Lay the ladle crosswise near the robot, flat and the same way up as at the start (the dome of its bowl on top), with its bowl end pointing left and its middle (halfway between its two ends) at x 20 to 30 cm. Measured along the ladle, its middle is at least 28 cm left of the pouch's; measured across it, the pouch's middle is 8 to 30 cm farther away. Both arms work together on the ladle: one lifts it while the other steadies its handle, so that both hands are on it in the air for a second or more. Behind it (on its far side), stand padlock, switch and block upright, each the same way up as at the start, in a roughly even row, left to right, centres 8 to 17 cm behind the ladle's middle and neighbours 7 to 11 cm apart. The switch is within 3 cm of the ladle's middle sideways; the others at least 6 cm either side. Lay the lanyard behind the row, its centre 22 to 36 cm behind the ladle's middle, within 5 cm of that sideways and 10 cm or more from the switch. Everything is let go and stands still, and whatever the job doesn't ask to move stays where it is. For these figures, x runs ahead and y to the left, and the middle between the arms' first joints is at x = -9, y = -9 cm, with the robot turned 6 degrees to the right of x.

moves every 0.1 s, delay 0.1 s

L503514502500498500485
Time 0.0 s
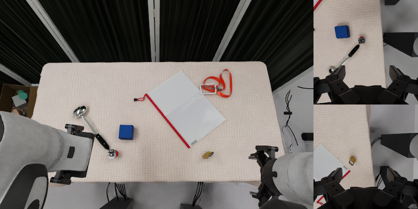C572 R568643243497600498487498401085e557558126 L445642257499600500488500401085e433557140

L506527504500496500485
L509541505500494500489
L511550504499493500500
L513554504499492500500
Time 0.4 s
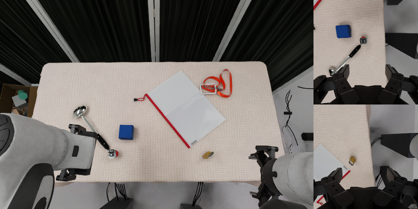C572 R568643243497600498487498401085e557558126 L446646258499600501490501401070e433556141

L514554504499492499500
L514553505499491499500
L513552505499491499500
L513552505499491499500
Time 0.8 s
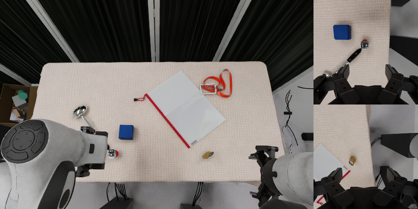C572 R568643243497600498487498401085e557558126 L449662260499600501497501400070e435553150

L512552505499492499500
L511550504498492499500
L510545503498493499500
L509539503499493499500
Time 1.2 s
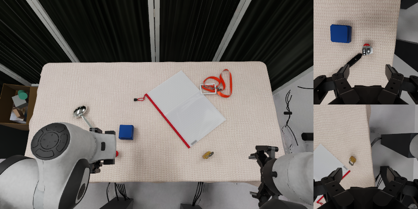C572 R568643243497600498487498401085e557558126 L452675261499600501504501400070e436550161

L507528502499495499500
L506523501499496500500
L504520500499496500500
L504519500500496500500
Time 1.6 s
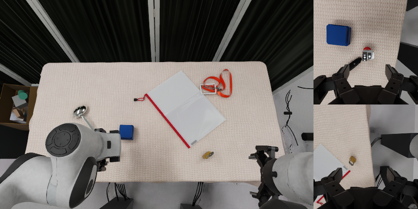C572 R568643243497600498487498401085e557558126 L453682262500600500507500400070e438549169

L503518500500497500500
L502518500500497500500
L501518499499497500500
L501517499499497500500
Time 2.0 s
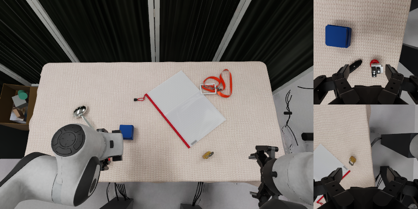C572 R568643243497600498487498401085e557558126 L454686263500600500509500400070e438549173

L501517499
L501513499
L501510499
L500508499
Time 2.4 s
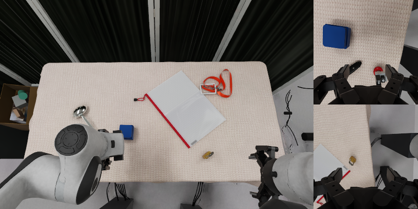C572 R568643243497600498487498401085e557558126 L454688263500600500510500401070e439549176

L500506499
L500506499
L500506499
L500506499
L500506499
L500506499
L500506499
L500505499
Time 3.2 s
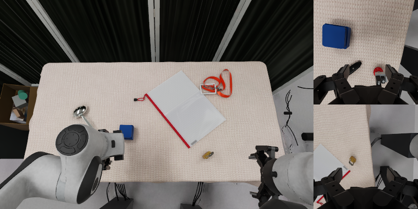C572 R568643243497600498487498401085e557558126 L454689263500600500511500401070e439549177

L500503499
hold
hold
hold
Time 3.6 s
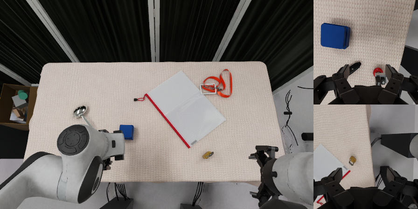C572 R568643243497600498487498401085e557558126 L454690263500600499511500401070e439549178

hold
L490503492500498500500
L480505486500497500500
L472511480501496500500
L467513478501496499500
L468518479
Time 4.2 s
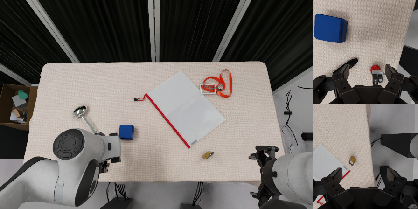C572 R568643243497600498487498401085e557558126 L450693259499600499516499401070e439549178

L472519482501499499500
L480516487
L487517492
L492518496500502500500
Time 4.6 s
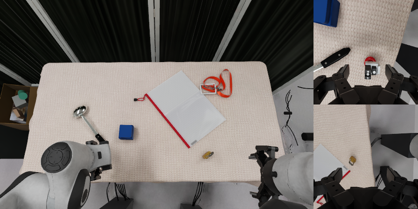C572 R568643243497600498487498401085e557558126 L443698254500600500520500402070e438549179

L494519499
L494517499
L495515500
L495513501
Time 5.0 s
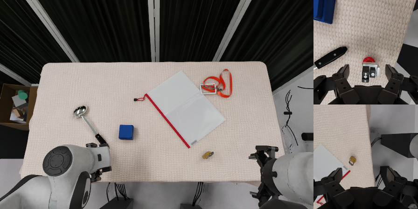C572 R568643243497600498487498401085e557558126 L442703253500600501521501402070e438550185

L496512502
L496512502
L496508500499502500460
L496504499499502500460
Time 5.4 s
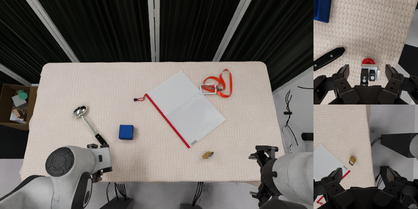C572 R568643243497600498487498401085e557558126 L442706252500600501520500402068e438551189

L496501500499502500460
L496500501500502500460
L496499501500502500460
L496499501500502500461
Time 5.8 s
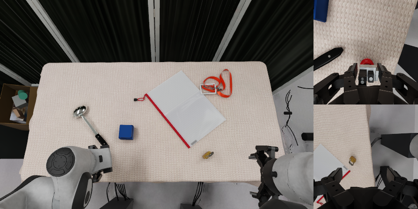C572 R568643243497600498487498401085e557558126 L442707252500600500520500402036e438551190

L496500501500502500468
L496500501500502500468
L496500501500502500468
L496500501
L496500501
L496500501
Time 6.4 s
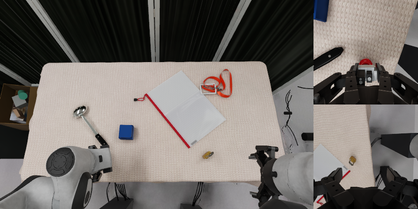C572 R568643243497600498487498401085e557558126 L442707252500600500520500402032e438551190

L497500501
hold
hold
hold
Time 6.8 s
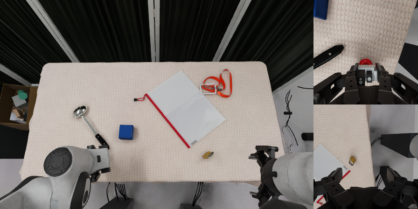C572 R568643243497600498487498401085e557558126 L440707252501600500519500402032e437551190

L502500500
L502500500
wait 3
L501490501
L501479502500501500490
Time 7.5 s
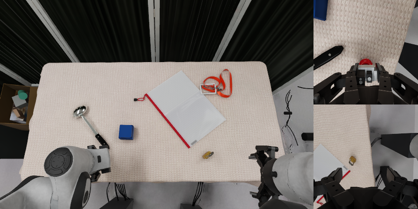C572 R568643243497600498487498401085e557558126 L440707252500600500518500402032e437551190

L504469510500503500490
L506461517499506501490
L509461527499508500490
L511464533499509500490
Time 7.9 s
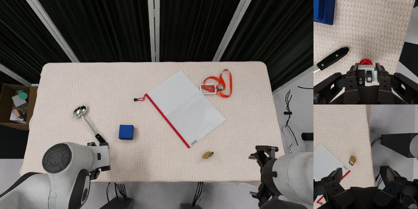C572 R568643243497600498487498401085e557558126 L442701255500600501515501401032e437550185

L512471536499510500490
L513477537498511500490
L513484538497511501490
L514490540497512501490
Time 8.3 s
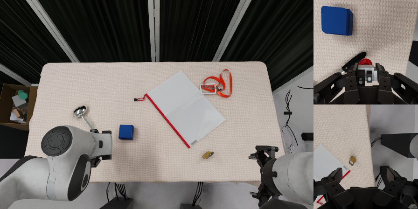C572 R568643243497600498487498401085e557558126 L445693267500600503505503400032e438550183

L514496542496512500490
L515501543496512500490
L515507543496511500490
L516512543496511501490
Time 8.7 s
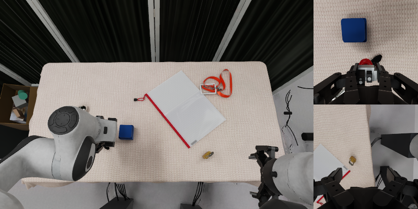C572 R568643243497600498487498401085e557558126 L448690279500600504493504400032e438551190

L515519539496511501490
L514523534496510500490
L511521526496507500490
L509521519497505500490
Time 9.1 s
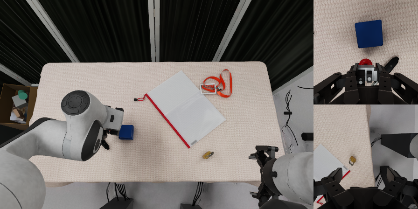C572 R568643243497600498487498401085e557558126 L451694288500600503484503401032e439554201

L507519514498504500490
L507516511499504500490
L506513510500503499490
L506509508
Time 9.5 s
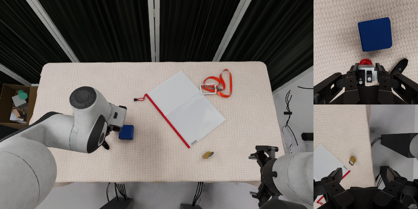C572 R568643243497600498487498401085e557558126 L452701292499600500479500402032e440558210

L505507507
L505506506
L504506506
L504507505
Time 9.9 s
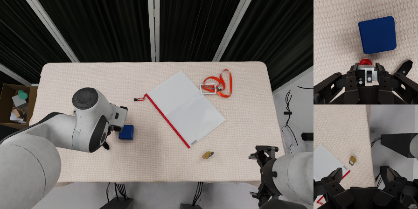C572 R568643243497600498487498401085e557558126 L453705293500600500478500402032e440559213

L504506505
L504503505
L504501506
L504499506
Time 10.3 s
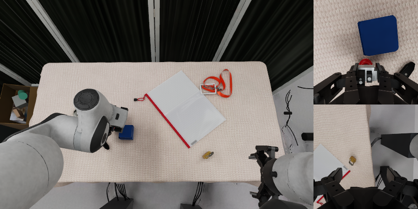C572 R568643243497600498487498401085e557558126 L453707293500600500478500402032e440560215

L504499505
L503499505
L503499504
L503499504
L503499504
L503499504
L503499504
L503499504
L503499503
L503499502
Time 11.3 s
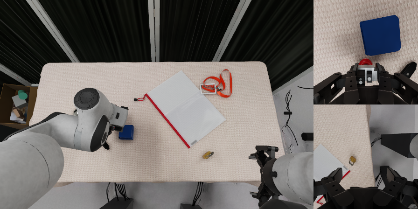C572 R568643243497600498487498401085e557558126 L453707294500600500478500402032e440560215

L502499501
hold
hold
hold
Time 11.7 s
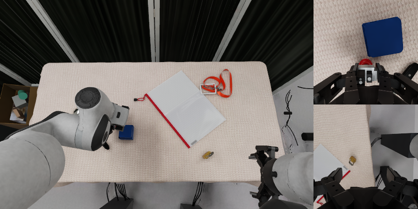C572 R568643243497600498487498401085e557558126 L454707294500600501477501403032e440561216

hold
hold
hold
hold
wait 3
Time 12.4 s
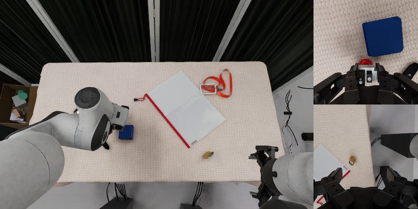C572 R568643243497600498487498401085e557558126 L454707294500600501478501403032e440561216

hold
L500500498499501500538
L500500498499501500538
L500500498499501500537
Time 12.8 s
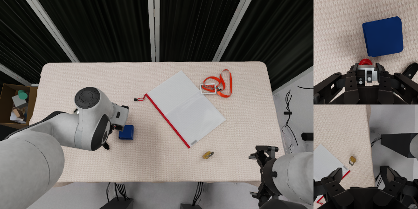C572 R568643243497600498487498401085e557558126 L454707294500600501477501403037e440561216

L499500498499500500529
L499500498499500500521
L499499499499500500512
hold
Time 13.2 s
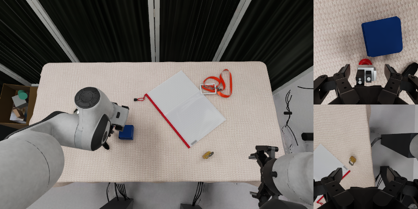C572 R568643243497600498487498401085e557558126 L454707294500600500477500403069e440561216

hold
hold
hold
hold
hold
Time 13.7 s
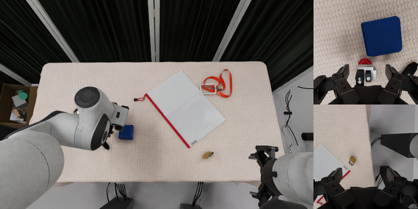C572 R568643243497600498487498401085e557558126 L453707294500600500477500403070e440561216

hold
hold
L500486499500502500500
L499471499500505500500
L493459500501510500500
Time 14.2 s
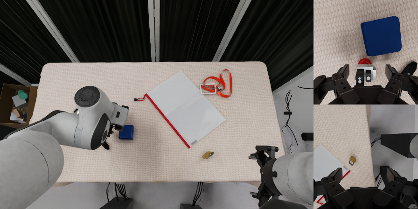C572 R568643243497600498487498401085e557558126 L453706294500600499476499403070e440560215

L487452500501513500500
L476456498501518500485
L467463496501521500485
L461475495501524499488
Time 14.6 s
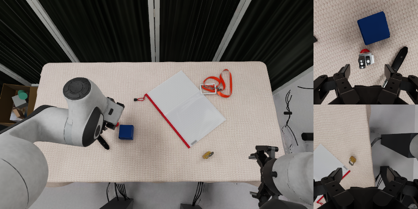C572 R568643243497600498487498401085e557558126 L449694295500600499461499408062e438556207

L458486494500525499500
L470495492500518500500
L473501492500516500500
L476505493500516500500
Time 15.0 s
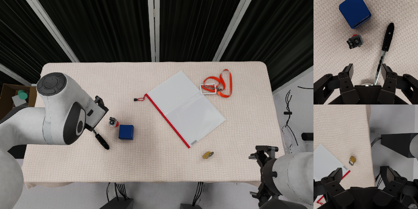C572 R568643243497600498487498401085e557558126 L437688296500600500441500419055e435554203

L477505494500516500500
L481505495501511500500
L484508496501508500500
L488511496501507500500
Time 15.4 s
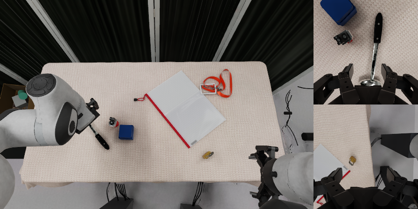C572 R568643243497600498487498401085e557558126 L431689295500600499430499428055e434554203

L490513497501506500500
L491514499501505500500
L491514500502505500500
L491514502502505500500
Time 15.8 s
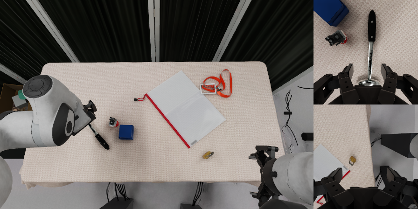C572 R568643243497600498487498401085e557558126 L429691293500600498426498433055e433555203

L491514502503504500500
L492513503503503500500
L494511503503502500500
L496509502
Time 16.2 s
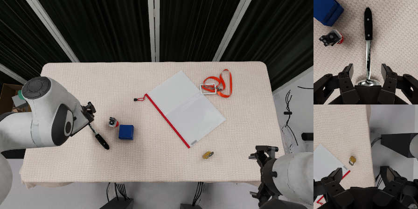C572 R568643243497600498487498401085e557558126 L427693293500600498423499437055e433555205

L497507502
L497506502
L497506502
L497506502
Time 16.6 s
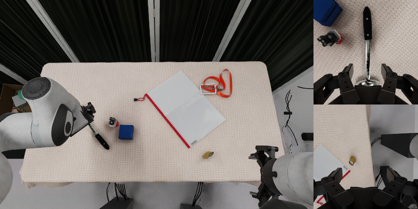C572 R568643243497600498487498401085e557558126 L426693293500600498422499437055e433555205

L498506501
L500505500
L502503500
L503500501
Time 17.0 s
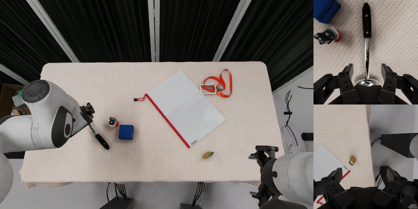C572 R568643243497600498487498401085e557558126 L425695294500600500422500437055e432556206

L503499501
L502498501
hold
hold
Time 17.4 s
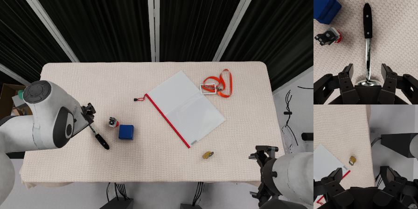C572 R568643243497600498487498401085e557558126 L426695294500600500422500437055e432556207

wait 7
L497511503500501500500
L496520506500502500500
L495523507
L496529506
L497529505
L498527505
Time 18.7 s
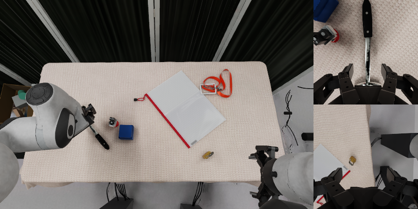C572 R568643243497600498487498401085e557558126 L425700294500600501422500438055e432557210

L498523505
L498519505
L498516505
L498515505
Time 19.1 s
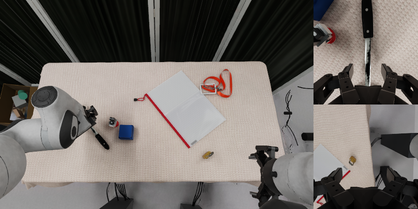C572 R568643243497600498487498401085e557558126 L425706294500600500422500438055e431560214

L498514505
L499512505
L499510503500503501460
L499508501500503501460
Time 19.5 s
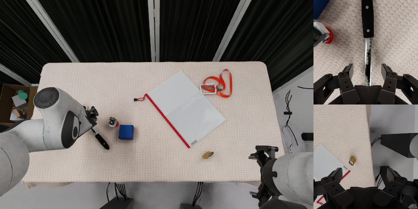C572 R568643243497600498487498401085e557558126 L425708295501600500422501438053e431561216

L499506501500502501460
L498505501500502501460
L498505501500502501467
L498505501500502501476
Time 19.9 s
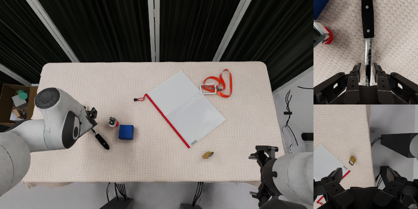C572 R568643243497600498487498401085e557558126 L425709295501600500422500438019e431561217

L498505501500502501485
L498505501500502501489
L498505501500502501489
L499505501500501500489
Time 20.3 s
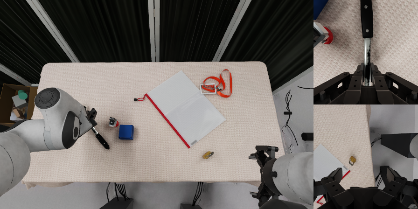C572 R568643243497600498487498401085e557558126 L425709295500600500421500438011e431561217

L499505501
L499505500
L499505500
L499505500
L499505500
L499505500
L499505500
R486506502501500503475 L499494499499499500490
R473511505501499506475 L500483498499498500490
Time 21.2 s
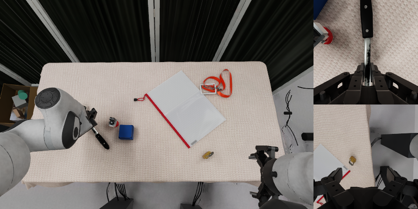C572 R568643243497600498487498401083e558558126 L425709295500600500421500439011e431561217

R460517507501499509478 L506473490499492500490
R454521509502499510487 L512463481499486500490
R452524510502500510500 L519458469499479500490
R452525510502500510500 L525457458499476500490
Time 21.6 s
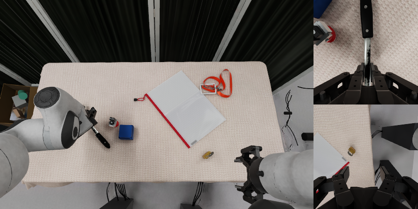C572 R557646244489599499489498401060e559557127 L426706294500600501425500434011e432560214

R453524510501500510500 L528460450499474500490
R453524510501501510500 L529464446499473499490
R453524510501501510500 L528468445499472499490
R453524510501501510500 L528471445499472499490
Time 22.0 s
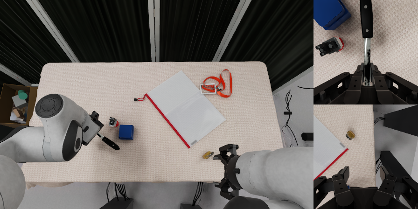C572 R544652246479598501491499400060e562555131 L433698285499600501442500419011e435554203

R453524510501500510500 L529474445499472499490
R454524510501500510500 L530475445499471499490
R454524510501500510500 L530477445499471499490
R455525510501499510500 L529478445499471499490
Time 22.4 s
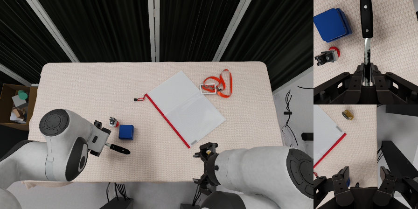C572 R530657248469595502491499400060e564553137 L441694273500600501464501407011e437551190

R455525510501498510500 L524480451499475500490
R455526511502498510500 L520482457499478500490
R455526511502498510500 L512485468499485500490
R456526511502498510500 L506488477499490500490
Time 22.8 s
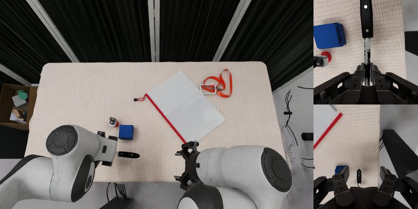C572 R516663250459591503492499400060e565551146 L448691263500600501484501401011e439549179

R456526512501498510500 L502491484499493500490
R456525514501498510500 L502492487499494500490
R456525516501498510500 L502493488498495500490
R457525517502498509500 L502493488498496500490
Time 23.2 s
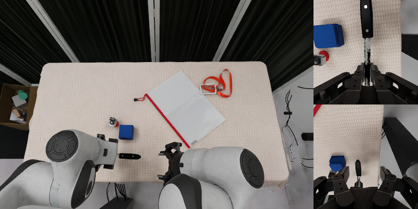C572 R503668250449586503493499400060e563550156 L449690261500600501488501401011e439549175

R470520516502499506500 L502493488498496500490
R472520515502499505500 L502493488499496500490
R474518514502499505500 L502493488499496500490
R474517514502499505500 L502493489499496500490
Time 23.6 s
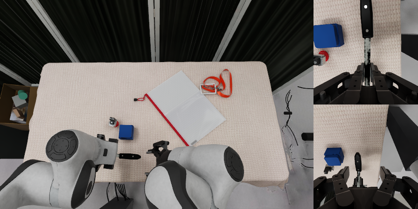C572 R493673252443582502494499400060e558549166 L449690261500600501488501401011e439549175

R480514512501499504500 L502493489499496500490
R483514511501499503500 L502493489499496500490
R485514511502500503500 L502493489499496500490
R486513509502500502500 L502493489499496500490
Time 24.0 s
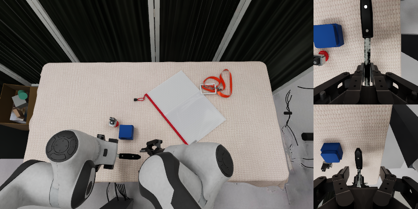C572 R487676254439580502495498400060e555550171 L449690261500600501488501401011e439549175

R487513508502500502500 L502493490499497500490
R488512508 L501494493
R488511508502499501500 L500496496
R489511508502499501500 L499498498
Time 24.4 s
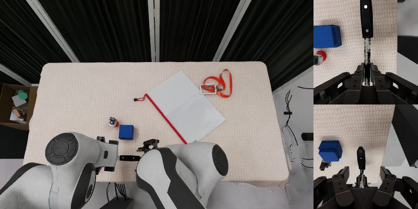C572 R484678254437578502495498400060e552551175 L450689258500600500491500400011e439549171

R489511507
R491509506
R493508506
R495506506
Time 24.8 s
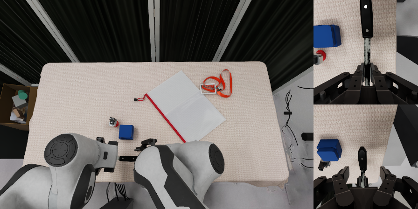C572 R482680255436577502496499400060e551551177 L450688258500600500491500400011e439549170

R496505505
R496505505
R497505505
R497505505
R497505505
R497505505
R497505505
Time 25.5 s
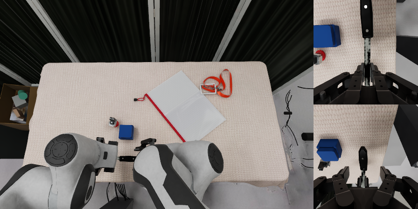C572 R482680255436577502496499400060e551551177 L450688258500600500491500400011e439549170

R497505504
R497504502
R498502501
hold
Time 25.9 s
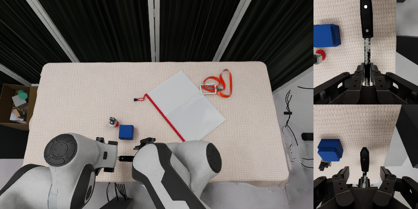C572 R481681256436577503496500400060e550552179 L449688258500600500492500400011e439549170

hold
hold
hold
R493507500
R487514500
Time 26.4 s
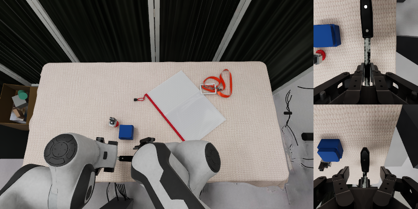C572 R481682256436577503496500400060e549552180 L449688258500600500491500400011e439549170

R486516500
R485519501
R486518503
R487515504
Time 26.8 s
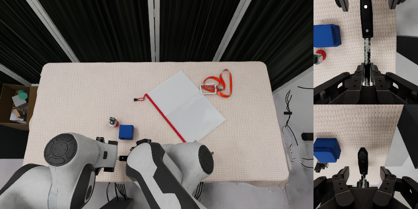C572 R477685256436577503496500400060e546553183 L450688258500600500491500400011e439549170

R489513504
R492510503
R493508503
R493507503
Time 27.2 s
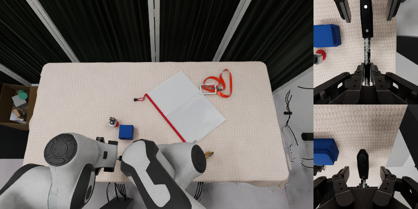C572 R474689256436577503496500400060e543555186 L450688258500600500491500400011e439549170

R493507503
R492507502500501501500
R494506502
R496504502500500500460
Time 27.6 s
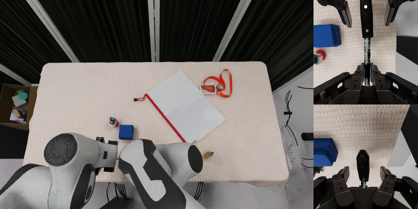C572 R472691256436577503495500400060e541556188 L450688258500600500491500400011e439549170

R498502502500500500460
R499500502500500500460
R500499502500500500460
R500499502500500500461
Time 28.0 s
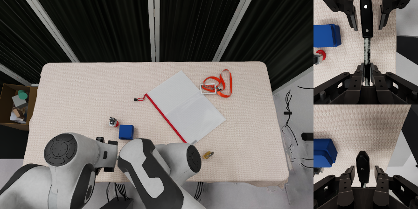C572 R471692256436577503495500400034e541556189 L450688258500600500491500400011e439549170

R500499501500500500470
R500499501500500500478
R500499501500500500478
R500499501500500500478
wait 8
R500505500 L500506500
R499510500 L500512500
R499516500 L500518500
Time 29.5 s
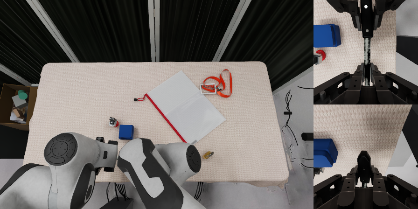C572 R471692257436577503495500400022e540557190 L450689258500600500492500400011e439549171

R499519500 L500521501
R499521500 L500523501
R499521500 L499523501
R498520500 L499523501
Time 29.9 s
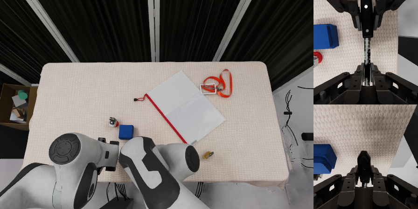C572 R472697257437577503495499400022e538558193 L450694258500600499492499400011e440549177

R498519501 L499522501
R498519501 L499522501
R498518501 L499521501
R498513501 L499516501
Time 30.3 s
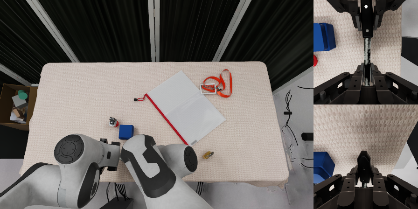C572 R472703257437578503495499400022e536561196 L450700258501600499491499400011e440550184

R498511500 L499515500
R498510501 L499513500
R499508501 L499512500
R499508501501500502533 L499512500
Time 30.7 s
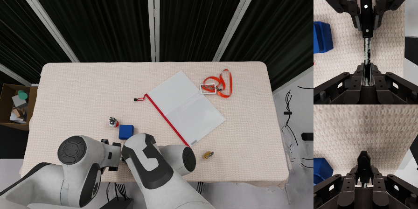C572 R471707256437578503495499400022e534563199 L450703258501600499491499400011e440551189

R499508501501500502533 L500512500
R499506501501500502533 L500510500
R499505501500500502525 L500510501
R499504501500500502516 L500509502
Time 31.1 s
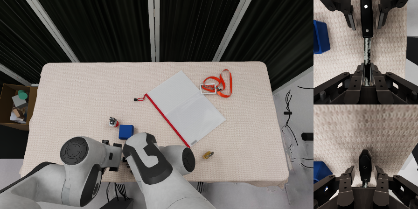C572 R471709256437578503495500400042e533564201 L450707257500600499491499400011e439552194

R499503501500500502508 L500506502
L500504502
L500501502
hold
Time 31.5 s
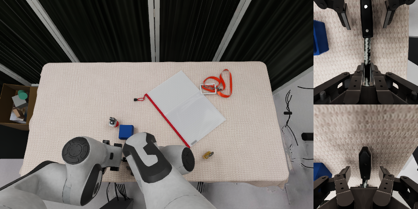C572 R471710257437578503495500400055e532565201 L450708258500600499491499400011e439552196

hold
hold
hold
hold
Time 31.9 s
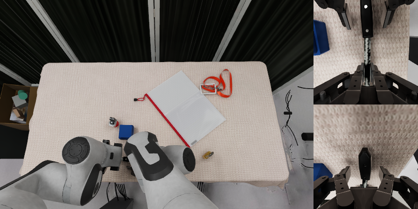C572 R471710257436577503495500400055e532565202 L450708258500600499491499400011e439552197

hold
hold
L499500498
L499500498
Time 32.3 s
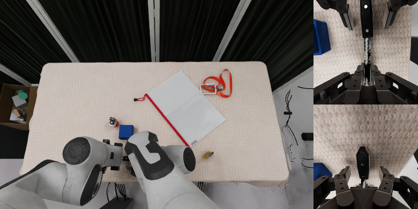C572 R471710257436576503495500400055e533565202 L450708258500600500491500400011e439552197

L499500498
L499500498500500500534
L499500498500500500534
L499500498500500500533
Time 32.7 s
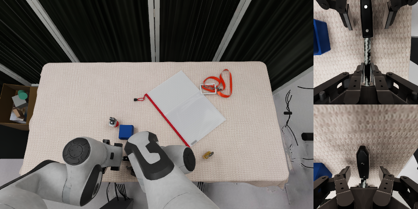C572 R471710257436576503495500400055e533565202 L450708258500600500491500400017e439552197

L500500499500500500524
L500500499500500500515
L500500499500500500507
hold
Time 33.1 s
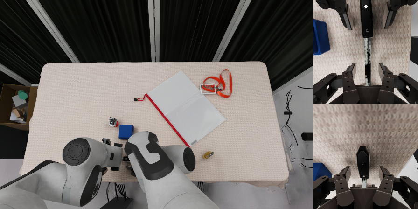C572 R471710257436576503495500400055e533565202 L450709258500600500491500400045e439552196

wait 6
R504487499500499498500 L501485502
R508474500500497497500 L502471504
R520466500500494494500 L508462512500499500500
R532462499500493492500 L514457518
R543463497500492490495 L522460526499500500540
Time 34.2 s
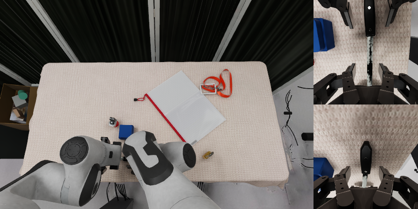C572 R471707258437577501498500400055e534564200 L449705259500600501493501400045e439551193

R548467494499492489495 L527465530498500499540
R550472491499491488500 L530473533497499499537
R549475489499491488500 L532480534497498499528
R549477489499491488500 L533486535496498499519
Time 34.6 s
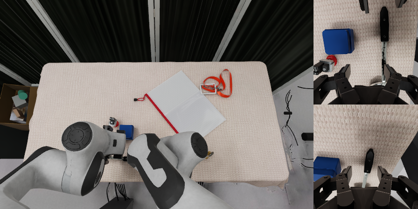C572 R485698260446584496509502400050e542558193 L455694269499600503493503400070e440550187

R549478490500491489500 L534492537496498499511
R549479491500490489500 L533502537496498499500
R549480491501490488500 L531510537496498500500
R549480491501490488500 L523514526495499500500
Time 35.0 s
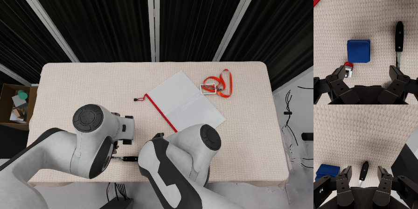C572 R499694260457590492520501402050e548554187 L462690280500600504496504400085e441551193

R548481492501491488500 L516514515495500500500
R548481492502491488500 L510510507495500500500
R549482493503491488500 L507505503496500500500
R549483493503491488500 L506500503
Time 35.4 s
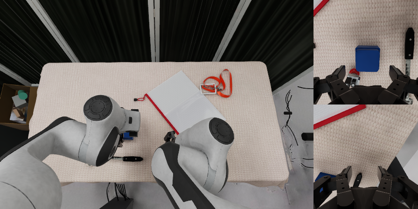C572 R513690260468594490532501405050e553552182 L466695285500600502497502400085e441554201

R549484493504491489500 L505498502
R549485493504490489500 L505497502
R549485493504490488500 L505498501
R548486494505490488500 L505498501
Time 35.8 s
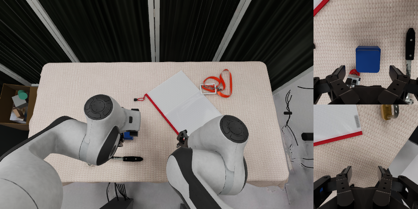C572 R526687261478597491540500409050e557551178 L466695285501600502497502400085e441554202

R547486494506490489500 L505498501
R534489494504493492500 L505498501
R531491494504493493500 L505498501
R528492494504493493500 L505498501
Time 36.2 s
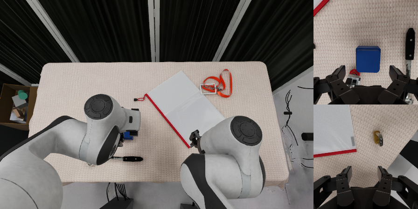C572 R540684261489599493549500413050e560550173 L466695285500600502497502400085e441554202

R528493495504493493500 L505499501
R523494495504494494500 L503500500
R520496496504494495500
R517498496504494496500
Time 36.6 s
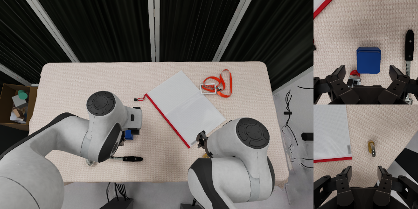C572 R547683261494600495554499416050e562550171 L467694286500600500497500400085e441554202

R516500497504495496500
R515501498505496496500
R514501500505496496500
R513501500505496497500
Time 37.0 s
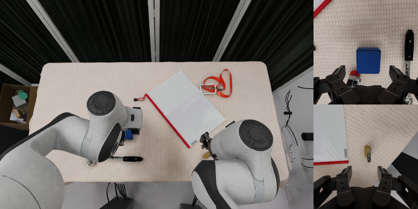C572 R550684260497600495556498417050e562550170 L467694285500600500497500400085e441554202

R513501500505496497500
R510500501505496497500
R507499501505497498500
R504499501504497498500
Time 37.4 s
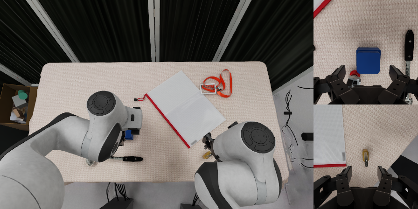C572 R553684260499600496558498418050e562550170 L467694285500600500497500400085e441554202

R504498500504498498500
R504498500504498498500
R503498500504498498500
R503498500504498498500
R503498501504498499500
R503498501504498499500
R503498501504499499500
R503498501504499499500
R503498500504499499500
R503498500504499499500
R503498500504499499500
R503498500504499499500 L499512501
R503498501504499499500 L499522503
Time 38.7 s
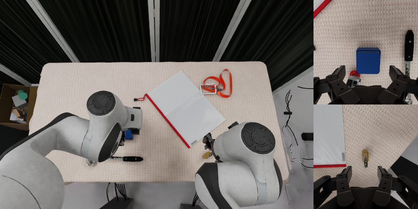C572 R553685260499600497559498419050e562550170 L467694285500600500497500400085e441554202

R502498500503499499500 L499524504
R501498499 L499527506
R501498500 L498526508
R501498500 L498523509503500501500
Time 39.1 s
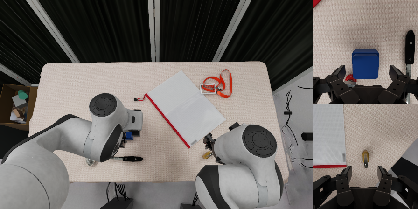C572 R554684260499600499559500419050e563549169 L467700284501600497497497400085e441556207

L499519510503500501500
L500515510503500501500
L500513511503500501500
L501512510504500501500
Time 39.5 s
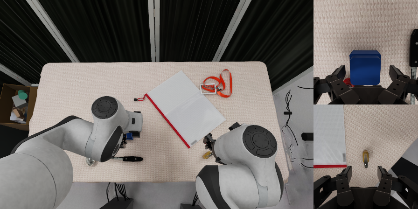C572 R554684260499600499559500419050e563549169 L467705284501600497498497400085e441558211

L501512510504500501500
L501509507503501501500
L500506505503501501500
L500504506503501500460
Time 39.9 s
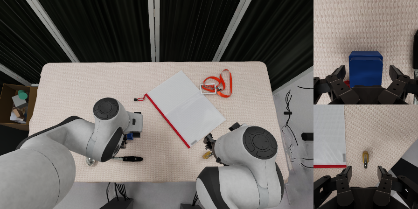C572 R554684260500600500560500420050e563549168 L467708284500600497498497400085e442559213

L499502507504501500460
L499502507504501500460
L499502507503501501460
L499502506503501501460
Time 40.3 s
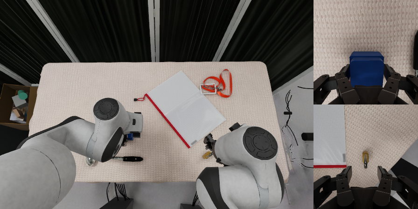C572 R554684260500600500560500420050e563549168 L467708284501600497498497400060e442559214

L499503505503501501460
L499503505503501501460
L499503505503501501460
L499503505503501501490
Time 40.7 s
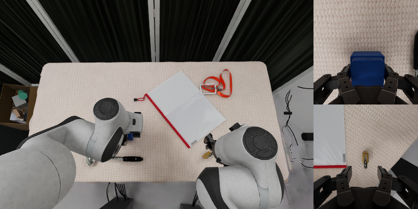C572 R554684260500600500559500419050e563549168 L467708284501600497498497400058e442559213

L499503505503501501490
L499503505
L499503504
L500503502
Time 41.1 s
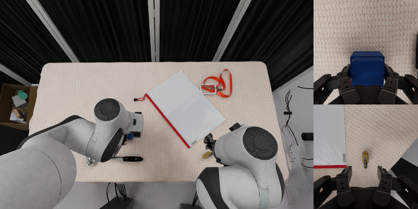C572 R554684260500600500559500419050e563549168 L467708285500600499497499400058e442560214

L500503501
L500503501
L500503501
L500503501
L500503500
L500503500
L500503500
L500503500
L500503500
L500503500
L500503500
L500503500
L500494500
L500485500
L502473503
L504462505
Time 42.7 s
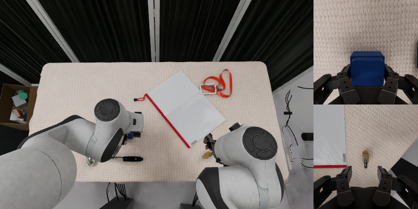C572 R554684260500600500559500419050e563549168 L467708286499600500497500400058e442559213

L511458512
L517459516
L521476517
L522492514497501499490
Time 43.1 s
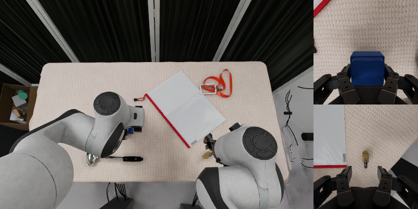C572 R554684260500600500559500419050e563549168 L469700291499600503497503400058e442558211

L518502509496500499490
L513511505496500499490
L509513503496500500490
L507512502
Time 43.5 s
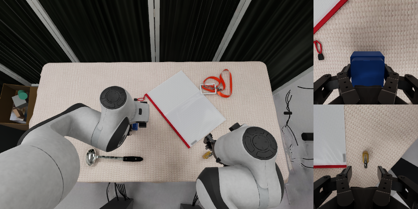C572 R554684260500600500559500419050e563549168 L472701294500600502497502400058e443559213

L506508503
L505503505
L504502505
L503501505
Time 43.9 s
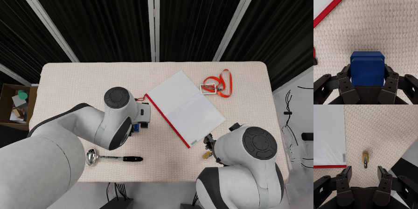C572 R554684260500600500559500419050e563549168 L474706293500600500497500400058e444562217

L503502505
L503503504
L503500504
L503499504
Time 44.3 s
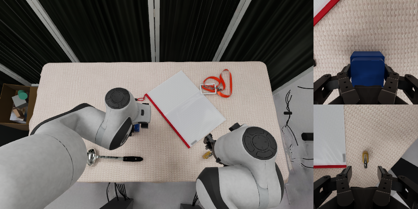C572 R554684260500600500559500419050e563549168 L474708293500600500497500400058e444563219

L503499504
L503499504
L503499504
L502499503
L502499502
hold
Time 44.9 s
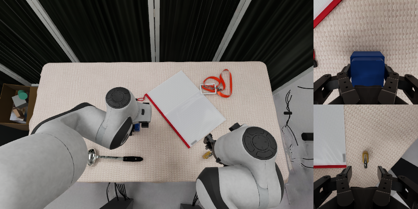C572 R554684260500600500559500419050e563549168 L474708294500600500497500400058e444563219

hold
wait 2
L501499501500500500527
L500499500500500500527
L500499500500500500527
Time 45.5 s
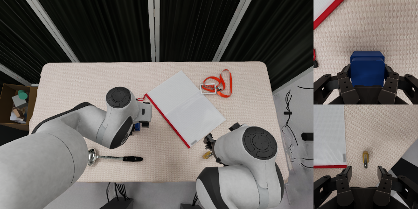C572 R554684260500600500559500419050e563549168 L474708295500600500497500400061e444563219

L500499500500500500520
L500497500500500500512
L499496500
L499496500
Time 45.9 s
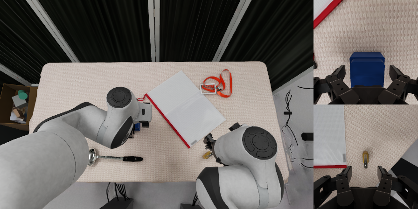C572 R554684260500600500559500419050e563549168 L474709294500600500497500400085e444564220

L499495500
L499495500
L499495500
L499496500
L499496499
L499496499
R500514501500498500500 L496483497
R500528501500497500500 L493470496
R500537501500497500500 L484462489
R501542498499497500500 L474457482
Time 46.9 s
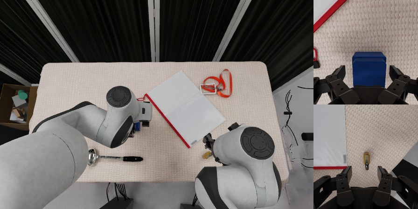C572 R554687261500600501559500420050e562550171 L474707296500600501497501400085e444563219

R501536497 L465458473
R501529497 L460461466
R500517497500498502460 L458465462
R500508496500498502460 L458468460
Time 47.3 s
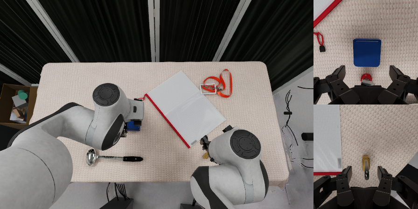C572 R554697261502600500560499420048e559551181 L466698294499600502498502400085e442558210

R500502497501498502460 L459470459
R500499497501498502462 L459472459
R500498497501498502471 L459473459
R500499497500498502480 L459474460
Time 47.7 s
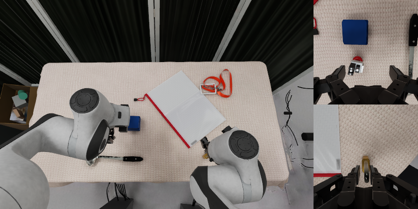C572 R554699261502600500560498420015e559552183 L456691287499600501498501400085e439553199

R500499497500498502489 L459475460
R500499497500498502492 L459476460
R500499497500498502492 L459477459
R500499497500498502492 L460478459
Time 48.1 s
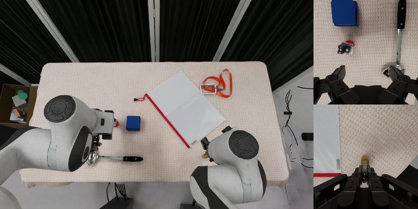C572 R554699261502600500561499420008e559552183 L444686280499600501498501400085e438550188

R500499497 L461479459
R499499497 L462480459
R499499497 L463481459
R499499497 L463482459
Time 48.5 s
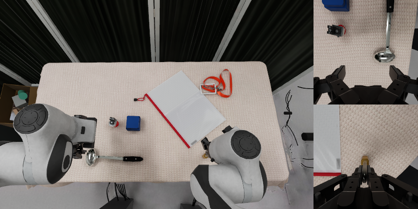C572 R554699261501600499562499421008e559552183 L432681273498600501498501400085e437549178

R499499497 L462483459
R499499497 L462484460
R499499497 L462485460
R499499497 L462487460
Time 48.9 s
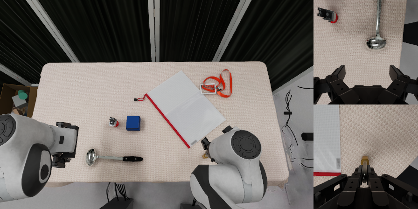C572 R554699260500600499562499422008e559552183 L420677266499600501499501400085e436549168

R499499498 L474490466
L477492468
L480494470499503499500
L481495471499503499500
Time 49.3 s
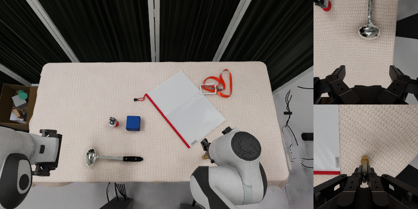C572 R554699260500600499562499422008e559552182 L411675260499600501499501400085e437550162

L485496474499503499500
L488498475499503499500
L491500477499503499500
L492502478498503499500
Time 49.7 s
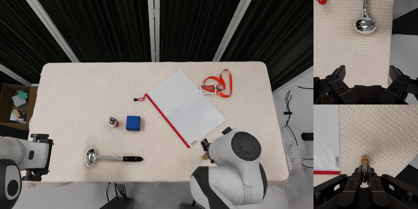C572 R554699259500600499562499422008e559552182 L406674257499600501499501400085e437551159

L492502478498503499500
L493502479499503499500
L493502480
L493502480
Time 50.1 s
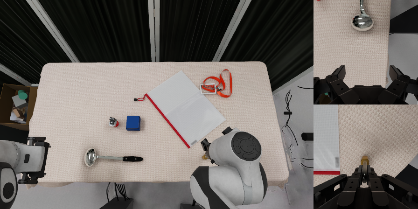C572 R554699259500600499562499422008e559552182 L403675254500600501499501400085e437551158

L495501482
L497501484
L500500486
L501500487
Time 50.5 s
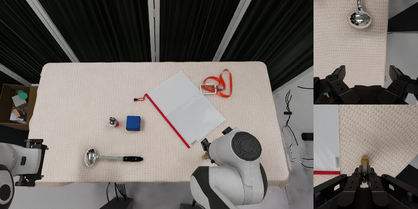C572 R554699260500600499562500422008e559552182 L401676253500600500499500400085e437551158

L501499487
L501499487
L501499487
L501499487
L501500487
L502499488
L502499491
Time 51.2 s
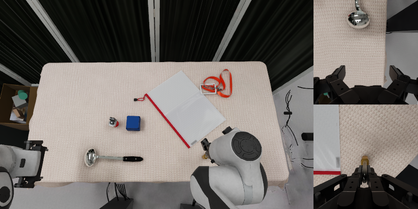C572 R554699260500600500562500422008e559552182 L401676251500600500498500400085e437551157

L502499494
L502499495
L501499496
L501500496
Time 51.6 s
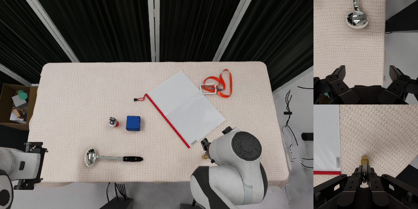C572 R554698260500600500562500422008e559552182 L401675251500600501497501400085e438551156

L501500496
L501500496
L501500496
L501500496
L501500496
L502499497
L502499498
L502499499
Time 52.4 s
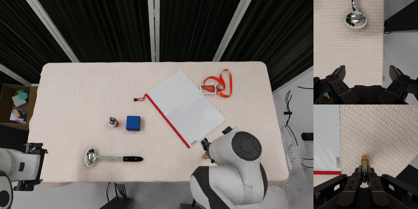C572 R554698260500600500562500422008e559552182 L401676250500600500497501400085e438551155

hold
hold
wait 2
R498490500
R497480501
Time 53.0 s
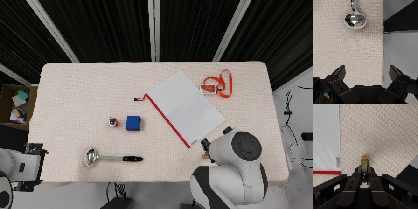C572 R554698260500600500562500422008e559552182 L401675249500600500496500400085e438552155

R485472503
R474467505
R464468507
R459471507
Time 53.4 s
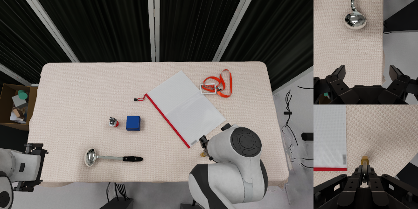C572 R551694262499600500561500421008e560551179 L401675249500600500496500400085e439552155

R457476507
R458479507
R459481508
R459483509
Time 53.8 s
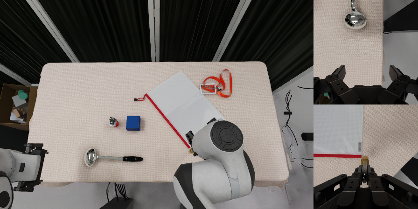C572 R537686265499600501562501422008e558550176 L401675249500600500496500400085e439552155

R458484510
R458487511
R457489512
R456491513
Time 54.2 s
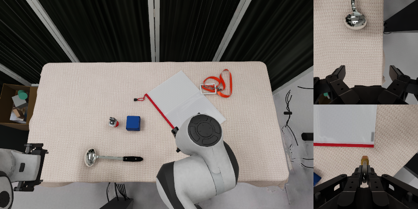C572 R524681268499600502563502422008e556551177 L401675249500600500497500400085e439552155

R455492513
R455493513
R455493513
R455494514
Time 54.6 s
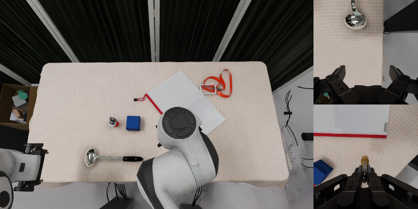C572 R512679271500600502563502422008e552552180 L401675249500600500497500400085e439552155

R454494514
R454494514
R454495514
R454495515
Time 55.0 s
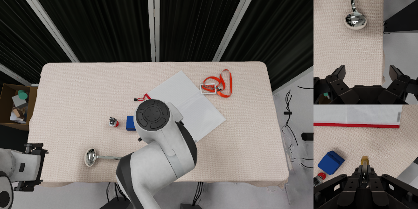C572 R497676275499600501563502422008e548554185 L401675249500600500497500400085e439552155

R454496515
R454496516
R455497516
R455497517
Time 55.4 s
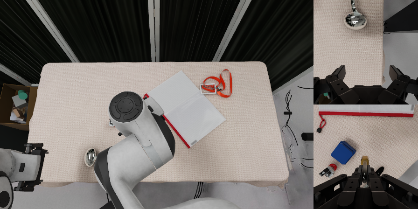C572 R483675279498600501562502422008e543557191 L401675249500600500497500400085e439552155

R455498517
R455498518
R456500518
R456500519500500497492
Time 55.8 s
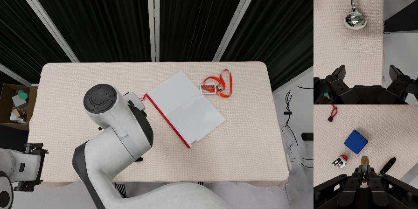C572 R469674282497600500562501422008e537561197 L401675249500600500497500400085e439552155

R456502519500500497492
R456503519500500497492
R455505520500500497492
R455506520500501497492
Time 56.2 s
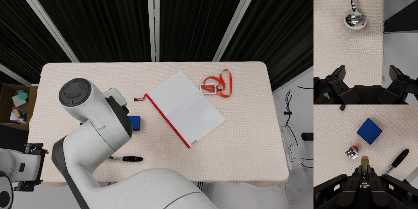C572 R456675286497600499562501422008e530567203 L401675249500600500497500400085e439552155

R456509520501501497492
R456511520501501497492
R458516520501500497492
R459519519500500497492
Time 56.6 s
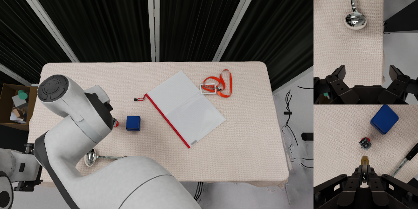C572 R443678289497600499562501422008e523575208 L401675249500600500497500400085e439552155

R466526518500500497492
R473529516501501497492
R482525514501501497492
R490522511501501497492
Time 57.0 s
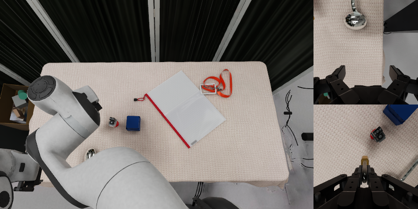C572 R433687292498600499562500422008e516585213 L401675249500600500497500400085e439552155

R494517509
R497513508
R498510507
R498507507
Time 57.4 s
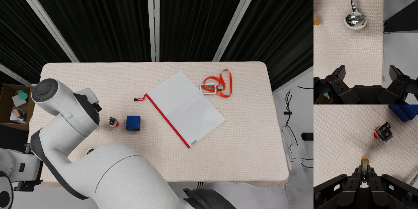C572 R432694293499600497562499422008e514591216 L401675249500600500497500400085e439552155

R498506507503500499492
R497505507503500499492
R497506507503500499492
R497506507503500499492
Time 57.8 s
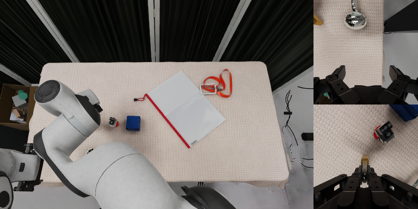C572 R432697293500600497562498422008e513592216 L401675249500600500497500400085e439552155

R497506507504500499492
R497503507504500499492
R497500507504500499492
R498500507503500499492
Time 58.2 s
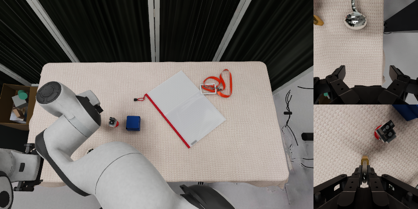C572 R432699293500600497562498422008e513593217 L401675249500600500497500400085e439552155

R498500507503500500492
R498500507503500500492
R498500507503500500492
R498500507503500499492
R498500506503500499492
R499500506
R499500505
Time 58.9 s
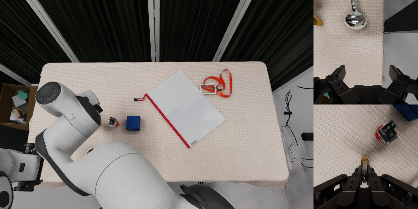C572 R431699293500600498562498422008e512594217 L401675249500600500497500400085e439552155

R499499505
R499499505
R499500505
R499500505
R499500505
R499500505
R499499505
R499499504
R498499502
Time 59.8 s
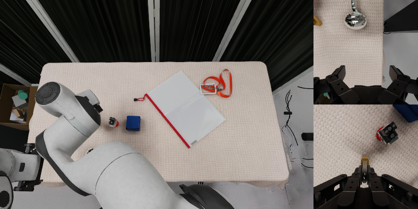C572 R431699294500600499562499422008e512594217 L401675249500600500497500400085e439552155

hold
hold
hold
hold
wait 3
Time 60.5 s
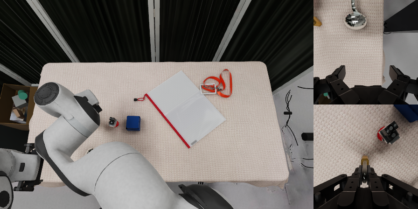C572 R431699294500600500562499422008e512594217 L401675249500600500497500400085e439552155

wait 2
R501500500500500500540
R501500500500500500540
R501500500500500500538
R501501499500500500529
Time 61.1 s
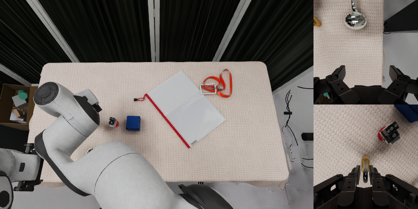C572 R431698295500600500562500422023e512594217 L401675249500600500497500400085e439552155

R502502498500500500521
R502502498499500500512
R502502498
R502502498
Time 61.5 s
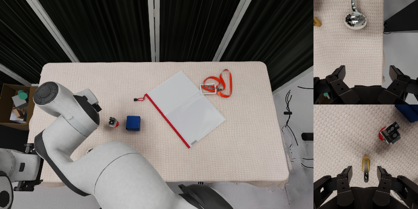C572 R431698295500600500562500422048e512594217 L401675249500600500497500400085e439552155

R502502498
R502502498
R502502498
R502502498
R502502498
R502502498
R503487499
R505472500
R514462503500498500500
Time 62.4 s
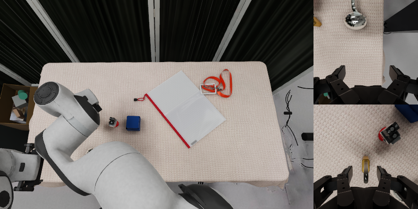C572 R431698295500600500562500422047e512594217 L401675249500600500497500400085e439552155

R524455506
R535459508499496499486
R544466508498494499486
R550475507497493499489
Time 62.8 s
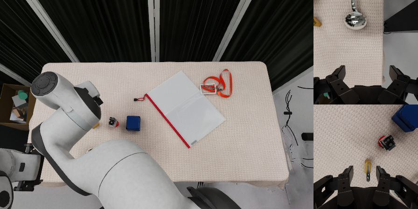C572 R435688300500600502562502422040e516589216 L401675249500600500497500400085e439552155

R551481506497493499500
R550485504497493500500
R549486503497493500500
R547487503498493501500
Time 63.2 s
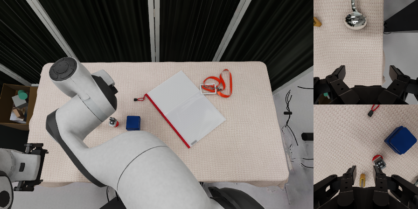C572 R449683306501600502565501424033e522584217 L401675249500600500497500400085e439552155

R546488504498493501500
R545490505498493501500
R545491506499493502500
R544493506499493502500
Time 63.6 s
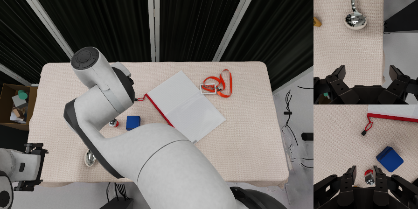C572 R464681311502600501569499427033e528580218 L401675249500600500497500400085e439552155

R544494507499493503500
R543495507499493503500
R543495508499493503500
R542496508499494503500
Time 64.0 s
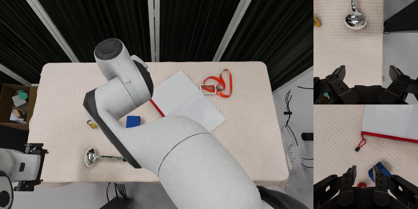C572 R478681316503600500572498431033e533578219 L401675249500600500497500400085e439552155

R542496508500494503500
R541496509500494503500
R541497509500493503500
R541497509500493503500
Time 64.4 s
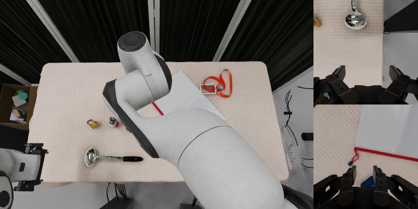C572 R491681322503600500575498434033e538578220 L401675249500600500497500400085e439552155

R541498509500493503500
R541498510500494503500
R540499510500494503500
R539500511500493503500
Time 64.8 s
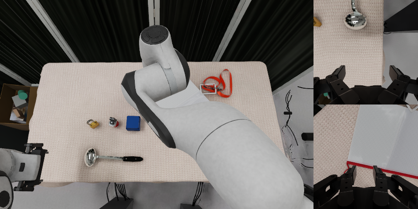C572 R505682327503600500578498437033e543578221 L401675249500600500497500400085e439552155

R539501512500493503500
R538503513500493504500
R538504515500494504500
R538506517500494504500
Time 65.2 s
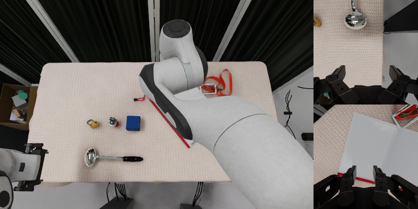C572 R519682331503600500581497441033e548578223 L401675249500600500497500400085e439552155

R538506519500494503500
R537507521500493503500
R536507522500493503500
R536507522500493503500
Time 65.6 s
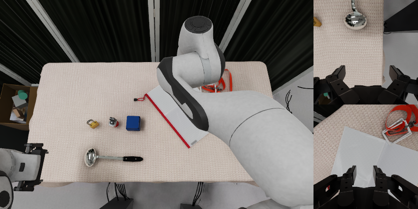C572 R533684335503600500583497444033e552579225 L401675249500600500497500400085e439552155

R536507522500494503500
R537507522500494503500
R537507521499494503500
R537507521499493503500
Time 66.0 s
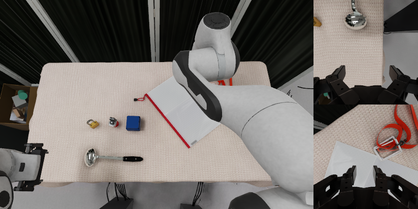C572 R545686341503600501585498448033e557583228 L401675249500600500497500400085e439552155

R537507521499493503500
R537507521498493503500
R538508521498493503500
R538508522499494503500
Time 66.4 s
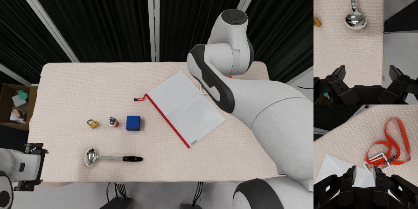C572 R559689346503600501587498452033e561588232 L401675249500600500497500400085e439552155

R537509522499494503500
R524506517499495503500
R521506516499495503500
R518505515499495503500
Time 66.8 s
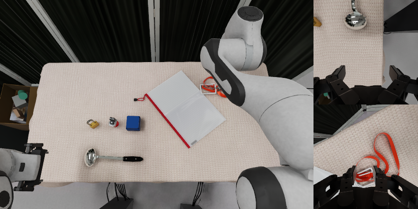C572 R571691351503600501589498454033e566595235 L401675249500600500497500400085e439552155

R517504514499495503500
R514503512499495503500
R512504510499496503500
R509505509499496503500
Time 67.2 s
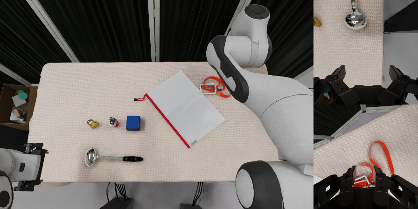C572 R576693354503600500590498457033e568601238 L401675249500600500497500400085e439552155

R507505508499496503500
R505505507499497503500
R505504506500497503500
R505504506500497503500
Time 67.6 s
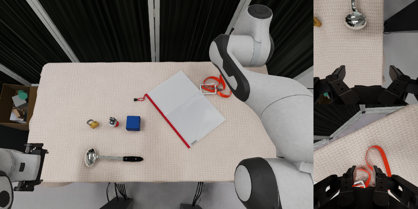C572 R579695356502600500591498458033e569605239 L401675249500600500497500400085e439552155

R505503506500497503500
R504502505500497503500
R502500504499497503500
R499499503499497503500
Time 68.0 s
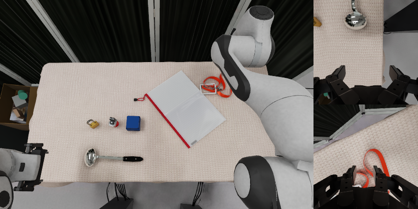C572 R581697357502600500591498458033e570607240 L401675249500600500497500400085e439552155

R498498502499497503500
R497497502500497503500
R497497501500498503500
R497497501499498503500
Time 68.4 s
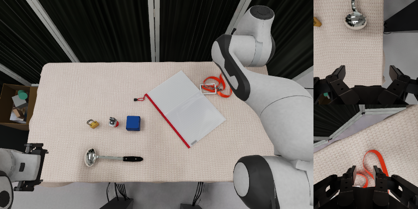C572 R582697357502600500591498459033e570608240 L401675249500600500497500400085e439552155

R497497501499498503500
R497497501500498503500
R497498501500498503500
R497498501500498503500
R497498501500498503500
R497498501500498503500
R497498501500498503500
R496511502500497503500
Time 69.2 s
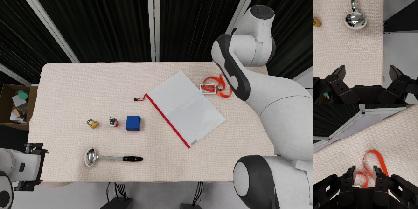C572 R582697357502600500591498459033e570609240 L401675249500600500497500400085e439552155

R497521502500496502500
R498523502500497501500
R499526503
R499524506
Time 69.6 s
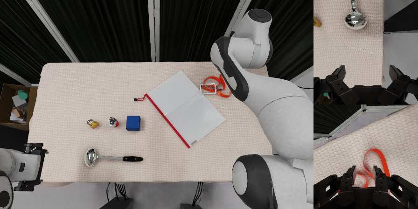C572 R581702356501600498592498461033e570611241 L401675249500600500497500400085e439552155

R499520507
R499516507
R499513507
R500510507
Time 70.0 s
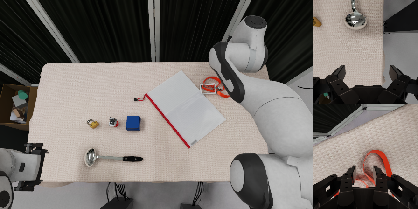C572 R581708356501600498592499461033e570614241 L401675249500600500497500400085e439552155

R500509507
R500509507
R500507507
R499505505
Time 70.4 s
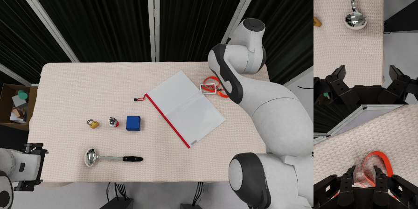C572 R581711356500600498592499461033e570616242 L401675249500600500497500400085e439552155

R499502503
R499501502502498500467
R499501502502498500467
R499501501501499500470
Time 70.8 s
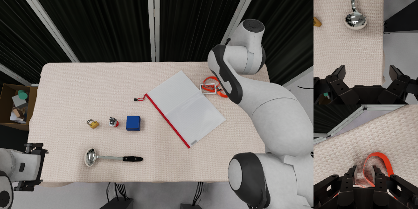C572 R581712356501600499592499461026e570617242 L401675249500600500497500400085e439552155

R499502501501499501479
R497502501501499501488
R497502501
R497502501
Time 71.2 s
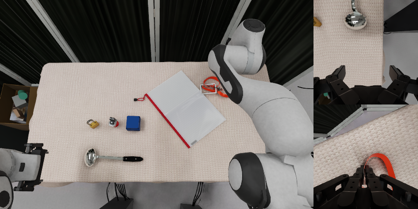C572 R582712356501600499592499461003e571617242 L401675249500600500497500400085e439552155

R497502501
R497502501
R497502501
R497502501
R498502500
R498502500
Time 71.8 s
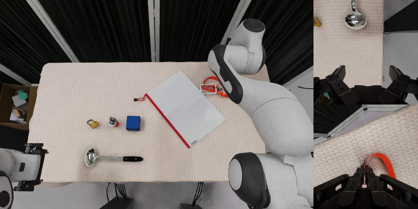C572 R581712357500600499592499462003e571617242 L401675249500600500497500400085e439552155

R499502499
R499502499
R499502499
R499502499
R499502499
R499502499
R499502499
R499502499
R499502499
R499502499
R499502499
R499502499
R499493499
R499485499
R493475497500504500497
R487466494500508500497
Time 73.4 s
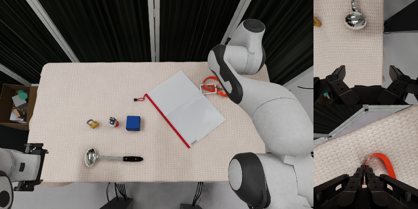C572 R581711357500600500593500462003e570616242 L401675249500600500497500400085e439552155

R479463490500513499497
R472463486499517499497
R469468483498518498497
R472474482498518498497
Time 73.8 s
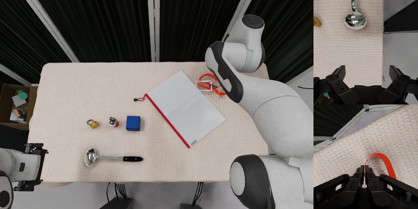C572 R574705357498600501589502454003e569610240 L401675249500600500497500400085e439552155

R478479484498516498497
R490484486499512498497
R494486488499511497497
R497487490499510497497
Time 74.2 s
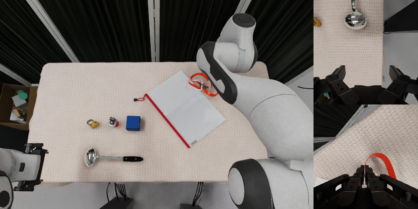C572 R566701354498600500583502444003e565603239 L401675249500600500497500400085e439552155

R496486491499510497497
R494486492499509498497
R494485493499509498497
R495485493500509497497
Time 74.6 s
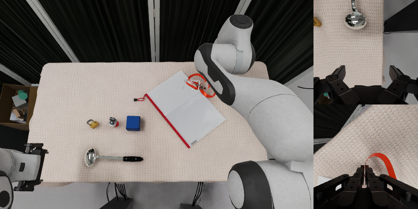C572 R563701352498600500579502438003e564601238 L401675249500600500497500400085e439552155

R495485493500508497497
R497486494500507497497
R500487494499506498497
R503488495499505498497
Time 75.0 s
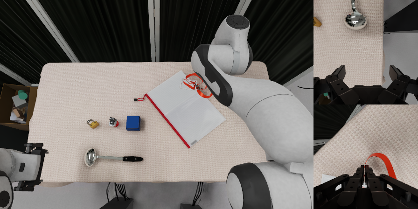C572 R561700351498600500576502435003e563599237 L401675249500600500497500400085e439552155

R505488496499504498497
R505489496499504497497
R504488497500504497497
R503488497500503498497
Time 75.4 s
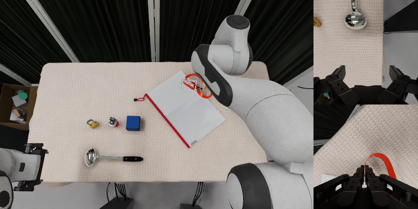C572 R561700351498600500575502434003e563599237 L401675249500600500497500400085e439552155

R503488497500503498497
R503488497499503498497
R503488497499503498497
R503488497499503498497
R503488497499503498497
R503488497499503498497
R503488497499503498497
R503489497499503498497
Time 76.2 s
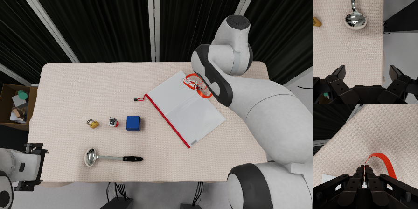C572 R561699351498600501575502434003e563598237 L401675249500600500497500400085e439552155

R501492496499502498497
R500496495
R500499495
R501501495
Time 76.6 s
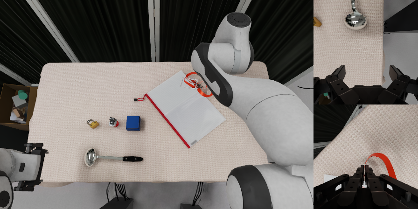C572 R561697351500600501574501433003e562597236 L401675249500600500497500400085e439552155

R501501496
R501500497
R501499498
R501499498
R501499498
R501500498
R500500498
R500500498
R500500498
R500500498
R501500498
R487497493499507500497
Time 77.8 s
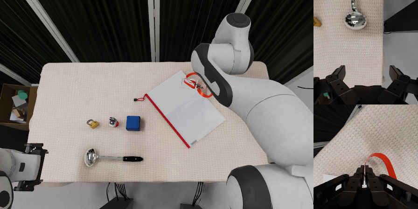C572 R561697351500600501574501432003e562597236 L401675249500600500497500400085e439552155

R473494490499514500497
R461492486499519500497
R454491484500521500497
R453492483500522500497
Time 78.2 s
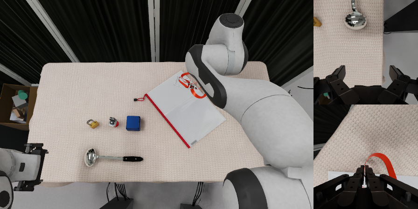C572 R554696348500600499564500423003e559594235 L401675249500600500497500400085e439552155

R455493483501523500497
R458494485501523500497
R459496486502523500497
R459497487502523500497
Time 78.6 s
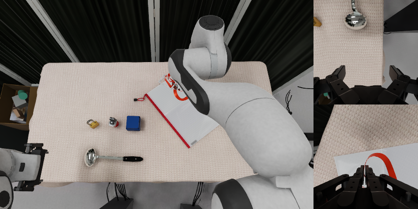C572 R539694343500600498544498410003e552590232 L401675249500600500497500400085e439552155

R458498488503523500497
R457499488503523500497
R457499488503523500497
R457500488503523500497
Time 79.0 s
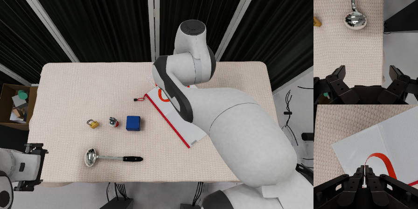C572 R526693338501600498521497402003e546587229 L401675249500600500497500400085e439552155

R457500489503523500497
R456501489502523501497
R456502490502523501497
R456503490503523501497
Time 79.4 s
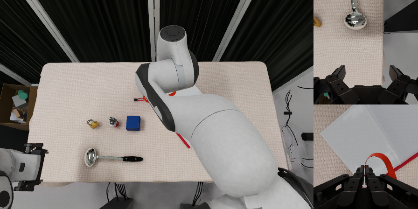C572 R512693333501600497497497400003e540585227 L401675249500600500497500400085e439552155

R456503490503523500497
R456504490503523500497
R455504491503523500497
R455506491503523501497
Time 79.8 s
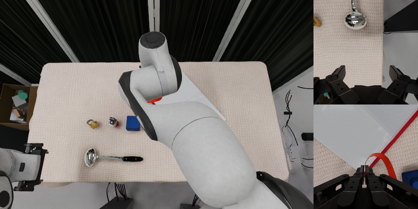C572 R498693328501600497473498404003e533585224 L401675249500600500497500400085e439552155

R455508492503523501497
R456510493503523501497
R455513494503523501497
R455517496503522501497
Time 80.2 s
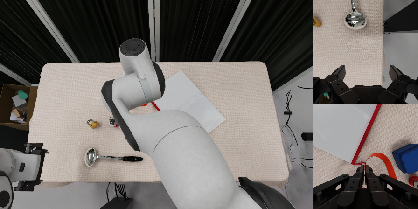C572 R485693322501600498451498413003e528585222 L401675249500600500497500400085e439552155

R454520497503522500497
R455523499503521500497
R457524502503519500497
R466522506503515501497
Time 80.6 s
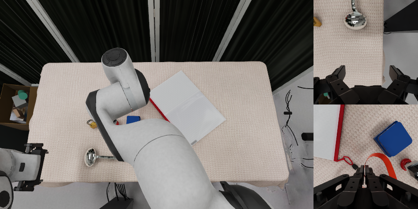C572 R473697317501600497432499427003e522587220 L401675249500600500497500400085e439552155

R473524510503512501497
R480524512503509501497
R483524513503508501497
R484523512503506501497
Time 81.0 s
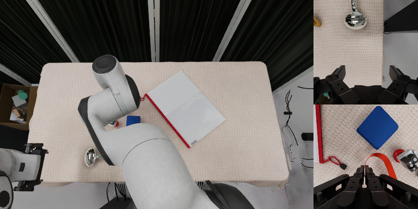C572 R466701315501600497423499436003e518591220 L401675249500600500497500400085e439552155

R485519512503504501497
R487517512503502501497
R489516513503501502497
R490516513503501502497
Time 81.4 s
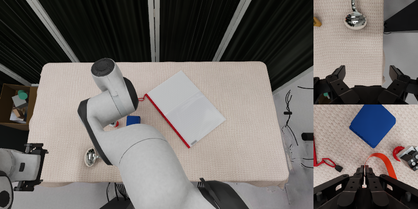C572 R465705314502600497420500440003e517594220 L401675249500600500497500400085e439552155

R491517513503500502497
R492518512503500501497
R492515512503500501497
R492512512503500501497
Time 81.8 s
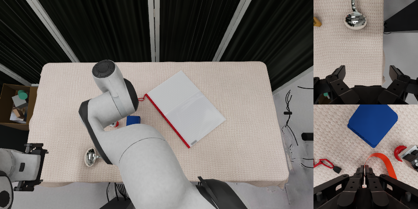C572 R465708315502600497420500440003e516595221 L401675249500600500497500400085e439552155

R491510512503500502497
R491508512503500502497
R491508512503499502497
R492508511503499501497
R492508511503499501497
R492508511503499501497
R492508511503499501497
R492508511503499501497
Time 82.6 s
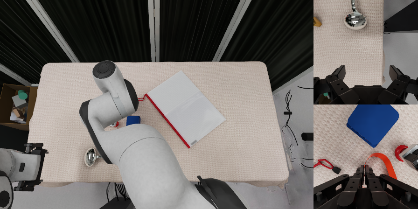C572 R464708315501600497420500441003e516596221 L401675249500600500497500400085e439552155

R493508510
R495507507
R497504505
R499501503
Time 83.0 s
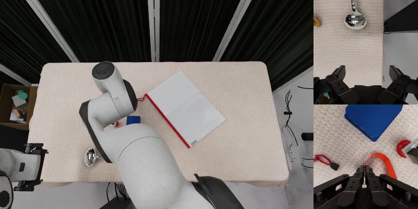C572 R463710317501600500420500440003e515598222 L401675249500600500497500400085e439552155

hold
hold
hold
R500500501500500501529
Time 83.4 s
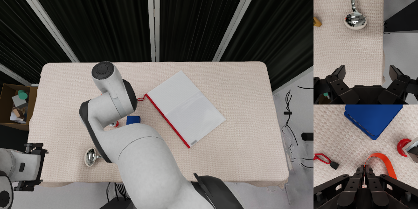C572 R462710317501600500420500440003e515599222 L401675249500600500497500400085e439552155

R500500501500500501529
R500500501500500500527
R500500500500500500519
R500500500500500500510
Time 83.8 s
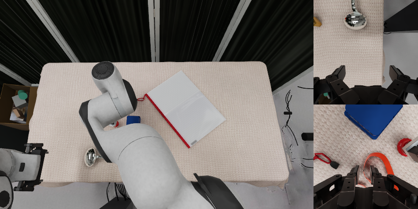C572 R462710317501600500420500440022e515599222 L401675249500600500497500400085e439552155

hold
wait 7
R501488500
R501475500
R504464499
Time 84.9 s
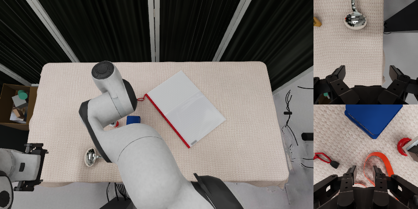C572 R462710318500600501420501440032e515598222 L401675249500600500497500400085e439552155

R507455497
R511451493
R515450491497500499500
R518452489497499499500
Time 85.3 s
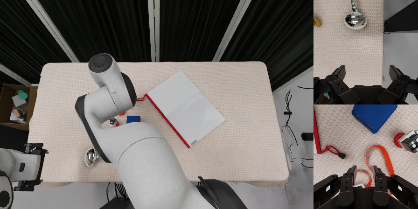C572 R462699321499600502420501441032e517594221 L401675249500600500497500400085e439552155

R521454487497499498500
R524456486497499498500
R526457485497498498500
R528457485497498498500
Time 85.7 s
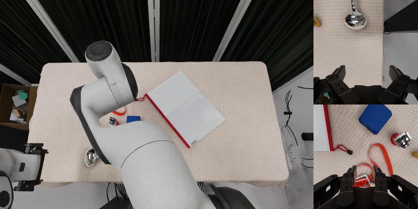C572 R465687321498600503419500442032e519588218 L401675249500600500497500400085e439552155

R529458485497497498500
R525469486497497498500
R520481486497497498500
R516491486497496497500
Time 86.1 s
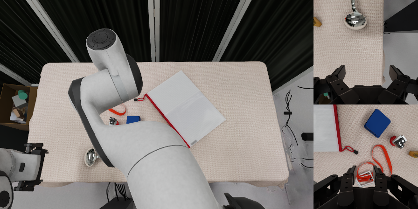C572 R468677321498600503418500443032e522583216 L401675249500600500497500400085e439552155

R513498486497496497500
R512499487497496497500
R511498488497496497500
R511496489498496498500
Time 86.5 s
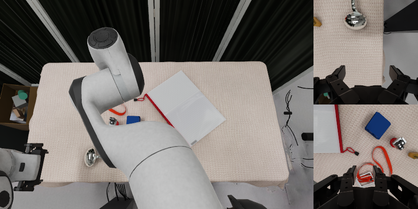C572 R470675321498600502418499443032e523582215 L401675249500600500497500400085e439552155

R510496489498496498500
R510496489498497498500
R510496489498497498500
R510496489498497498500
R510495489498497498500
R510495489498497498500
R509495490498497498500
R508495491498497498500
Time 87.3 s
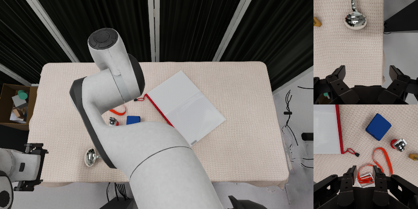C572 R470676320499600502418500442032e523581215 L401675249500600500497500400085e439552155

R507496491498497498500
R507496491498497499500
R506496491498497499500
R506496491498498499500
R506496492498498499500
R506496492498498499500
R506496492498498499500
R506496492498498499500
R506496492498498499500
R505496493
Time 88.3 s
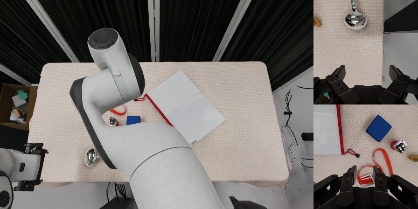C572 R471675319499600501419500442032e523581215 L401675249500600500497500400085e439552155

R504497495
R503498497
R502500498
hold
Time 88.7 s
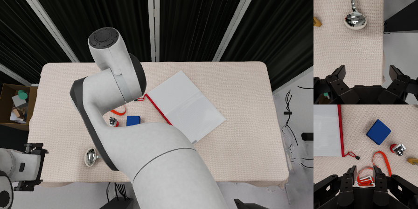C572 R472674318500600500420500440032e524579214 L401675249500600500497500400085e439552155

hold
R499501501
R499501502
R499501502
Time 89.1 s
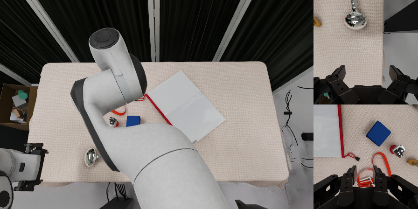C572 R473674317500600499420500440032e524579214 L401675249500600500497500400085e439552155

R499501502
R499501502
R499501502
R499501502
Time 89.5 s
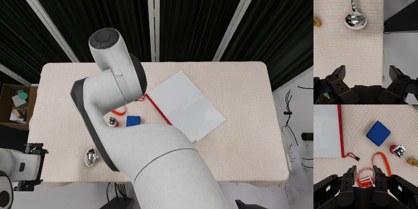C572 R473674317500600499420500440032e524579214 L401675249500600500497500400085e439552155

R499501502
R499501502
R499501502
R499501502
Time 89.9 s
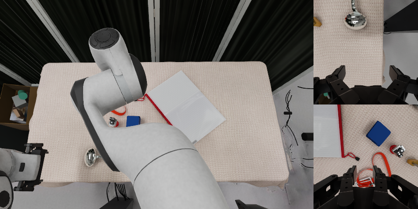C572 R473674317500600499420500440032e524579214 L401675249500600500497500400085e439552155

R499501502
R499501502
R499501502
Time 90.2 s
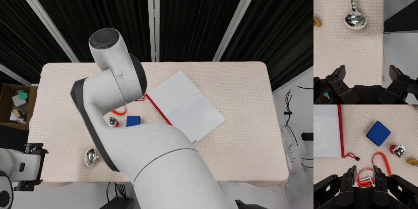C572 R473674317500600499420500440032e524579214 L401675249500600500497500400085e439552155

R499501502
R499501502
R499501502
done
